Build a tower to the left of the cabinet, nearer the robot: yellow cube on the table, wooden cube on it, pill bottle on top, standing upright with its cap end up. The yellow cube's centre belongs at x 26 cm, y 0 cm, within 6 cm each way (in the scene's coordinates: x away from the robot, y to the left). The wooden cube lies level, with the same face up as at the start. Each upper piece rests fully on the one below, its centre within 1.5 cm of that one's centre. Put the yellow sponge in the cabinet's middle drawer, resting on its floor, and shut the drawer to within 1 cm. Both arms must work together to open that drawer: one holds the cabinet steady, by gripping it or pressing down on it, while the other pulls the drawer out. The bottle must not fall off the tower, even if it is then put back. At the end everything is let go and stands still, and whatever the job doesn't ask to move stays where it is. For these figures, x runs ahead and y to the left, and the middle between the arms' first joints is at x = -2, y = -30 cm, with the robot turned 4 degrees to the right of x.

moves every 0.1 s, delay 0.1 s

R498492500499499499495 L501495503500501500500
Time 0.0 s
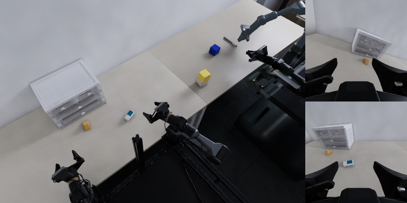C557 R494768410426530561566510575099 L387763333448519583578470555099

R496485500499499498495 L502490506501503500500
R492471501498498496489 L503479513502505500494
R489462502499497494491 L504466519504507500494
R484458504498496493488 L503463520504507500495
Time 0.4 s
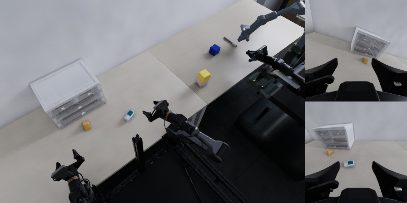C557 R492761410426534559565509576087 L388760336453520586580469552094

R481460506498495493491 L501467519504506500500
R478463507498495493488 L500474517503504500500
R476464508498495493491 L499478516503503500500
R473467510498495493488 L499479516503503500495
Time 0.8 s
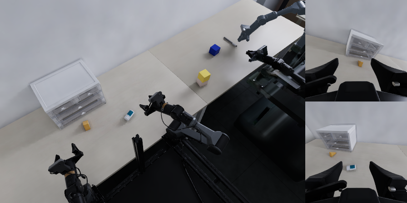C557 R487749412427540555562507578074 L389753341457519588582467547092

R470469511498495493491 L498479517503503500495
R468472511498495493488 L498481515502503500500
R466474512498495493492 L498483513502502500500
R465478513498496493489 L498485513502502500500
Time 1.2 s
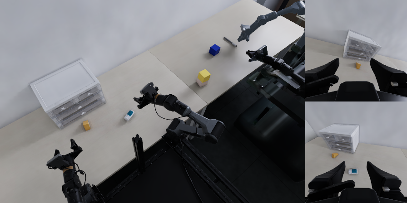C557 R477739415427547549558505581058 L389748345460519590583467544088

R464480514498496493492 L498485513
R462484514498495493488 L497485514
R461486515498495493491 L497485515502501500500
R459490514499495493489 L497485519502501499493
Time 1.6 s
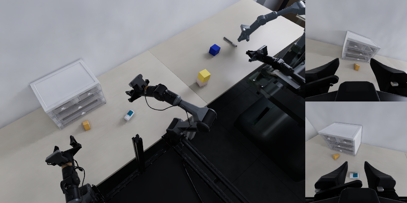C557 R465733420429554545555503584044 L388746349461519590584466543088

R458493512498495493492 L496484522502501499493
R458497513498495494490 L495483528502501500493
R459497513499496494493 L495483533501501500500
R458498514500496495490 L494485538500500501495
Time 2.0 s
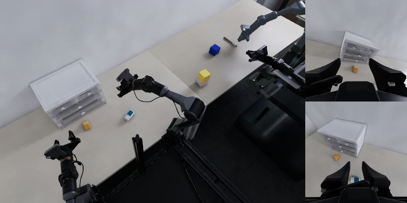C557 R449732426432562539550502586029 L387742357464520591584465541078

R458499513499496496493 L494488540
R459500515500497496492 L494493540499498502494
R459500515500497496494 L494497540498498502500
R459500516500497497492 L494501540497497502495
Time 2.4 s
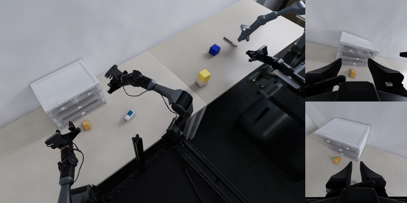C557 R437732430433565536548501588020 L386741368464522591584466542073

R459500517500498498495 L496504540496497502500
R460501517501498499494 L498509539495497503495
R460502517 L498511538495497503500
R460504517 L500514536495497504494
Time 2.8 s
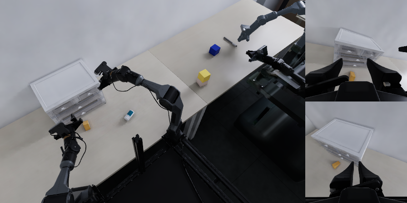C557 R423733436434567534546501589011 L386745381462528588583470546067

R460506517 L501517535494497504500
R462512516 L502519533494496504495
R464516516 L503521531494496504500
R470523514500500500490 L504523529493496505495
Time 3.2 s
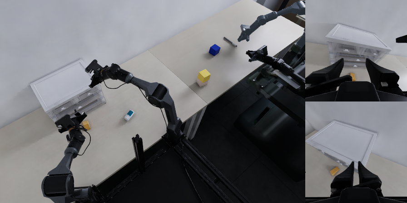C557 R410737442433567533545501589010 L386752392458533584583476550061

R474527513501500500490 L506525527493496505500
R481529510 L507526524492496506500
R484527509 L507527522492497506500
R489528506 L507526519493497506495
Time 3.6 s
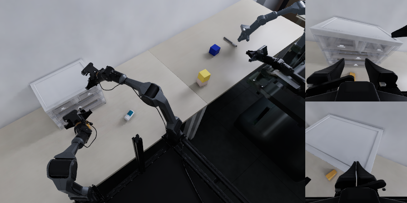C557 R403748446435568533546501589000 L389762401453539579582486555057

R492528505 L506523516494497505495
R494527503 L506519513495497504500
R498533501 L504514510496498504500
R501537500498500495500 L504510508497498503500
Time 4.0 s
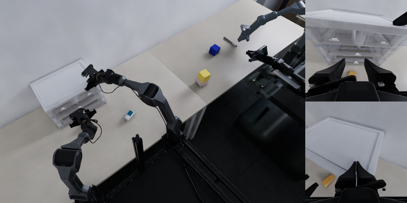C557 R400750448430562536546501589000 L391771405449543575581495558053

R503540498497500494500 L503508506498499503500
R504543498497500492500 L503506506499499503500
R505546497496500491500 L502505505
R506548497496500490500 L502504505499499502500
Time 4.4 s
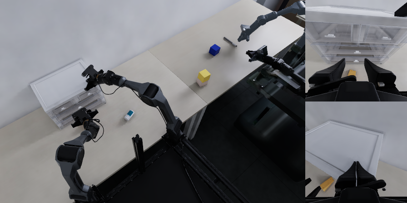C557 R399750448428558537546501589000 L392774406447544573581498559053

R506551496496500489500 L503504505
R507554496495500489500 L503504505499499502500
R508553496495499488500 L502502504
R508553495494499487500 L501500504
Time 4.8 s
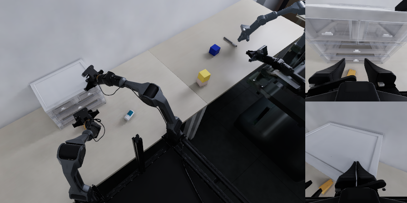C557 R398750449426556538546501589000 L392776407447544572580500560053

R508552495494499487500 L501499503
R508552495494500487500 L501498503
R508552495494500487500 L501498503
R509552495493500487500 L501499503
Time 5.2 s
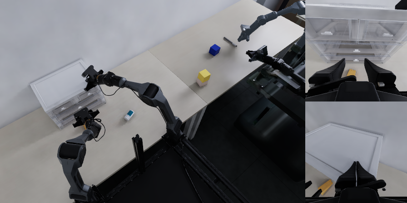C557 R398750449426555538546500589000 L392776407446544572580500560053

R509552495494500487500 L501499503
R508552495494500487500 L501498503
R509552495493500487500 L501498503
R509552495494499486500 L501498503
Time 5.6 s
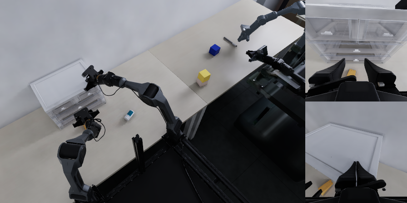C557 R398750449426555539546501589000 L392776407446544572580500560053

R509552495494499486500 L501498503
R509552495494499486500 L501498502
R509552494494500487500 L501498502
R509552494494500487500 L501499502
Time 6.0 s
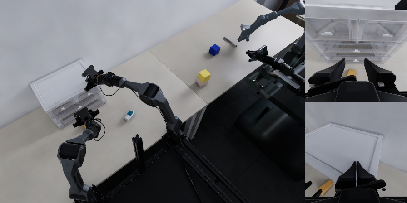C557 R398750449426555539546500589000 L392776407446544572580500560053

R509552495493500487500 L501499502
R509552495493499486500
R509552495494499486500
R509552494494499486500
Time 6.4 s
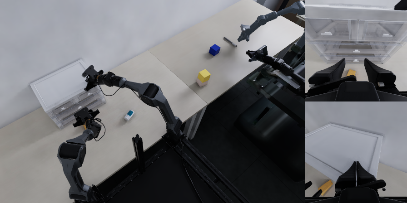C557 R398750449426555539546500589000 L392776407446544572580500560053

R509552494493500486500
R509552495493500486500
R509552495493500486500
R509552495493500486500
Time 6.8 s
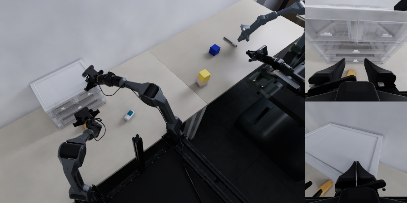C557 R398750449426555539546500589000 L393776408446544572580501560053

R509552495493500486500
R509552495493500486500 L494505510
R509552495493500486500 L488510521
R509552495493500486500 L482515528
R509552495493500486500 L479517530
R509552495493500486500 L483514524
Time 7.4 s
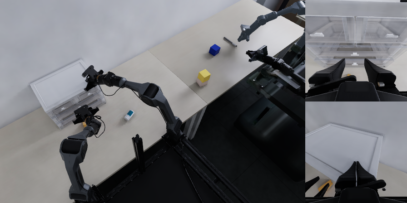C557 R398750449426555539546500589000 L389779414445543572580502560053

R509552495493500486500 L487511518
R509552495493500486500 L493506510
R509552495493500486500 L496503505
R509552495494500486500 L498501502500501499462
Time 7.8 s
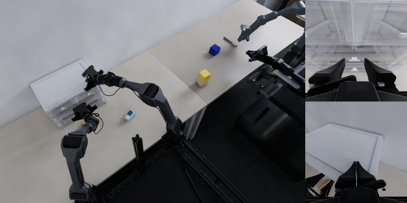C557 R398750449426555539546500589000 L386783420445543572580502560053

R509552495494500486500 L498500501500501498462
R509552495494499486500 L498500501500501498477
R509552495494499486500 L500501501500501498487
R509552495493499486500 L500501501500501498487
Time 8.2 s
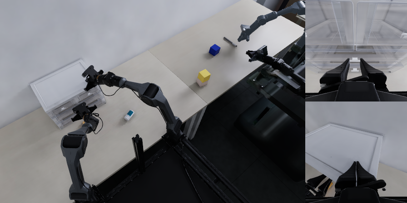C557 R398750449426555539546500589000 L385783420445543571580502560029

R509552495493500486500 L500501501500501499487
R509552494493500486500 L509501490
R508552494493500486500 L517501479
R509552494493500486500 L523501469
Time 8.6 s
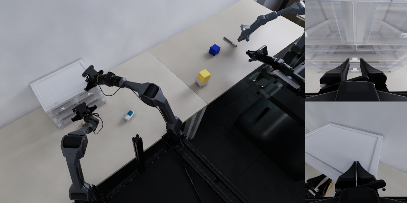C557 R398750449426555539546500589000 L386783419445543571580502560029

R509552495493500486500 L526500465
R509552495493500486500 L527500464
R509552495494499486500 L527500464
R509552495494499486500 L527499464
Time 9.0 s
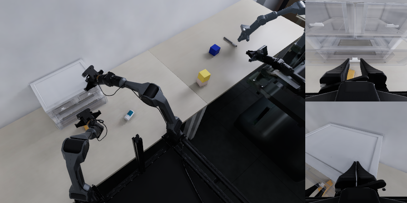C557 R398750449426555539546500589000 L394783408445543571580502560029

R509552495493500486500 L527499464
R509552495493500486500 L518499475
R509552495493500486500 L509498486
R509552494493500486500 L503498494500500498522
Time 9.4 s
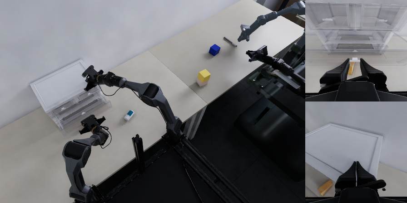C557 R398750449426555539546500589000 L401783399445543571580502560029

R509552494493500486500 L502498496500500499522
R509552495493500486500 L501498496500501499515
R509552495494499486500 L501499497
R509552495494499486500 L500499497
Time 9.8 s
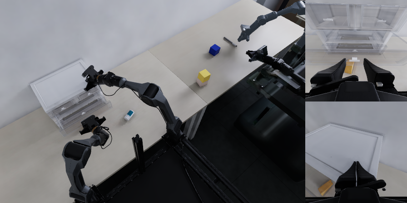C557 R398750449426555539546501589000 L401782399445543572580501560049

R509552495493500486500 L500500497
R509552495493500486500 L500500497
R509552495493500486500 L502503487
R509552494493499486500 L504507478500500498500
R509552494493499486500 L497515479499501498513
R509552495494500486500 L490518485499501498513
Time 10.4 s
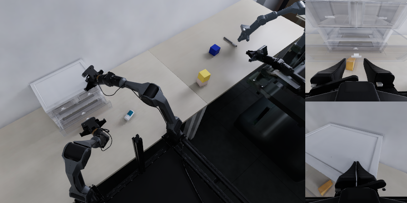C557 R398750449426555539546500589000 L402784395446545571580502560052

R509552494493500486500 L487518491499501498506
R509552495493500487500 L489514494
R509552495494500486500 L492515493497501498509
R509552495493500486500 L494516493496501497509
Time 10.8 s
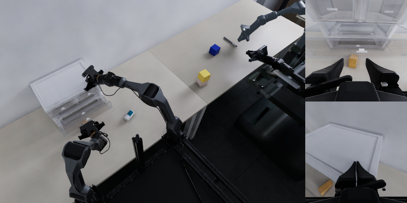C557 R398750449426555539546500589000 L400788393447545572581501559063

R509552495493500486500 L495517492496501497500
R509552495494499486500 L496517492496501497500
R509552495494499486500 L496515492496501498500
R509552495493500486500 L496515492496501498500
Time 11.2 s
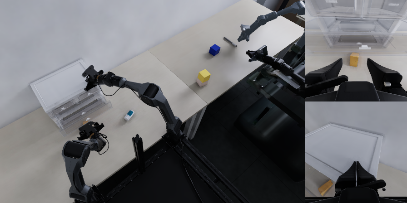C557 R398750449426555539546500589000 L399792392449548571581501558069

R509552495493500486500 L495515492496501498500
R509552495493500486500 L496514492497501498500
R509552495493500486500 L497511493497501498500
R509552494493499486500 L498508494498501498500
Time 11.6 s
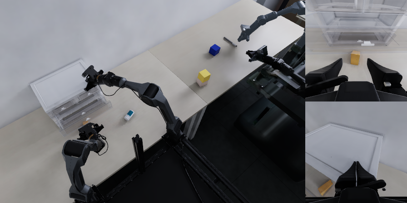C557 R398750449426555539546500589000 L398794391450549571582501557069

R509552495493500486500 L497507495
R509552495494500486500 L497507495
R509552495493500486500 L498506494
R509552495493500486500 L498506494
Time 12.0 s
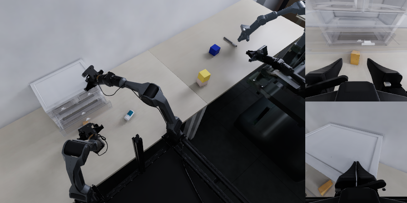C557 R398750449426555539546500589000 L398794391451549572583501556069

R509552495494499486500 L498506494
R509552495493499486500 L498506494
R509552495493500486500 L498506494
R509552494493500486500 L498506494
R508552494493500486500 L498505496
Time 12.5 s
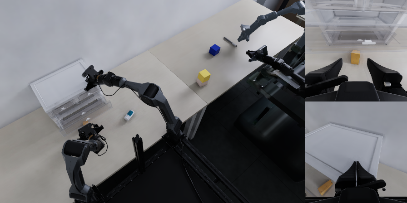C557 R398750449426555539546500589000 L398795390451550571583501556069

R509552495493500486500 L499503498
R509552495493500486500
R509552495494499486500
R509552495494499486500 L496507508
R509552495493500486500 L492513517
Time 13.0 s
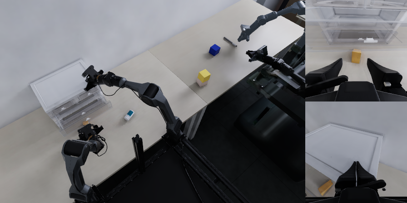C557 R398750449426555539546500589000 L397796390451551571582501557069

R509552495493500486500 L489516525
R509552495493500486500 L488516529
R509552495493500486500 L489513526
R509552495493500486500 L490511522501499500500
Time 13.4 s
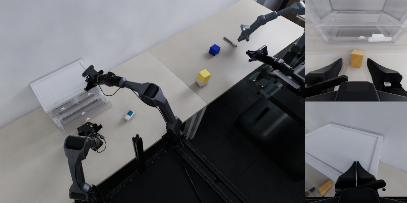C557 R398750449426555539546500589000 L393802396451552570582502557069

R509552495493500486500 L493506516
R509552495493500486500 L496503512
R509552495493500486500 L498500508
R509552495494500486500 L499498506
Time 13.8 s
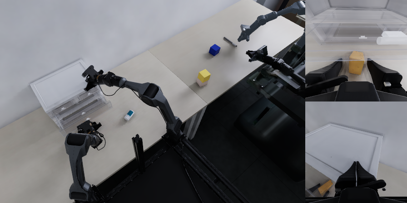C557 R398750449426555539546500589000 L391806400450552569582502558069

R509552495494500486500 L500497505501500500495
R509552495493499486500 L500497505501500500495
R509552495494499486500 L500497505501500500492
R509552495494499486500 L500496505502500500492
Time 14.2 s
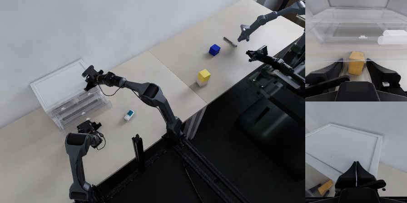C557 R398750449426555539546500589000 L391806400450553569582502558064

R509552494493500486500 L500497504502500500492
R509552494493500486500 L500497503501500500492
R509552494493500486500 L500497503501500500492
R509552495493500486500 L500497503501500501492
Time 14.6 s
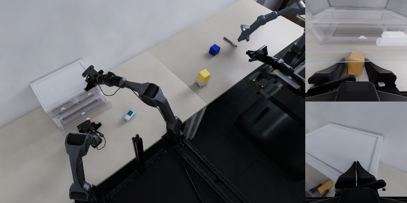C557 R398750449426555539546500589000 L391806400450553569582501558053

R509552495493500486500 L499497503501500501492
R509552495493500486500 L500497503501500500492
R509552495493500486500 L500497503501500500492
R509552495493500486500 L499497503501500500492
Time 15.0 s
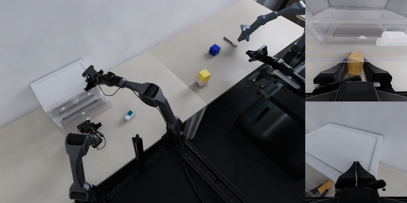C557 R398750449426555539546500589000 L391806400450553569582501558041

R509552495493500486500 L500497503501500500492
R509552495493499486500 L500497503501500500492
R509552495493499486500 L500497503501500501492
R509552495494500486500 L500497503501500501492
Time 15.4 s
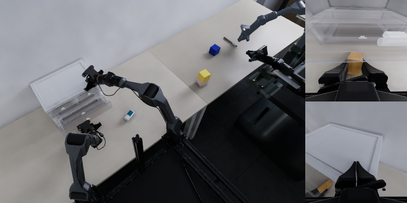C557 R398750449426555539546500589000 L391806400450553569582501558030

R508552494493500486500 L500497503501500500492
R509552494493500486500 L500497503501500500492
R509552495494500486500 L500497503501500500492
R509552495494499486500 L500497503501500500495
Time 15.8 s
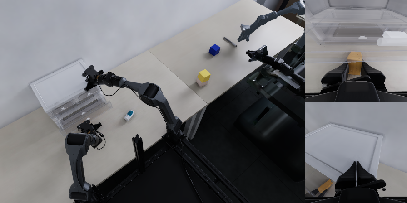C557 R398750449426555539546501589000 L391806400450553569582501558025

R509552495494499486500 L500497503501500500506
R509552495494499486500 L504492497
R509552495493500486500 L508487491
R509552494493500486500 L512482484
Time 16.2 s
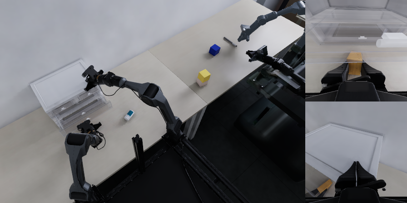C557 R398750449426555539546500589000 L391804400450552569582501558025

R509552494493500486500 L516480478
R509552495493500486500 L512487483
R509552495493500486500 L506493490
R509552495493500486500 L502496495
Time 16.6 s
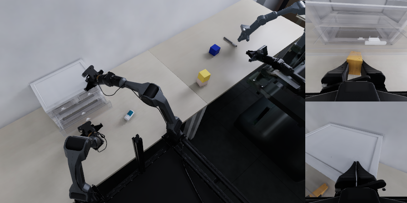C557 R398750449426555539546500589000 L395800395451552569581500558025

R509552495493500486500 L501496497
R509552495493500486500 L502497497
R509552495494500486500 L502497497
R509552495494499486500 L502497497
R509552495493499486500 L501497497
R509552495493500486500 L501497497
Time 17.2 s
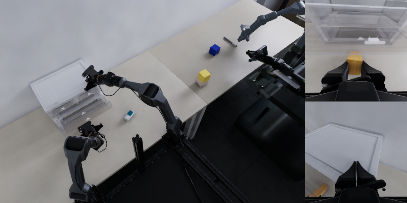C557 R398750449426555539546500589000 L395800395451552569582500558025

R509552494493500486500 L501497497
R509552494493500486500 L501497497
R509552495493500486500 L501497497
R509552495493500486500 L501498498
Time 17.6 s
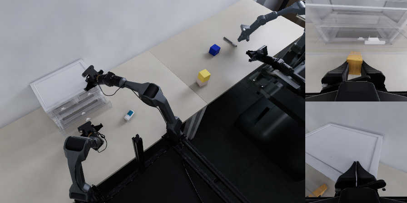C557 R398750449426555539546500589000 L395800395451552569582500558025

R509552495494500486500 L501498499
R509552495494500486500
R509552495494499486500
R509552495494499486500
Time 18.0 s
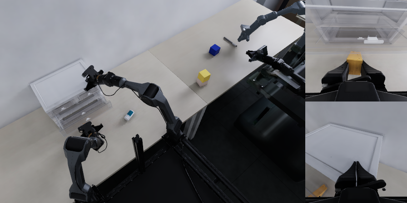C557 R398750449426555539546501589000 L396800395451553569582501558025

R509537495493499486500 L504497495500502497500
R509523495493500486500 L508495490500505493500
R508510494493500487500 L514492483499508487500
R508497494494500489500 L518490480498510483500
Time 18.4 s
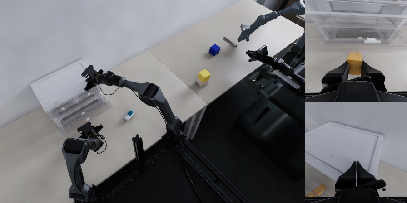C557 R399750448429560537546500589000 L398797392457555572584496554025

R508491495496500492500 L518486480498509482500
R507485496498500495500 L517483481499509483500
R510474496499500498514 L515478484500508484500
R514465497500501499505 L512475486500508485500
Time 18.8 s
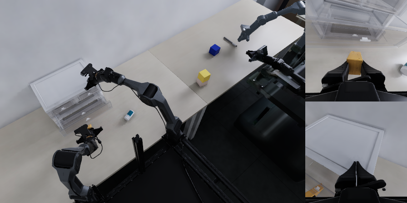C557 R402748447435568534546500589004 L403790385475561575587480545025

R524469502499504499500 L510472489500507488500
R533475510499508499500 L508470491500507490500
R539488517498511498508 L505471494499507493500
R542499520498513496508 L503471497499506494500
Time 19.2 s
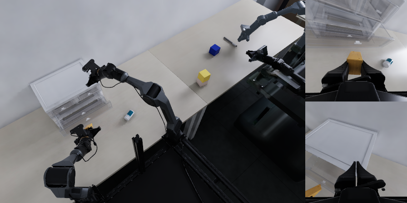C557 R410739448437569536551501586004 L406780382489563577587469538025

R543505520498513496508 L501472500500505496500
R543506520498513496505 L500475501500504497500
R543505520498513497506 L498478502500503498500
R543503519499513498500 L497479503500504499500
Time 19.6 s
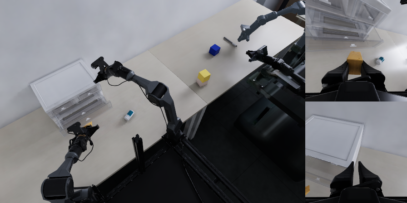C557 R422742453445573541562502579012 L407773381494563578587466534025

R543504519499513498506 L496476504500505500500
R543503519499514498505 L496473505499505501500
R542503519500514498507 L494470508497503502500
R542502519500514498505 L492470509495500504500
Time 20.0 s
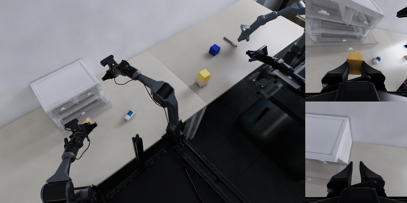C557 R436744458454575547573502569019 L407765383498563577589466530025

R543503518500514499506 L487474510493497506500
R543503518500514499505 L484478511492495508500
R543504517500514499506 L484485513491495507500
R542503517500514499505 L484491514491495507500
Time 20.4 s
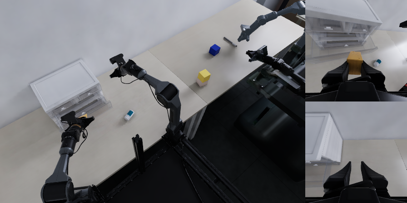C557 R450746463464577552583501556027 L403756386491567574591474534025

R542503517501514499506 L484496515490495506500
R543502517501514499505 L484498515490495506500
R543502516501514499506 L483500515490495506500
R543502516501514500505 L483502515490494506500
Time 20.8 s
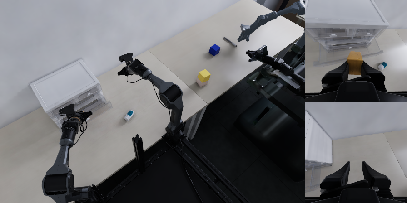C557 R465749469475579556591500540035 L397754391482573566590486540024

R543503515501515500506 L483505516490494506500
R543503515502515499500 L483507516491494505500
R542503515502515499506 L482509516492494504500
R543502515502515499505 L482509516493494503500
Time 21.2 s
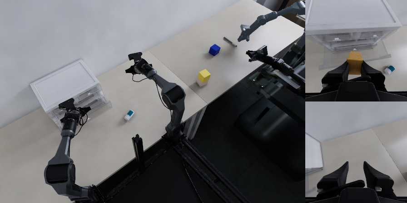C557 R478751472485579559597499526042 L394755396476577558589494545024

R543502514502515500507 L483513515495494502500
R543502513502515500505 L483516514495495501500
R543503512502514500506 L483518512496495501500
R543503512502514499500 L483519512496496501500
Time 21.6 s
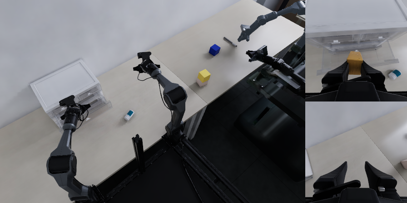C557 R492753476496580560600499509050 L390759401473580553587498549024

R543503512502515499506 L485519510496496501500
R544502511503515499505 L486518510497497500500
R544503510503515499506 L488517509498497500500
R544503509502515499500 L488516509
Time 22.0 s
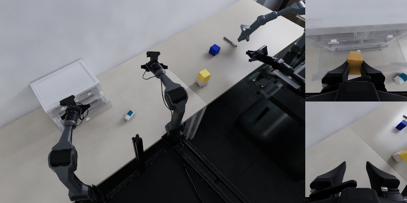C557 R508755479509579560599497489058 L387767404471583548586500551024

R544503509502515499506 L490515508
R544503509502515499505 L491515507
R545505508502515499507 L492515505499498501500
R545507508501515498505 L492517503
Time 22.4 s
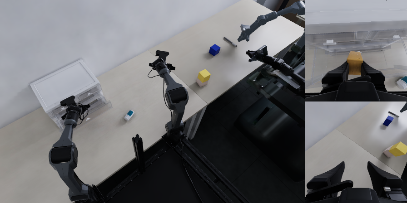C557 R522756481520578559596498472066 L386771406471583549586500551024

R544508507501515498506 L492518502
R544508507501515498500 L492517502
R545508506501515498506 L492516501
R545508506501515498505 L493515501
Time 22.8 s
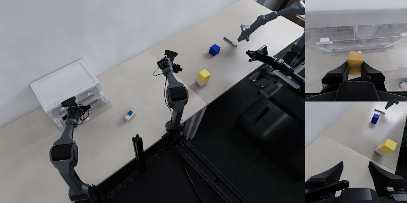C557 R535758482529578556590497457072 L386775407471583548586500551024

R545508506501514498507 L493513501
R545507506502514499505 L493512501
R545505506502514499506 L493511500
R544504506503514498500 L493510500
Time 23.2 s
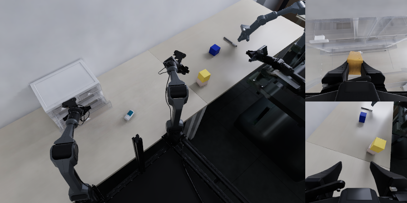C557 R549762483539578549581496442080 L386778407471583548586500551024

R544503506503514498506 L493508499
R545503507503514498505 L494506499
R545503506503514498506 L494505499
R545503506503514498505 L494505499
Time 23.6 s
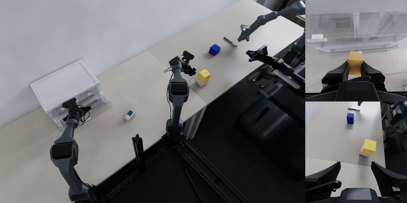C557 R564764483548577543570496429087 L385779407471583548586500551024

R531501505503509498500 L494505499
R529500505503508498505 L494505499
R527500505503507498500 L494505499
R528500505503507498500 L494505499
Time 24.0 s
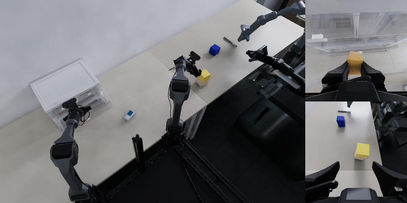C557 R575766484554575537560497420094 L385779407471583548586500551024

R520499504502505498500 L494505499
R518498504502504498500 L495504499
R517498504502504498500 L497502500
R517498503502504498500
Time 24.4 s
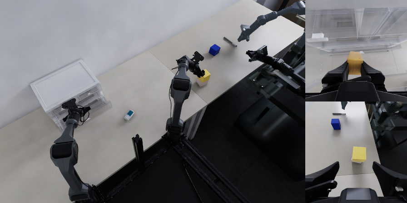C557 R580767484557574535555497417094 L384780407470583547585501552024

R515499503502503498500
R514498503502502498500
R513498504502502498500
R513498504501502498500
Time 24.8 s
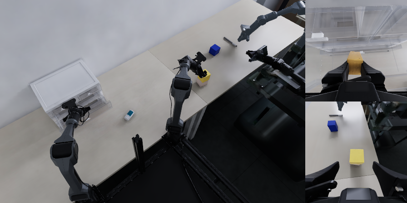C557 R584768484559574534552498415094 L384780407470583547585501552024

R513498504501503498500
R510498503
R507497502
R505497502
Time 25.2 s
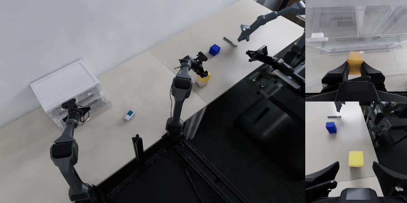C557 R586768484560573533550498413094 L384780407470583547585501552024

R505497502
R505497501
R505497501
R505497501
R505497501
R505497501
R505497501
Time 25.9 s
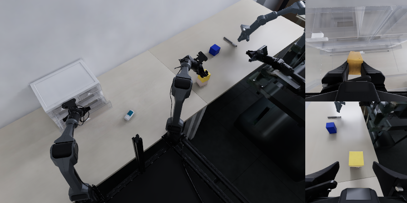C557 R586768485560573533550499413094 L384780407470583547585501552024

R504498500
R503499499
hold
hold
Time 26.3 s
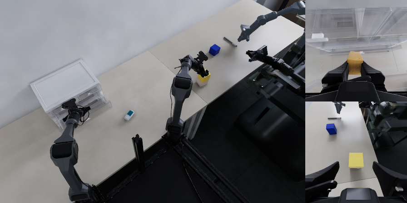C557 R587767485561572533550498413094 L384780407470583547585501552024

hold
R504511502500499500500 L500500500500500500531
R508522505 L500500500500500500531
R511531507 L500500500500500500519
R510536508500497501500
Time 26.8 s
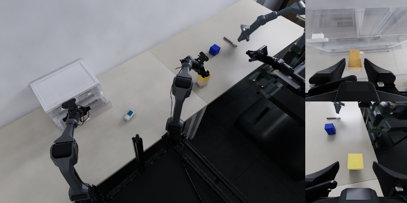C557 R590770486561572533549498413094 L384780407470583547585501552053

R509536508500497501500
R508535508
R505530506 L501492498
R503526505 L502483497
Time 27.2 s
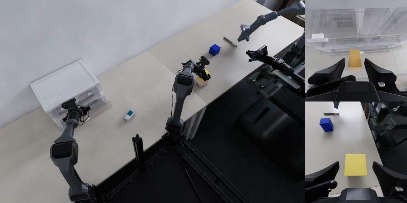C557 R594783488561572533551497414094 L384780407470583547585501553054

R501518503 L505471494501499500500
R500512502 L510460491503499500500
R499508500 L518461486506498501500
R498506499 L527466483508498502500
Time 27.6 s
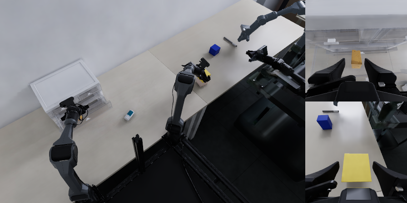C557 R595786489561572534551498414094 L384772405468582547584501555054

R497505499500499501460 L535480480508498502500
R497504499500499501460 L537491476506499502500
R497504499500499501460 L537503476504500502500
R497504499500499501460 L536509477504500502500
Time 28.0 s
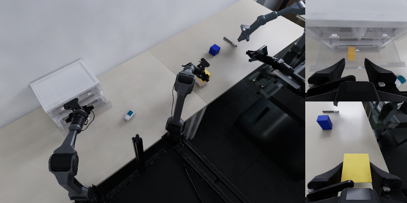C557 R595786489561571534551498414060 L394765399465577553583499556054

R497504499500499501460 L529522483502499502500
R497504499500499501460 L522531489500498502500
R497504499500499501460 L508532501499497502500
R497504499 L498533510498496502500
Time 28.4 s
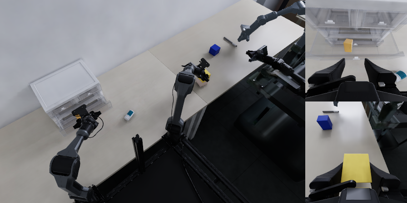C557 R595787489561571534551498414057 L402772395461575554581500559054

R497504499 L488523519
R497504499 L482511527
R497496499 L478502533
R497488499 L476500534
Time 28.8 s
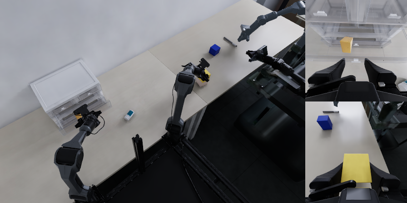C557 R595787489561571535551498414057 L398778401458575551579502561054

R497481499 L478500532
R498476500 L481500528
R500472501 L485501524
R501475501 L491501515
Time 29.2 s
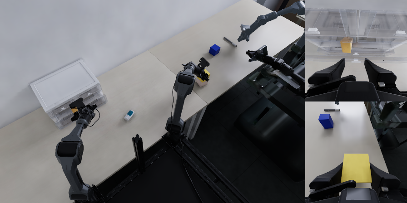C557 R594784489559573535553498415057 L391778411458575551579502561054

R501481501 L493501512
R502487501 L494501512
R502488501 L493501512
R502488501 L494501510
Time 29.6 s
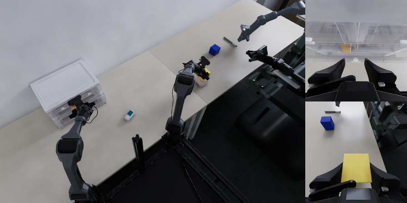C557 R594782489559573535553498415057 L388778416458575551579502561054

R502488501 L495501509
R502488501 L495501509
R502488501 L495501509
R502488501 L496501508
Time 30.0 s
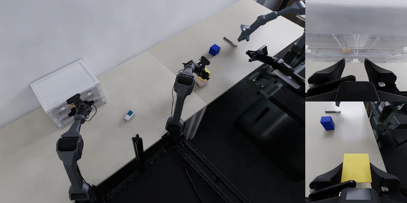C557 R594782489559573535553498415057 L386779418459575551579502561054

R501488501 L498500505
R501488501 L499500503
R501490501
R501492502
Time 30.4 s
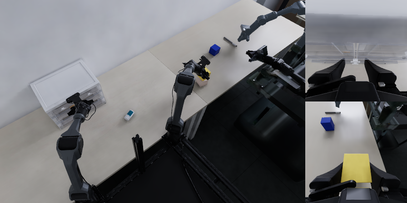C557 R594781489559573535552498415057 L385779420459575551579502561054

R501492502
R501493501
R500494501
R500495500
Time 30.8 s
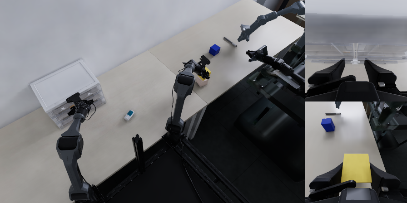C557 R594780489559573535552499415057 L385779420459576551580502561054

R500495500
R500495501
R500496501
R500496501
R500496501
R500496501
R500496501
R500496501
R500497500
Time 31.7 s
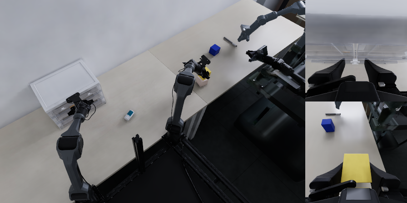C557 R594780489559572535552499415057 L385779420459576551580502560054

hold
hold
hold
hold
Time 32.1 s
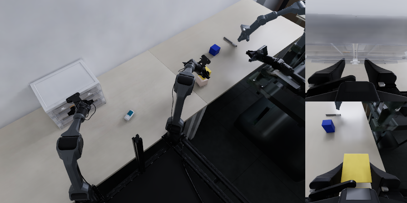C557 R594779489560572535552499415057 L385779420459576551580502560054

R493498495499498501490 L505500493
R485497490498497501490 L510500486
R475497483497494502490 L509500473497503501500
R468498478495492502490 L506498462492505502500
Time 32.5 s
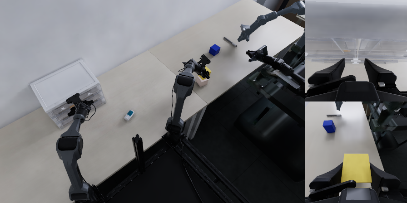C557 R593777487559572536553499415057 L385779418459576551579502561054

R463499476495490502490 L499496458488508503500
R462499476496489502490 L492496456485509504500
R462499476497489502490 L486499454483509504500
R462499476497489502490 L484501452482509503500
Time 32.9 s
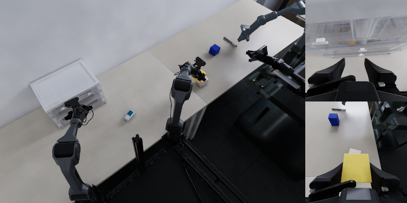C557 R580774478554575538562496422057 L383777405461580546585512552054

R461499477498488502490 L485502451482510501500
R461499478498487502490 L486502451483511500500
R461499478499487502490 L488502451484511499500
R461499479499486502490 L489502451485511498500
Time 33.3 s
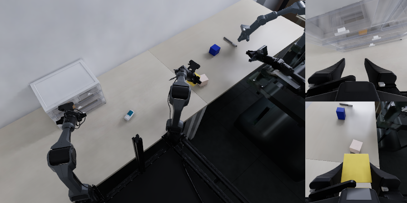C557 R570772470548577542570495429057 L377776394464586537589519541054

R461500479500485501490 L490503451485511497500
R460500479501485501490 L491503451486511496500
R460501478502484502490 L493504451487511494500
R460501478502484502490 L494504451489511493500
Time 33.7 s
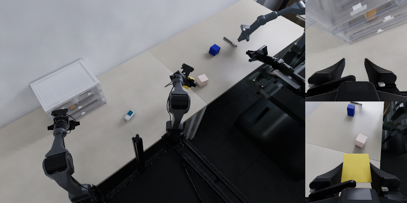C557 R558771462541577549580496440057 L371776380470591529594522528054

R460501479502483502490 L494504451490510493500
R460501479502483501490 L495504452491510492500
R460501479503482502490 L497505452493510492500
R461501478504481502490 L498505453495510491500
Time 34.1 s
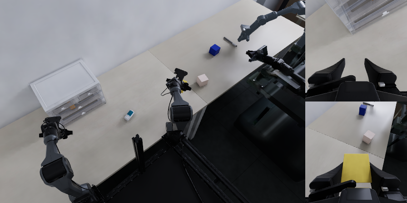C557 R546769455531576558589498455057 L366776366478595524597518517054

R461502478504480502490 L499505453497509491500
R460502478505479502490 L499505454498508490500
R459502478505478502490 L500505455500507490500
R459502478505478503490 L502505456501506490500
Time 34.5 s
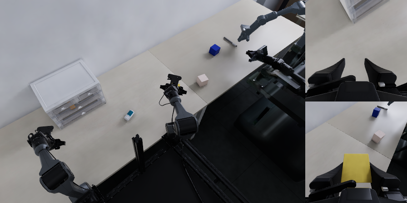C557 R534768447517573566597501474057 L361776352488596524599511509054

R459502478505477503490 L503505457503505491500
R459502478505476503490 L504505459505504492500
R459502477505476503490 L504505461507503493500
R458502477505475503490 L505504464508503493500
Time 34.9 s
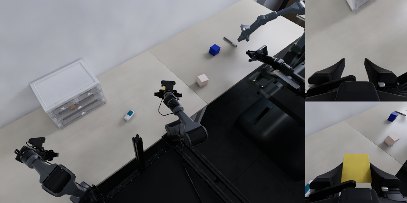C557 R520768438495568573600504503057 L356777336495595530600503507054

R459503476504475503490 L505504466509502494500
R460504476503475503490 L506504468510501495500
R459504475502474502490 L507504470511499496500
R459504475501474501490 L506503472512499497500
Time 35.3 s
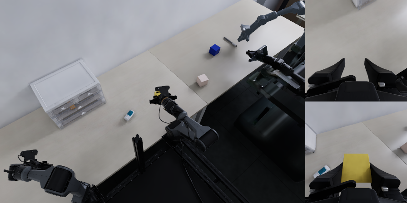C557 R509768431476565572596506527057 L353777325496593538600501510054

R459504475500474500490 L506502473512498499500
R459505474500475500490 L506502475513498500500
R459506474499475499490 L509503487510499499500
R459507474497476497490 L511502499507501498500
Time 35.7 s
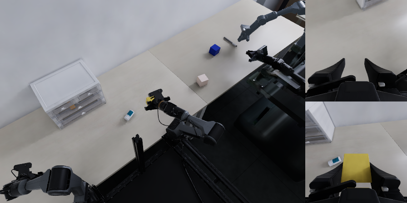C557 R497769422457565563585506553057 L350778314491588547599502515054

R460507474497477495490 L513503506504502496500
R459506473497477495490 L514503508503502496500
R458504473497478495490 L514503508503502495500
R458504473497479495490 L513503507503502495500
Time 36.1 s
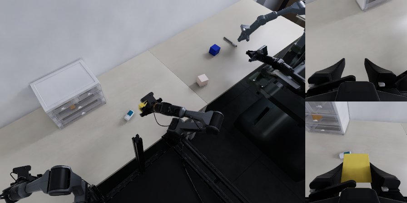C557 R486772414448571548569503572057 L350778313489587549599503516054

R458505473497480495490 L513502507503502496500
R458505473497481495490 L513502507503502496500
R458505473497482495490 L513502508503502496500
R458505473498482495490 L513502508503502496500
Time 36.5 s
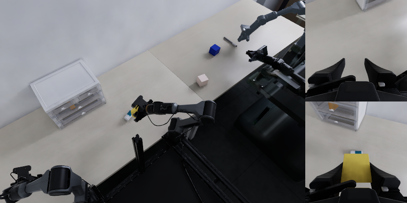C557 R472774405445577532551500586057 L350778312489587549599503516054

R459506472498483496490 L513502508503502495500
R459507472498484496490 L513502508503502495500
R459506472498485497490 L513502508503502496500
R459506472498486498490 L513502508503502496500
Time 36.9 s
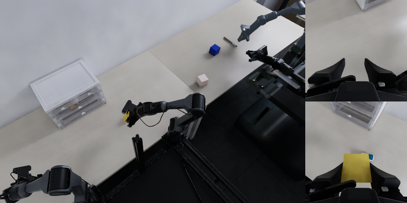C557 R462776398447582522536498593057 L350778313490586549599503516054

R459507472498487499490 L512502507503502496500
R459507471499487499490 L512502507503502496500
R459507471499487499490 L512502508503502496500
R460507471499488500490 L513502508503502496500
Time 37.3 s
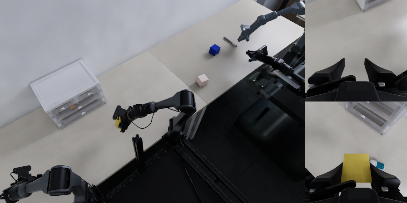C557 R450778389448584514522498598057 L350778312490586549599503516054

R460508472498489501490 L513502508503502496500
R460508471498490501490 L512502508503502496500
R460508471499490502490 L512502508503502496500
R460507471499490502490 L513502507503502496500
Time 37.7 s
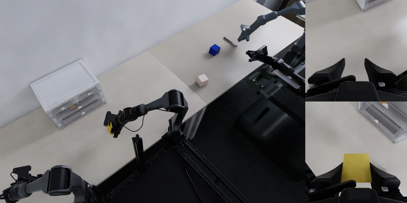C557 R437781380449586506509498600057 L350778312490586549599503516054

R460507471499490503490 L513502507503502496500
R460507471498491503490 L513503508503502496500
R461508471498491504490 L513502508503502496500
R461508471498491504490 L513502508503502496500
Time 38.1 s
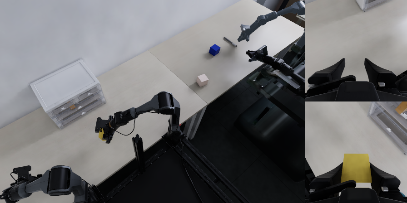C557 R425783372447585500498499600057 L350778312490586549599503516054

R460508471498492504490 L512502508503502496500
R460507471498492505490 L512502508503502496500
R460507471499493506490 L512502508503502496500
R461507471499493506490 L512502508503502496500
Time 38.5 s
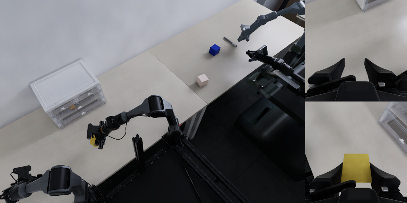C557 R414786365446584495491499600057 L350778312490586549599503516054

R461507470498493506490 L512502508503502496500
R461507471498493506490 L511502506502502496500
R461507471498494507490 L508501504501502498500
R461506471498495507490 L504500503
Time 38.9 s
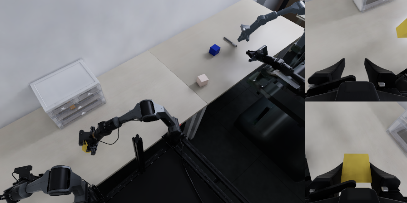C557 R403788356443582491483499599057 L352778314493586551599500515054

R461506470498496508490 L503500502
R461506470497496508490 L502500502
R461506471497496508490 L502500502
R463506473497497508490 L502500502
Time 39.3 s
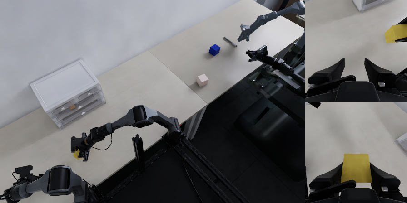C557 R391791348439578487478499598057 L353778314493586551599499515054

R473504480498498507490 L502500502
R480508483498498506490 L502500502
R483511485498499505490 L502500502
R483512487498499505490
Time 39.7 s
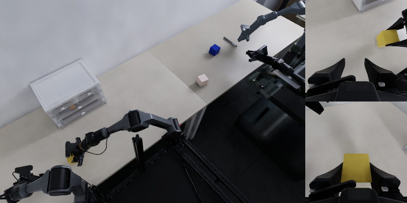C557 R383794343436575484475499597057 L353778314493586551599499514054

R486509489498499505490
R490508492498499504490
R493506494498500504490
R494506495498500504490
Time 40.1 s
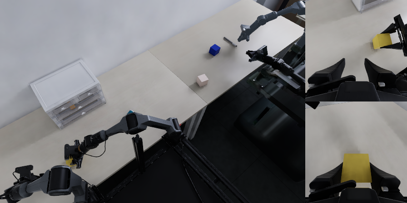C557 R380798341435575484475499597057 L353778314494586551599499514054

R495507495498500504490
R496509495498500503490
R497511495
R498510496
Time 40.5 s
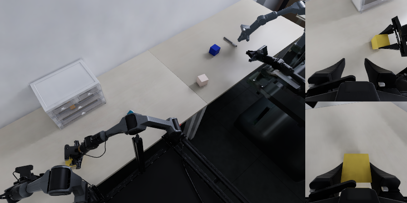C557 R379800340434573483475499597057 L353778314493586551599499514054

R498507496
R499505496
R499505496
R499505496
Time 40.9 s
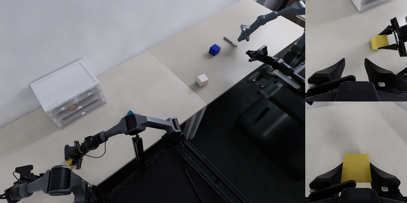C557 R379801340434573483475499597057 L353778314493586551599499514054

R499505496
R499505496
R499505496
R500505497
R501505497
R501505497
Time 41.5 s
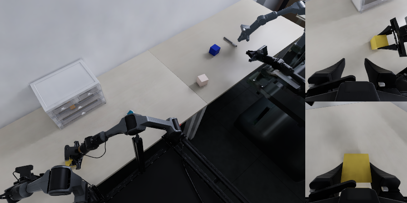C557 R379801340433572483475499597057 L353778314493586551599499514054

R501505497
R501505497
R501505497
R501505497
R501505498
R501505497
R501505498
R501505498
R501505498
R501505498
R501505498
R501505498
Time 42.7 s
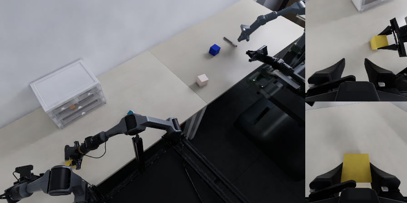C557 R379801340432572483475500597057 L353778314493586551599499514054

R501504498
R501504498
R501504498
R501504498500500499533
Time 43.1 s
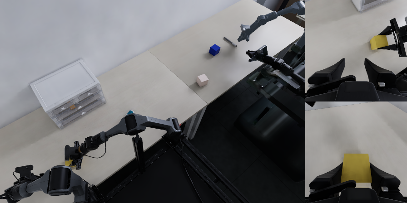C557 R378801340432571482475500597057 L353778314494586551599499514054

R501504498500500499533
R501504499500500499527
R501503500500500499508
R500502500
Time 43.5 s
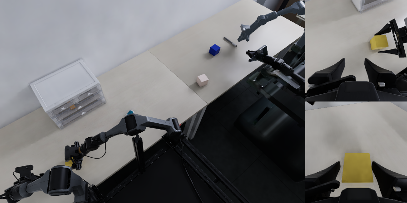C557 R379801339432572482475500597089 L353778314494586551599499514054

R500502500
R501502501
R504494502
R507486502
R513474504
R516464506
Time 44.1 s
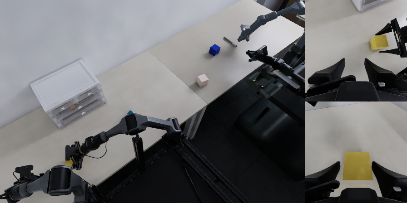C557 R380799340432572482475500597089 L353778314494586551599499514054

R523468513501502497500
R527474519501503495500
R531487527502505493500
R532496534502507492500
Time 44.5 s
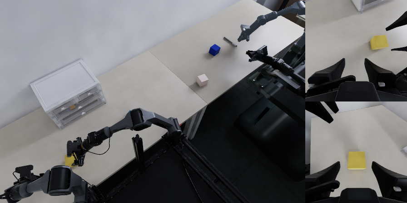C557 R388787343433573483477501597089 L353778314494586551599499514054

R532501538502509492500
R532502539502509492500
R532501538502509492500
R532500538502509492500
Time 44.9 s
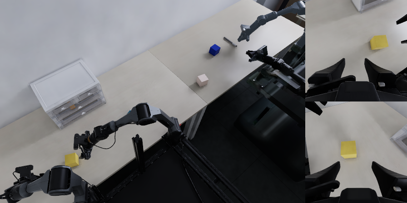C557 R397787352437577489485502599089 L353778314494586551599499514054

R532500537502509493500
R532500537501510493500
R533500537501510493500
R533500537502510493500
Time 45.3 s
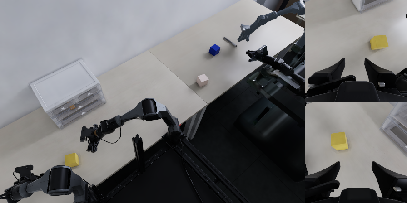C557 R407787363441581495495502600089 L353778314494586551599499514054

R534501537502510494500
R534501537502510494500
R534501537502511494500
R535501537501511494500
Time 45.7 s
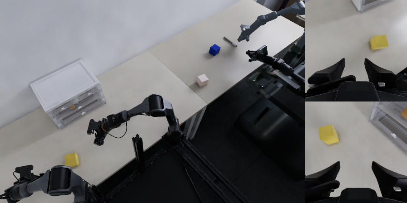C557 R417786373445583502506502600089 L353778314494586551599499514054

R535501536501512495500
R536502536501512495500
R536501535502512495500
R536501535502512495500
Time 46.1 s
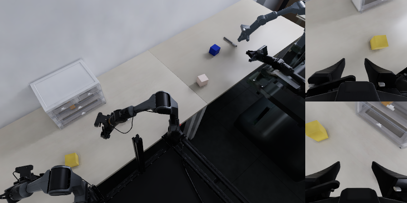C557 R427786384448585508518501598089 L353778314494586551599499514054

R536501535502513495500
R536501535501513495500
R537502535501514495500
R538502534501514496500
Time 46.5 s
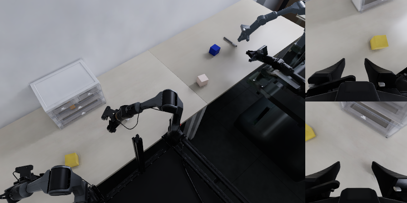C557 R438785394452586516532500595089 L353778314494586551599499514054

R538502534502515496500
R538501534502515496500
R539501534502515496500
R539501533501516496500
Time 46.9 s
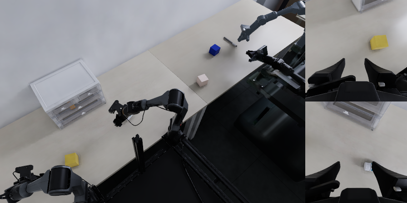C557 R448785404457587523546499589089 L353778314494586551599499514054

R540502532501516497500
R540502532501517497500
R541502531502517497505
R541501531502518497505
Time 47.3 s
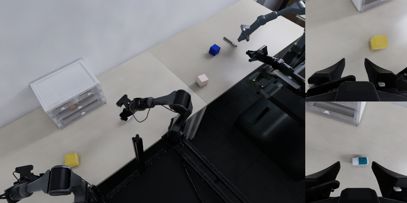C557 R460784414462587531561499579090 L353778314494586551599499514054

R541501531502518496500
R541501530501519496500
R542502529501519497500
R543502529501519497500
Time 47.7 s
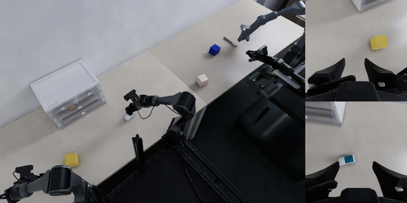C557 R472784425470587540577498563093 L353778314494586551599499514054

R543502528501520496500
R543501527501520496500
R544501526501521496500
R545501526501521496500
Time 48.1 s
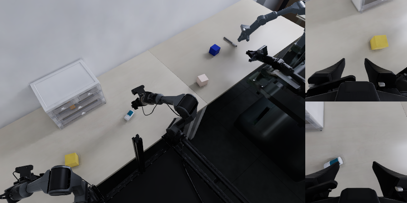C557 R483784432478586546588497548093 L353778314494586551599499514054

R545501525501521496500
R545501525501521496500
R546501524501521496500
R546502523500522496500
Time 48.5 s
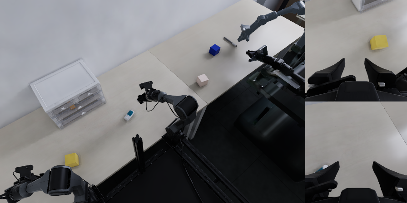C557 R497783442491585551597496523093 L353778314494586551599499514055

R546502523500522496500
R545502523499522495500
R544500523500521495500
R544499523500521496500
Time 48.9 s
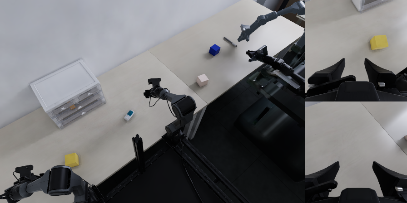C557 R508784448503585552600495503093 L353778314494586551599499514055

R545499523500521496500
R545499523500521496500
R545499522500521496500
R546500521500520496500
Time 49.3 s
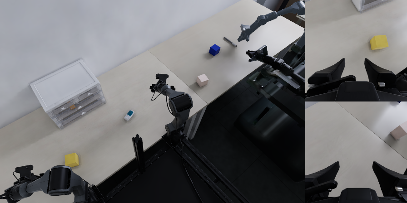C557 R520784456515585551598494481093 L353778314494586551599499514055

R546500521500520496500
R546499520500519496500
R546499519500519496500
R546499519500519496500
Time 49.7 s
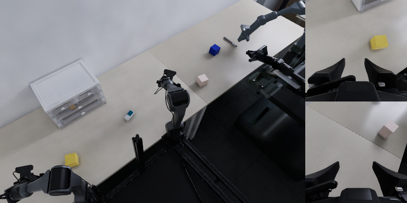C557 R535784464528584548591494458093 L353778314494586551599499514055

R547499518500519496500
R547499518500518496500
R547499517501517495500
R547499517501517495500
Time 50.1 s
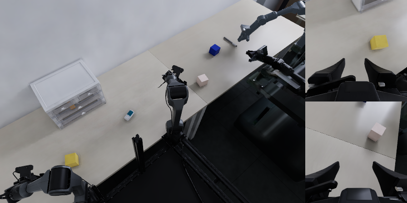C557 R546784471536582544582493444093 L353778314494586551599499514055

R547498516502517496500
R547498516502517496500
R547498515502516496500
R547499515502516495500
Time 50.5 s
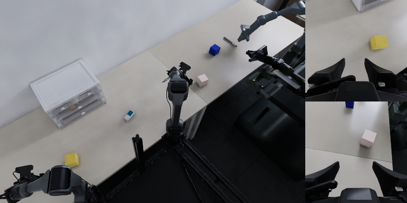C557 R559784477545580540572495430093 L353778314494586551599499514055

R548499515502516495500
R548498514503515495500
R535498507501511496500
R532498506501510496500
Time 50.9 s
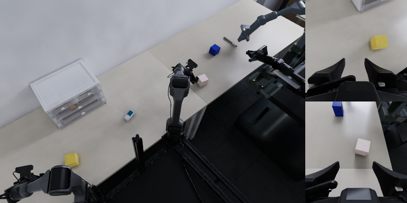C557 R572784483552577536560497420093 L353778314494586551599499514055

R531498506501510496505
R532498506501510496500
R525498502500508496500
R522498500500507497500
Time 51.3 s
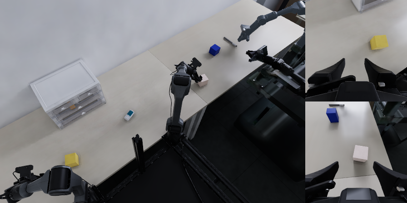C557 R580784487556575534554499416098 L353778314494586551599499514055

R521499500500506497500
R521499500500506497500
R519498500499506496500
R517498500499505497500
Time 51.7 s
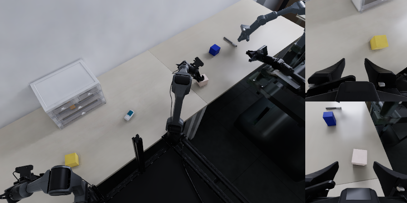C557 R584784488558574533550500413098 L353778314494586551599499514055

R517498499499505497500
R518498499499505497500
R517498498499505497500
R514498497499504497500
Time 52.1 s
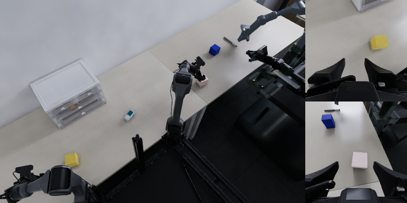C557 R587784490559574533548501412098 L353778314494586551599499514055

R512498496499504497500
R510498495498503497500
R509498495498503497500
R509498495498503497500
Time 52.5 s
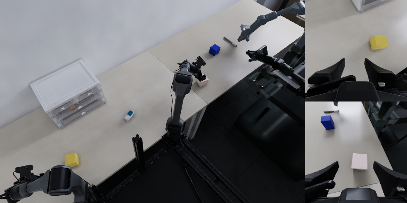C557 R588784490560573533547501412098 L353778314494586551599499514055

R509498495498503497500
R509499495498503498500
R509499495498503498500
R508499495498503497500
R508499495498503498500
R508499495498503498500
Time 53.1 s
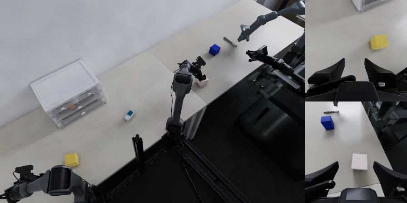C557 R588784490560573533547501411098 L353778314494586551599499514055

R508498495498502498500
R508499495498503498500
R508499495498503498500
R508499495498503498500
R508499495498503498500
R508499495498503498500
R507499495498502498500
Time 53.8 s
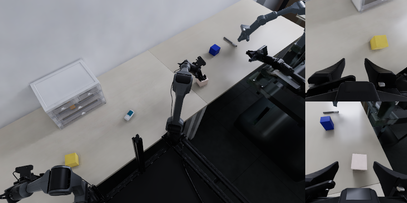C557 R589784490561573531545501411098 L353778314494586551599499514055

R504499497
R502499499
hold
hold
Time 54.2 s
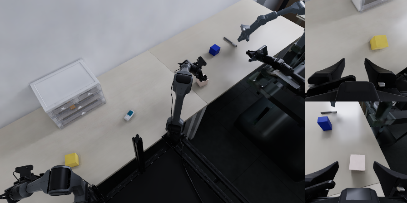C557 R589784489562572530544500410098 L353778314494586551599499514055

R504513500500501500500
R507527500500502501500
R509538501500502503500
R509543502499502504500
R507539503499501503500
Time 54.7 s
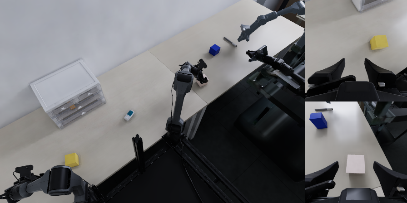C557 R593791489563573527541498409098 L353778314494586551599499514055

R505532504
R503519505500500501500
R502510505
R500504505
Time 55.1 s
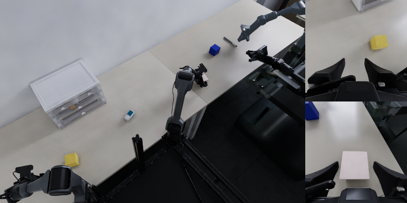C557 R594802489562575524540497408098 L353778314494586551599499514055

R499501504
R499500503502499501460
R499500503502499501460
R499500503502499501460
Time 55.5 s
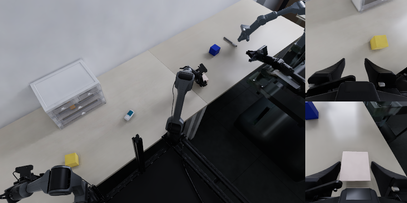C557 R595802489562575524540497408075 L353778314494586551599499514055

R498500502501499501460
R498501502501499501460
R498501502501499501460
R498501502501499501460
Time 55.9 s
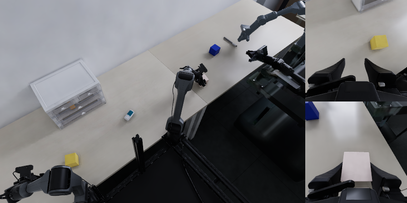C557 R595802489562575525540497408060 L353778314494586551599499514055

R498493502
R498484502
R499475502
R500467502
R501472501
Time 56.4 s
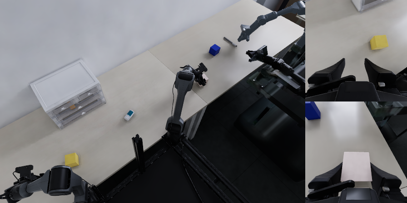C557 R594800490560576525542497409060 L353778314494586551599499514055

R501481500
R501490500
R501492500
R501492500
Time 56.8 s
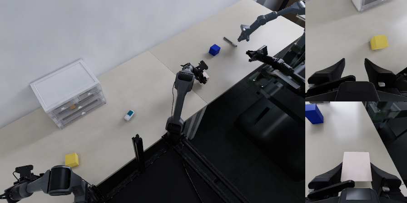C557 R594796490560575526542497409060 L353778314494586551599499514055

R501492500
R501492500
R501492500
R501492500
R501493500
R501495500
R501497501
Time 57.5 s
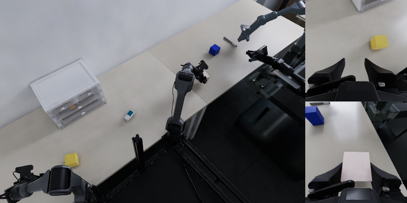C557 R594794490561575526541498409060 L353778314494586551599499514055

hold
hold
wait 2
R492499496499498501490
R484498493497496501490
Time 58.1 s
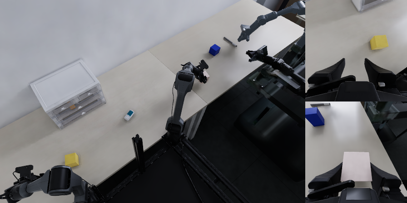C557 R594794490561575526541498409060 L353778314494586551599499514055

R471496487495493502490
R462497483494490502490
R456498482493488503490
R456498481493487503490
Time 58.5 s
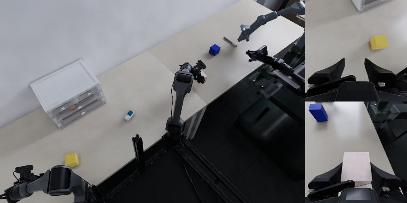C557 R587791486558577527547496412060 L353778314494586551599499514055

R456498481494487502490
R456498481495487502490
R457498481495486502490
R457498481495486502490
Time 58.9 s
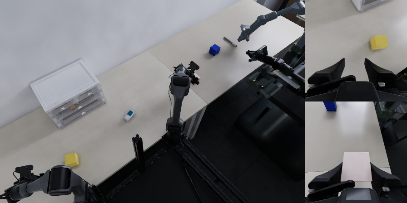C557 R573788480553580530559492420060 L353778314494586551599499514055

R456498481495485502490
R456498481496485502490
R457499480496484502490
R457499479496484502490
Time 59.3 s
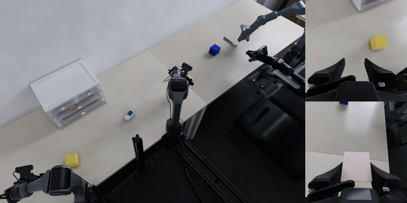C557 R560785474546582534571489430060 L353778314494586551599499514055

R457499479497484502490
R457499479497483502490
R457500479497483501490
R457500479497482501490
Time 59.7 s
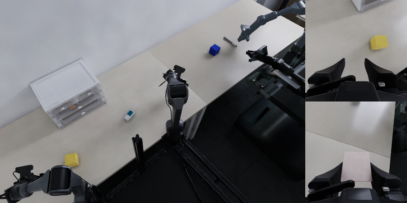C557 R547783468539583540582489444060 L353778314494586551599499514055

R458500478498482501490
R459500477498481501490
R459500477498481502490
R459500477499481502490
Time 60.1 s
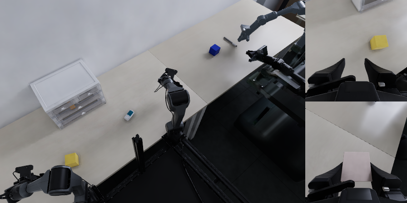C557 R533781461529584546592489462060 L353778314494586551599499514055

R459500477499480502490
R460501476499480501490
R460501476499479501490
R459501476499479501490
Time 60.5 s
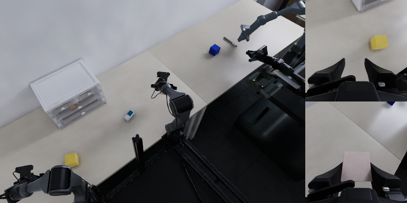C557 R519779454516584551598491485060 L353778314494586551599499514055

R460501476499479501490
R460501475499479501490
R460501474499479501490
R461501474499478501490
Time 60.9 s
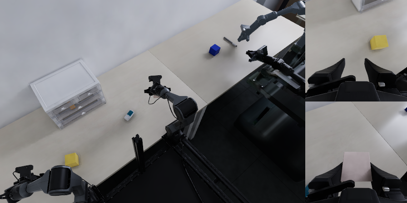C557 R507778447504584554600492506060 L353778314494586551599499514055

R462501474498479501490
R462502474498479501490
R461502473498479500490
R461501473499479500490
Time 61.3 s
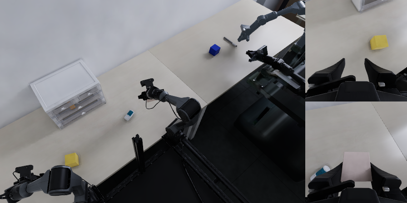C557 R493777438489585551595493532060 L353778314494586551599499514055

R461500473499479501490
R461498474499479501490
R459497474499480501490
R458497474499480501490
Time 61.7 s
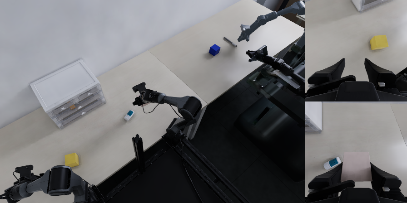C557 R483776431479586547586493550060 L353778314494586551599499514055

R459500473498480501490
R460501472498481500490
R460502471498481500490
R459501471498481500490
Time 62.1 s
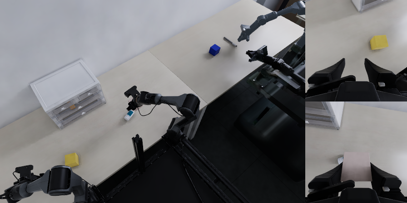C557 R469775421469586540572494569060 L353778314494586551599499514055

R460501471498482500490
R460501471499482501490
R460502470499483501490
R460502469499483501490
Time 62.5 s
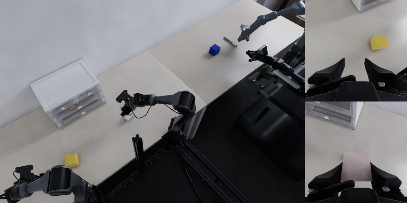C557 R459775414464587533559494581060 L353778314494586551599499514055

R459501468498484501490
R459501468498484502490
R459501468498484502490
R460502467499485502490
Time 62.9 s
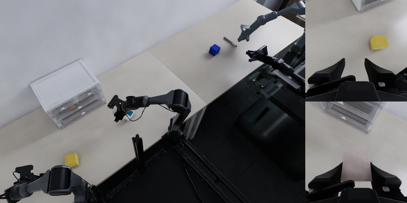C557 R447775404460588524544495590060 L353778314494586551599499514055

R460502467499485502490
R461502466499486503490
R461502466499486503490
R461502466498486503490
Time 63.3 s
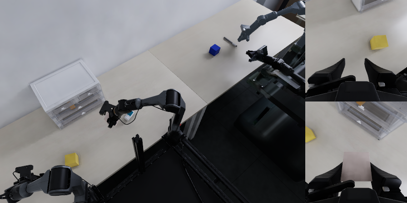C557 R436775395456588517529496596060 L353778314494586551599499514055

R461502466498486504490
R462502465498487504490
R462503464499487504490
R462502464499487505490
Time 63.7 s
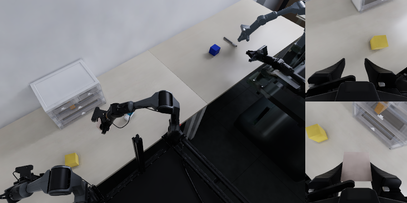C557 R425775385453588509515498599060 L353778314494586551599499514055

R462502464499488505490
R462502464498488505490
R463502463498488506490
R463503463498489506490
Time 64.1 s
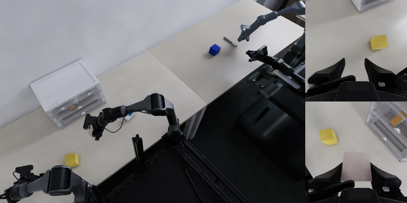C557 R414776375450587503502498600060 L353778314494586551599499514055

R464503463498489506490
R463502463498490507490
R464501463498490507490
R464501462498491507490
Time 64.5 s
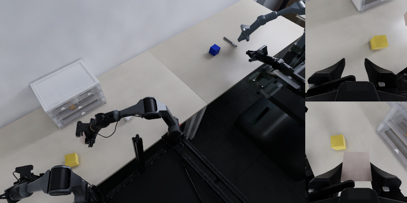C557 R403777364447585496490499600060 L353778314494586551599499514055

R464501462498492508490
R465502462498493508490
R468502464498494508490
R471501468497495507490
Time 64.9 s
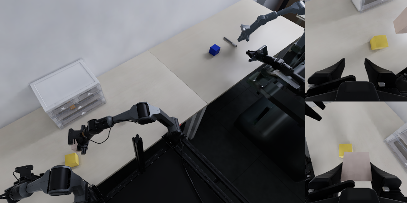C557 R393778354443582490482499598060 L353778314494586551599499514055

R475500472497496507490
R482499480498497506490
R485500483498498505490
R486499484498498505490
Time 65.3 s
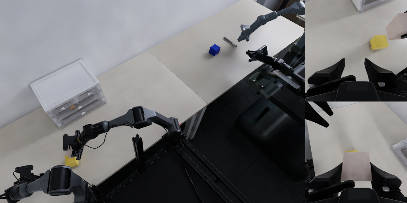C557 R386779347441579487478499598060 L353778314494586551599499514055

R486499484498498505490
R488499484498498505490
R488499485498498505490
R489499486498498505490
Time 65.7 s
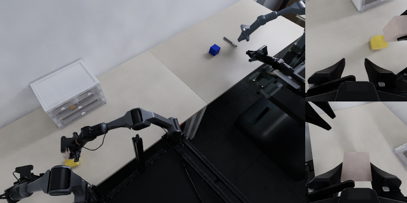C557 R384780344439578486477499597060 L353778314494586551599499514055

R488498486498498505490
R488497486498498505490
R491497488498499504490
R494498490498499503490
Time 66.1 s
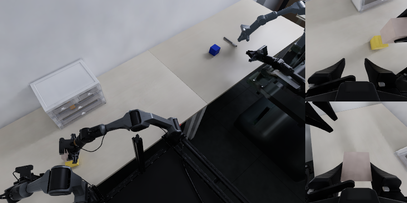C557 R381780342438577485475499597060 L353778314494586551599499514055

R495498492498500503490
R496499493498500503490
R496499493498500503490
R496499493499499503490
R496499493499499503490
R496499493498500503490
R496499493498500503490
R496499493498500502490
R496499493498500503490
R496499493498499503490
R497499493
R497499493
R497499493
R496499494
R496499494
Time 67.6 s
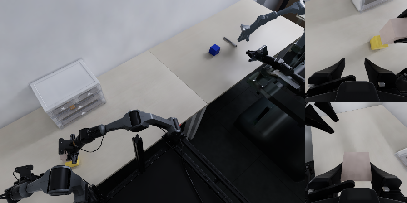C557 R381779341437576484475500597060 L353778314494586551599499514055

R497500494
R498501495
R498501495
R498501495
R499501495
R499501495
R499501495
R498501496
R498500496
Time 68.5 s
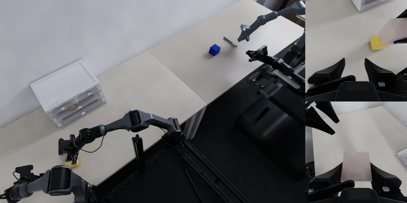C557 R381779341437576484475500597060 L353778314494586551599499514055

R498500496
R499501497
R499501497
R498507498
R497514499
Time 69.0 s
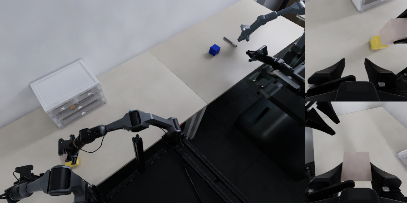C557 R380779341436575484475500597060 L353778314494586551599499514055

R497519499500501500490
R498521499
R498518499
R498515499
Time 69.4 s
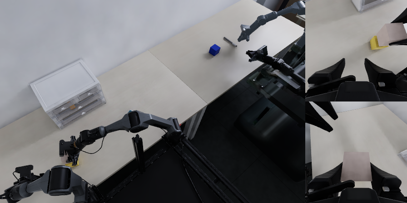C557 R380784341437576484475500597060 L353778314494586551599499514055

R498513499
R499512499
R499509499
R500508499
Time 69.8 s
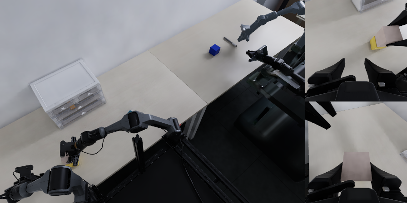C557 R380787341436575484475500597060 L353778314494586551599499514055

R501508499500500500531
R500508499500500500531
R501508499500500499525
R501507499500500499507
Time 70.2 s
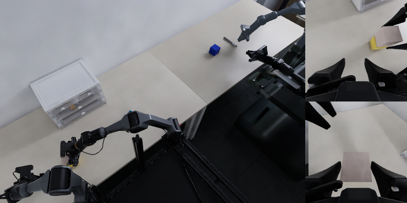C557 R379787341435574483475500597089 L353778314494586551599499514055

R501507499
R501508499
R501508500
R505499501
R508491501
R514480503
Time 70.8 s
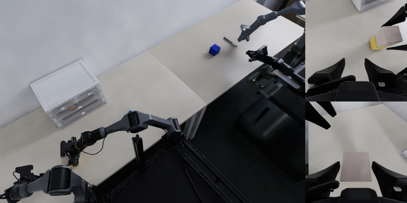C557 R380786341435574483475500597090 L353778314494586551599499514055

R518471504501500498500
R525473511504498497500
R529479518508496496500
R533491524511494494500
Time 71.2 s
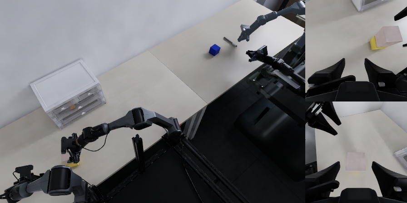C557 R386774342435574483473498596090 L353778314494586551599499514055

R533500531513493493500
R533505536515493492500
R533506537515493492500
R534506536515492493500
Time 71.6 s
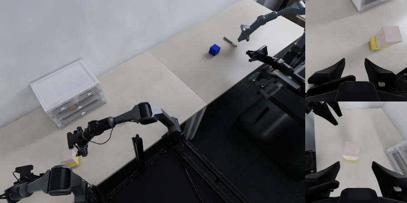C557 R395772350439579488466488593090 L353778314494586551599499514055

R534506536515492493500
R534507536514492492495
R534507536514493492495
R535508536513493491500
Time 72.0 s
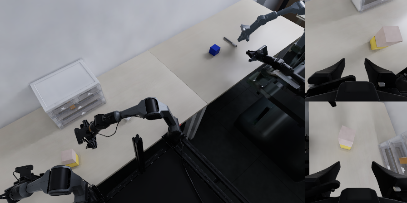C557 R406771362445584495456476586086 L353778314494586551599499514055

R535509536513493491500
R535510536513492491500
R535511536513492490500
R535512535512493490500
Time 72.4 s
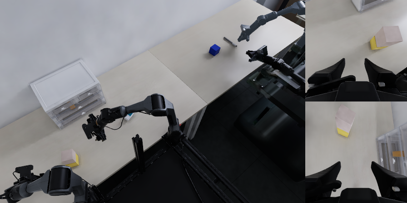C557 R416772372451587501448470580086 L353778314494586551599499514055

R535513535511493489500
R535515535511494488500
R536516534510494488500
R536517534510494487495
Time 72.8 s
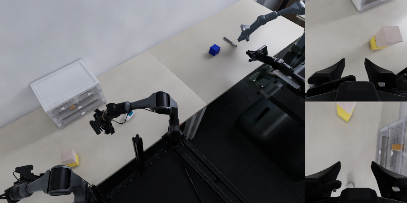C557 R426774382458591507439466571086 L353778314494586551599499514055

R536517534509493486495
R536518533508493486500
R536519533508494485500
R537520532507494485500
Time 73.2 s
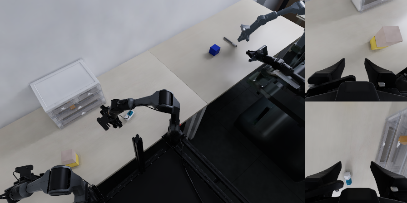C557 R435778393468594513430467563081 L353778314494586551599499514055

R537520532506494484500
R537521532505495484500
R537521531505495483500
R527516521503497487500
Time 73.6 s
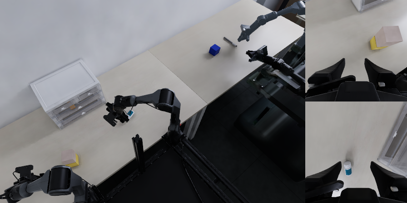C557 R445782403480596517422473557081 L353778314494586551599499514055

R526517519502497487495
R525518518501497487495
R527520518501497486500
R522516513500498489500
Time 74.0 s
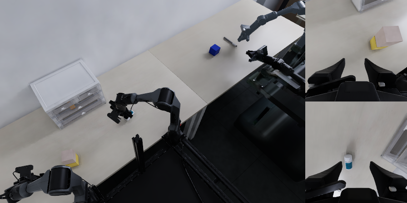C557 R451785409487597519418479553077 L353778314494586551599499514055

R520515510500499490500
R519514509499499490500
R519515509499499490500
R518514508499499490500
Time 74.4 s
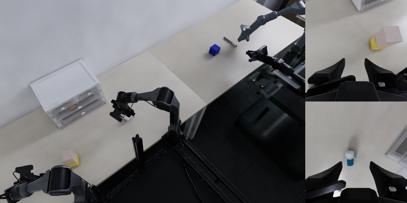C557 R454787413492598519415483551077 L353778314494586551599499514055

R517513507499500491500
R517512507499500491500
R516512507499500492500
R516512506499499492500
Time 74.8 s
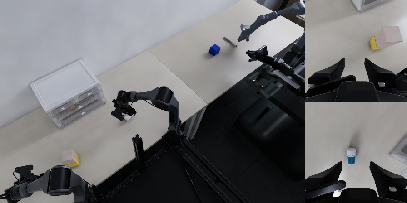C557 R456789415496598519414487550077 L353778314494586551599499514055

R514511504500500492500
R513510502500500493500
R512509501499500494500
R511508500499501494500
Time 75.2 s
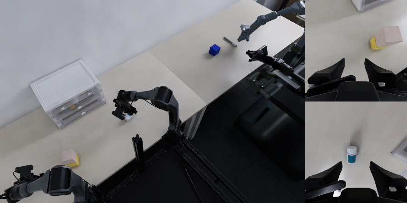C557 R458789417498598519414488549077 L353778314494586551599499514055

R511508500499501495500
R510508499499501495500
R510508499499501495500
R510507499499501495500
R510507499499501495500
R510507500499501495500
R510508499499501495500
R510507499499501495500
R510507499499501495500
R510507499499501495500
R510507500499501495500
R510507500499501495500
R508507500499501496500
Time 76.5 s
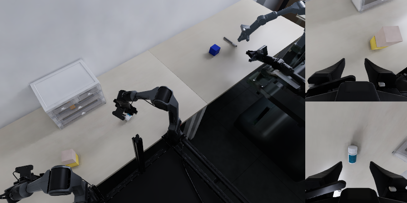C557 R458790417499598519413489549077 L353778314494586551599499514055

R507506500499501496500
R507506500499501496500
R507506500499501496500
R507506500499501496500
R506505500499501497500
R506505500500501497500
R506505500500501497500
R506505500499500497500
R506505500499500497500
R506505500499500497500
R508516501499502496500
R511528502498503495500
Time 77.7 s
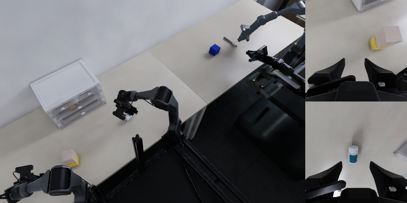C557 R459790417500598519413491549077 L353778314494586551599499514055

R512538503497504493500
R510542504497504493500
R507537504497504494500
R505531504498503496500
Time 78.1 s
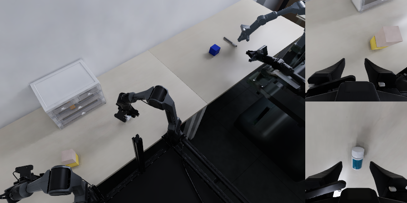C557 R462801417508599515414499552077 L353778314494586551599499514055

R504522503499502497500
R504515502
R504510502
R504507501
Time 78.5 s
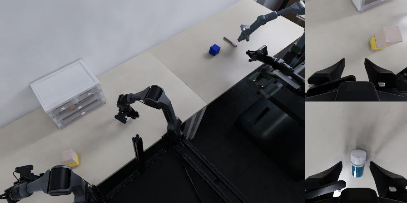C557 R463806418510599514415501553077 L353778314494586551599499514055

R504506501500500498494
R504505501500500498494
R504505500499500498489
R504505500499501498489
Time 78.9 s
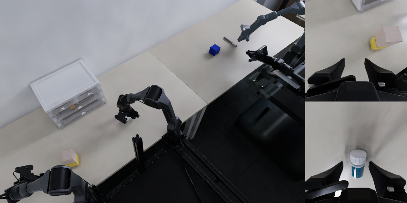C557 R463807418510599514415501553070 L353778314494586551599499514055

R504505500500501498489
R503505500500501499489
R503504500500501499489
R503504500500500498489
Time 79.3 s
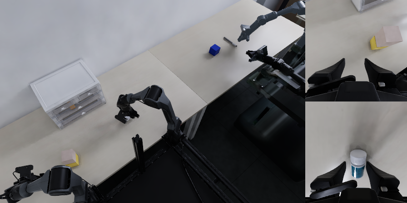C557 R463807418510599514415501553051 L353778314494586551599499514055

R504504500499500498489
R503504500499500498489
R503504500500500499489
R502504501500500499489
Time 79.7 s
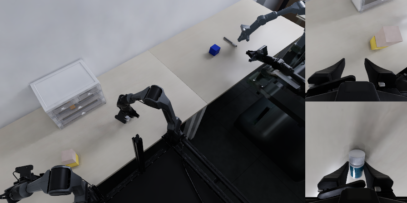C557 R463807418510599514415501553038 L353778314494586551599499514055

R502504500500501499489
R503504500500501499489
R503504500500500499489
R503504500500500499489
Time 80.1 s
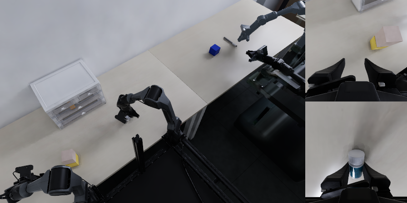C557 R463807418510599514415501553032 L353778314494586551599499514055

R504504500499500498494
R504504500499500498494
R503496500501501500494
R501487500502501503505
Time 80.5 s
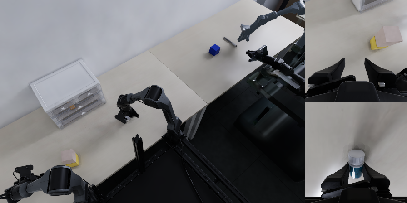C557 R463807418510599514415501553031 L353778314494586551599499514055

R500478500503501505500
R500473500504500506500
R502482500502500503500
R505492499
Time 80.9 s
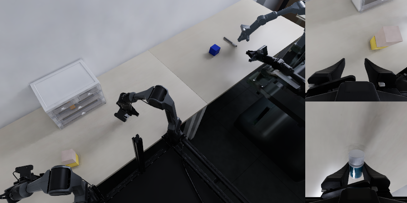C557 R461800419502598517416493553031 L353778314494586551599499514055

R506500498
R505501498
R505501498
R505501498
R505501498
R505501498
R505501498
R504501498
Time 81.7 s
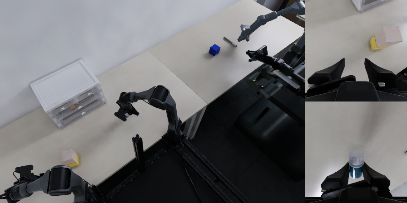C557 R461799419502598518416492554031 L353778314494586551599499514055

R503501499
hold
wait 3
R492496497501501504500
R485492494502502509500
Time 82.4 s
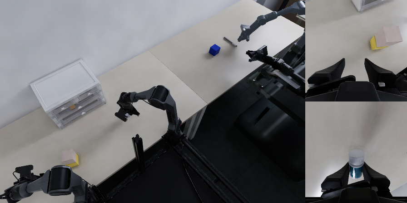C557 R462799418503598517416493554031 L353778314494586551599499514055

R473486490502503516500
R465482487502504520500
R458480486501505523500
R457479484500506524500
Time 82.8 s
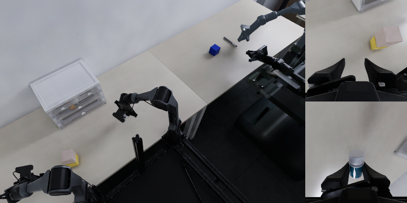C557 R456794415491597520419481555031 L353778314494586551599499514055

R457479483498506524500
R458479482497506523500
R458479481495506523500
R457478481495506523500
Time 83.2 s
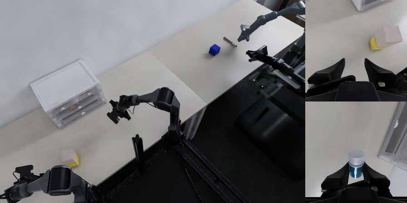C557 R444789410470593521429464560031 L353778314494586551599499514055

R456476480494506523500
R456475479493505523500
R455474479492505522500
R454473478491505522500
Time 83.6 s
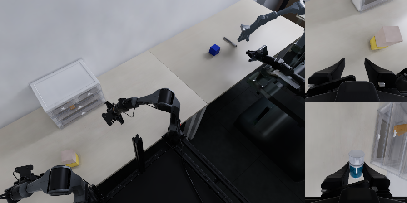C557 R432784404453586518441454566031 L353778314494586551599499514055

R454473476490505522500
R456476475490504521500
R457478474489504520500
R458478473488503520500
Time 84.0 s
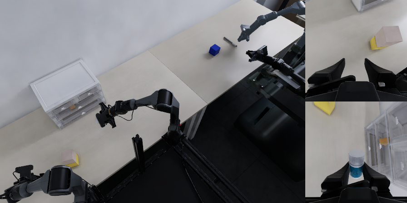C557 R420777396437577513454450573031 L353778314494586551599499514055

R459478471487502519500
R460478470487502519500
R461479468486502518500
R462479466486502517500
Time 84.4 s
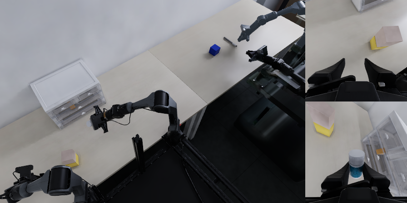C557 R410773387425566506464453581031 L353778314494586551599499514055

R464480465485501517500
R465480464485501517500
R467481463484501516500
R468482463484501515500
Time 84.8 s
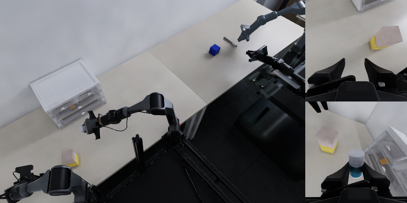C557 R400770375417556497471461587031 L353778314494586551599499514055

R469482462483501515500
R470483462482500515500
R471483461482500515500
R472483461482499514500
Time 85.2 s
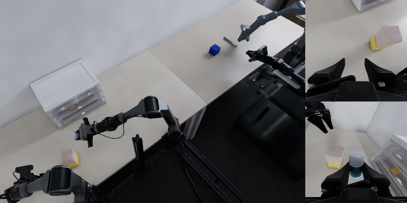C557 R392768362411544489475473593031 L353778314494586551599499514055

R475483462483499513500
R479484467484499512500
R482485473486499511500
R487487483490500509500
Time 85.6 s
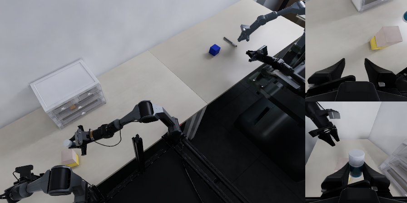C557 R385767349407532481476487596031 L353778314494586551599499514055

R489487486492500508500
R489487487493500507500
R489487487493500507500
R490488488493500507500
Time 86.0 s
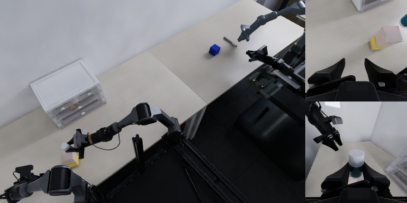C557 R383766345407528479475492597031 L353778314494586551599499514055

R491488490493500507500
R491488491494500507500
R491488491494500507500
R491487491494500507500
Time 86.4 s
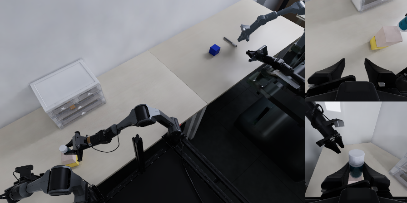C557 R381766342406525477475496597031 L353778314494586551599499514055

R493487493495500506500
R494488496496500505500
R495488498497500505500
R495489499498500505500
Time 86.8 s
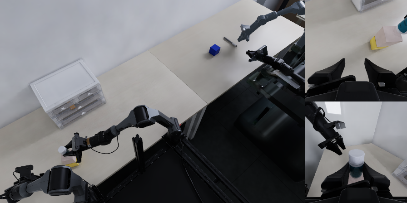C557 R381766341406523476475498597031 L353778314494586551599499514055

R495489499498500505500
R495489499498500505500
R495489499498500505500
R495489499499500505500
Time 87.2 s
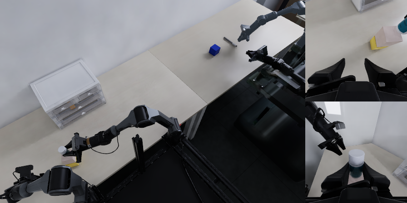C557 R381766341406523476475499597031 L353778314494586551599499514055

R495489498499500505500
R495489498499500505500
R495489499498500505500
R495489499498500505500
R495489499499500505500
R496489499499500505500
R496489498499500505500
R496489499499500504500
R495489499499500504500
R495489499499500505500
R496489499499500504500
R496490499499500504500
R496490499499500504500
R496490499499500504500
R496490499499500504500
R496490499499500504500
R496491499499500504500
R497494500499500503500
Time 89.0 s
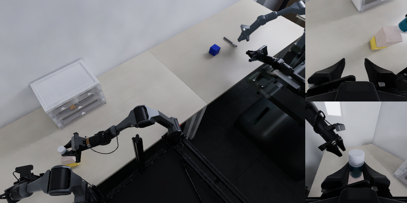C557 R380764341405521476475499597032 L353778314494586551599499514055

R499497500
hold
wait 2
R499506499
R498513500
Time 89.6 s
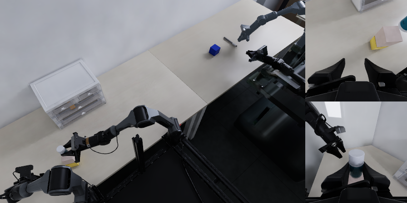C557 R379763341405519476475499597032 L353778314494586551599499514055

R498518500
R499520500
R500517500
R501515500
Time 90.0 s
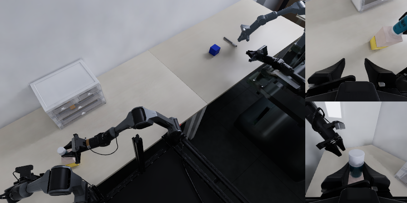C557 R379768340405519476475499597032 L353778314494586551599499514055

R501514500
R502514500
R502511500
R502508501
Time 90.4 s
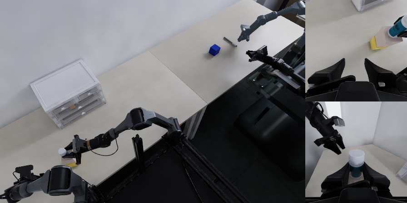C557 R378771340405518476475499597032 L353778314494586551599499514055

R502506501500500499540
R502506501500500499540
R502507500500500499536
R502507500500500498517
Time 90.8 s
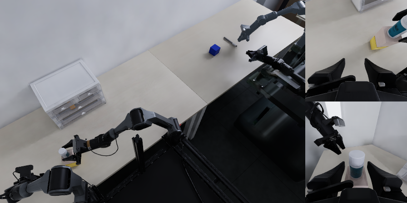C557 R378771340405517476475499597068 L353778314494586551599499514055

R503508501500500498506
R502508501
R502508501
R502507500
R514502503
R525497506
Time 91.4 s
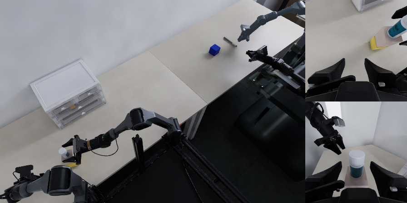C557 R379771340405517475475499597080 L353778314494586551599499514055

R521496506
R521491506
R521490505
R522491505
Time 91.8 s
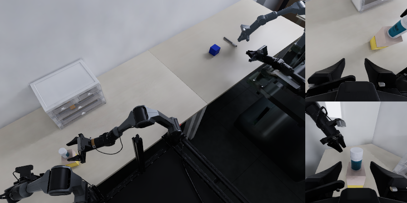C557 R386769342405518476475499597080 L353778314494586551599499514055

R515494504
R513496504
R513497503
R513497503
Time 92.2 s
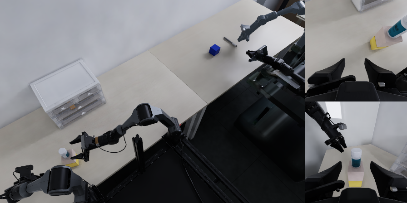C557 R390767343405518476475499597080 L353778314494586551599499514055

R512497503
R511497503
R510497503
R510497503
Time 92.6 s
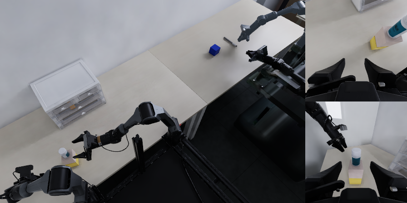C557 R393766344405518476475499597080 L353778314494586551599499514055

R509498502
R507500501
R504501501
R503501501
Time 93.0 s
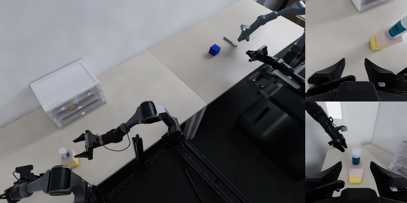C557 R395765344405518476475499597080 L353778314494586551599499514055

R503501501
R503501501
R503501501
R502502501
R502502500
R501501500
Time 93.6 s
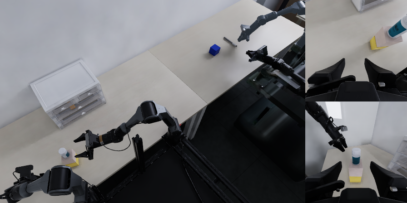C557 R396765345405518476475499597080 L353778314494586551599499514055

hold
hold
hold
hold
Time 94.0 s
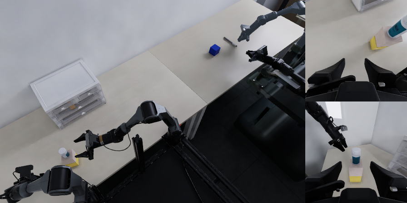C557 R396765345405518476475499597080 L353778314494586551599499514055

hold
hold
hold
hold
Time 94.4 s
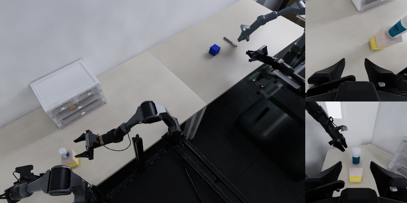C557 R396765345405518476475499597080 L353778314494586551599499514055

hold
hold
hold
hold
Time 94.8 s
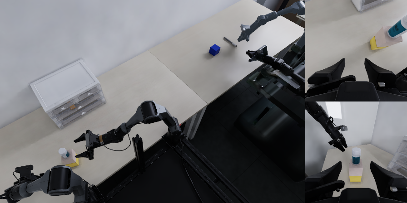C557 R396765345405518476475499597080 L353778314494586551599499514055

done
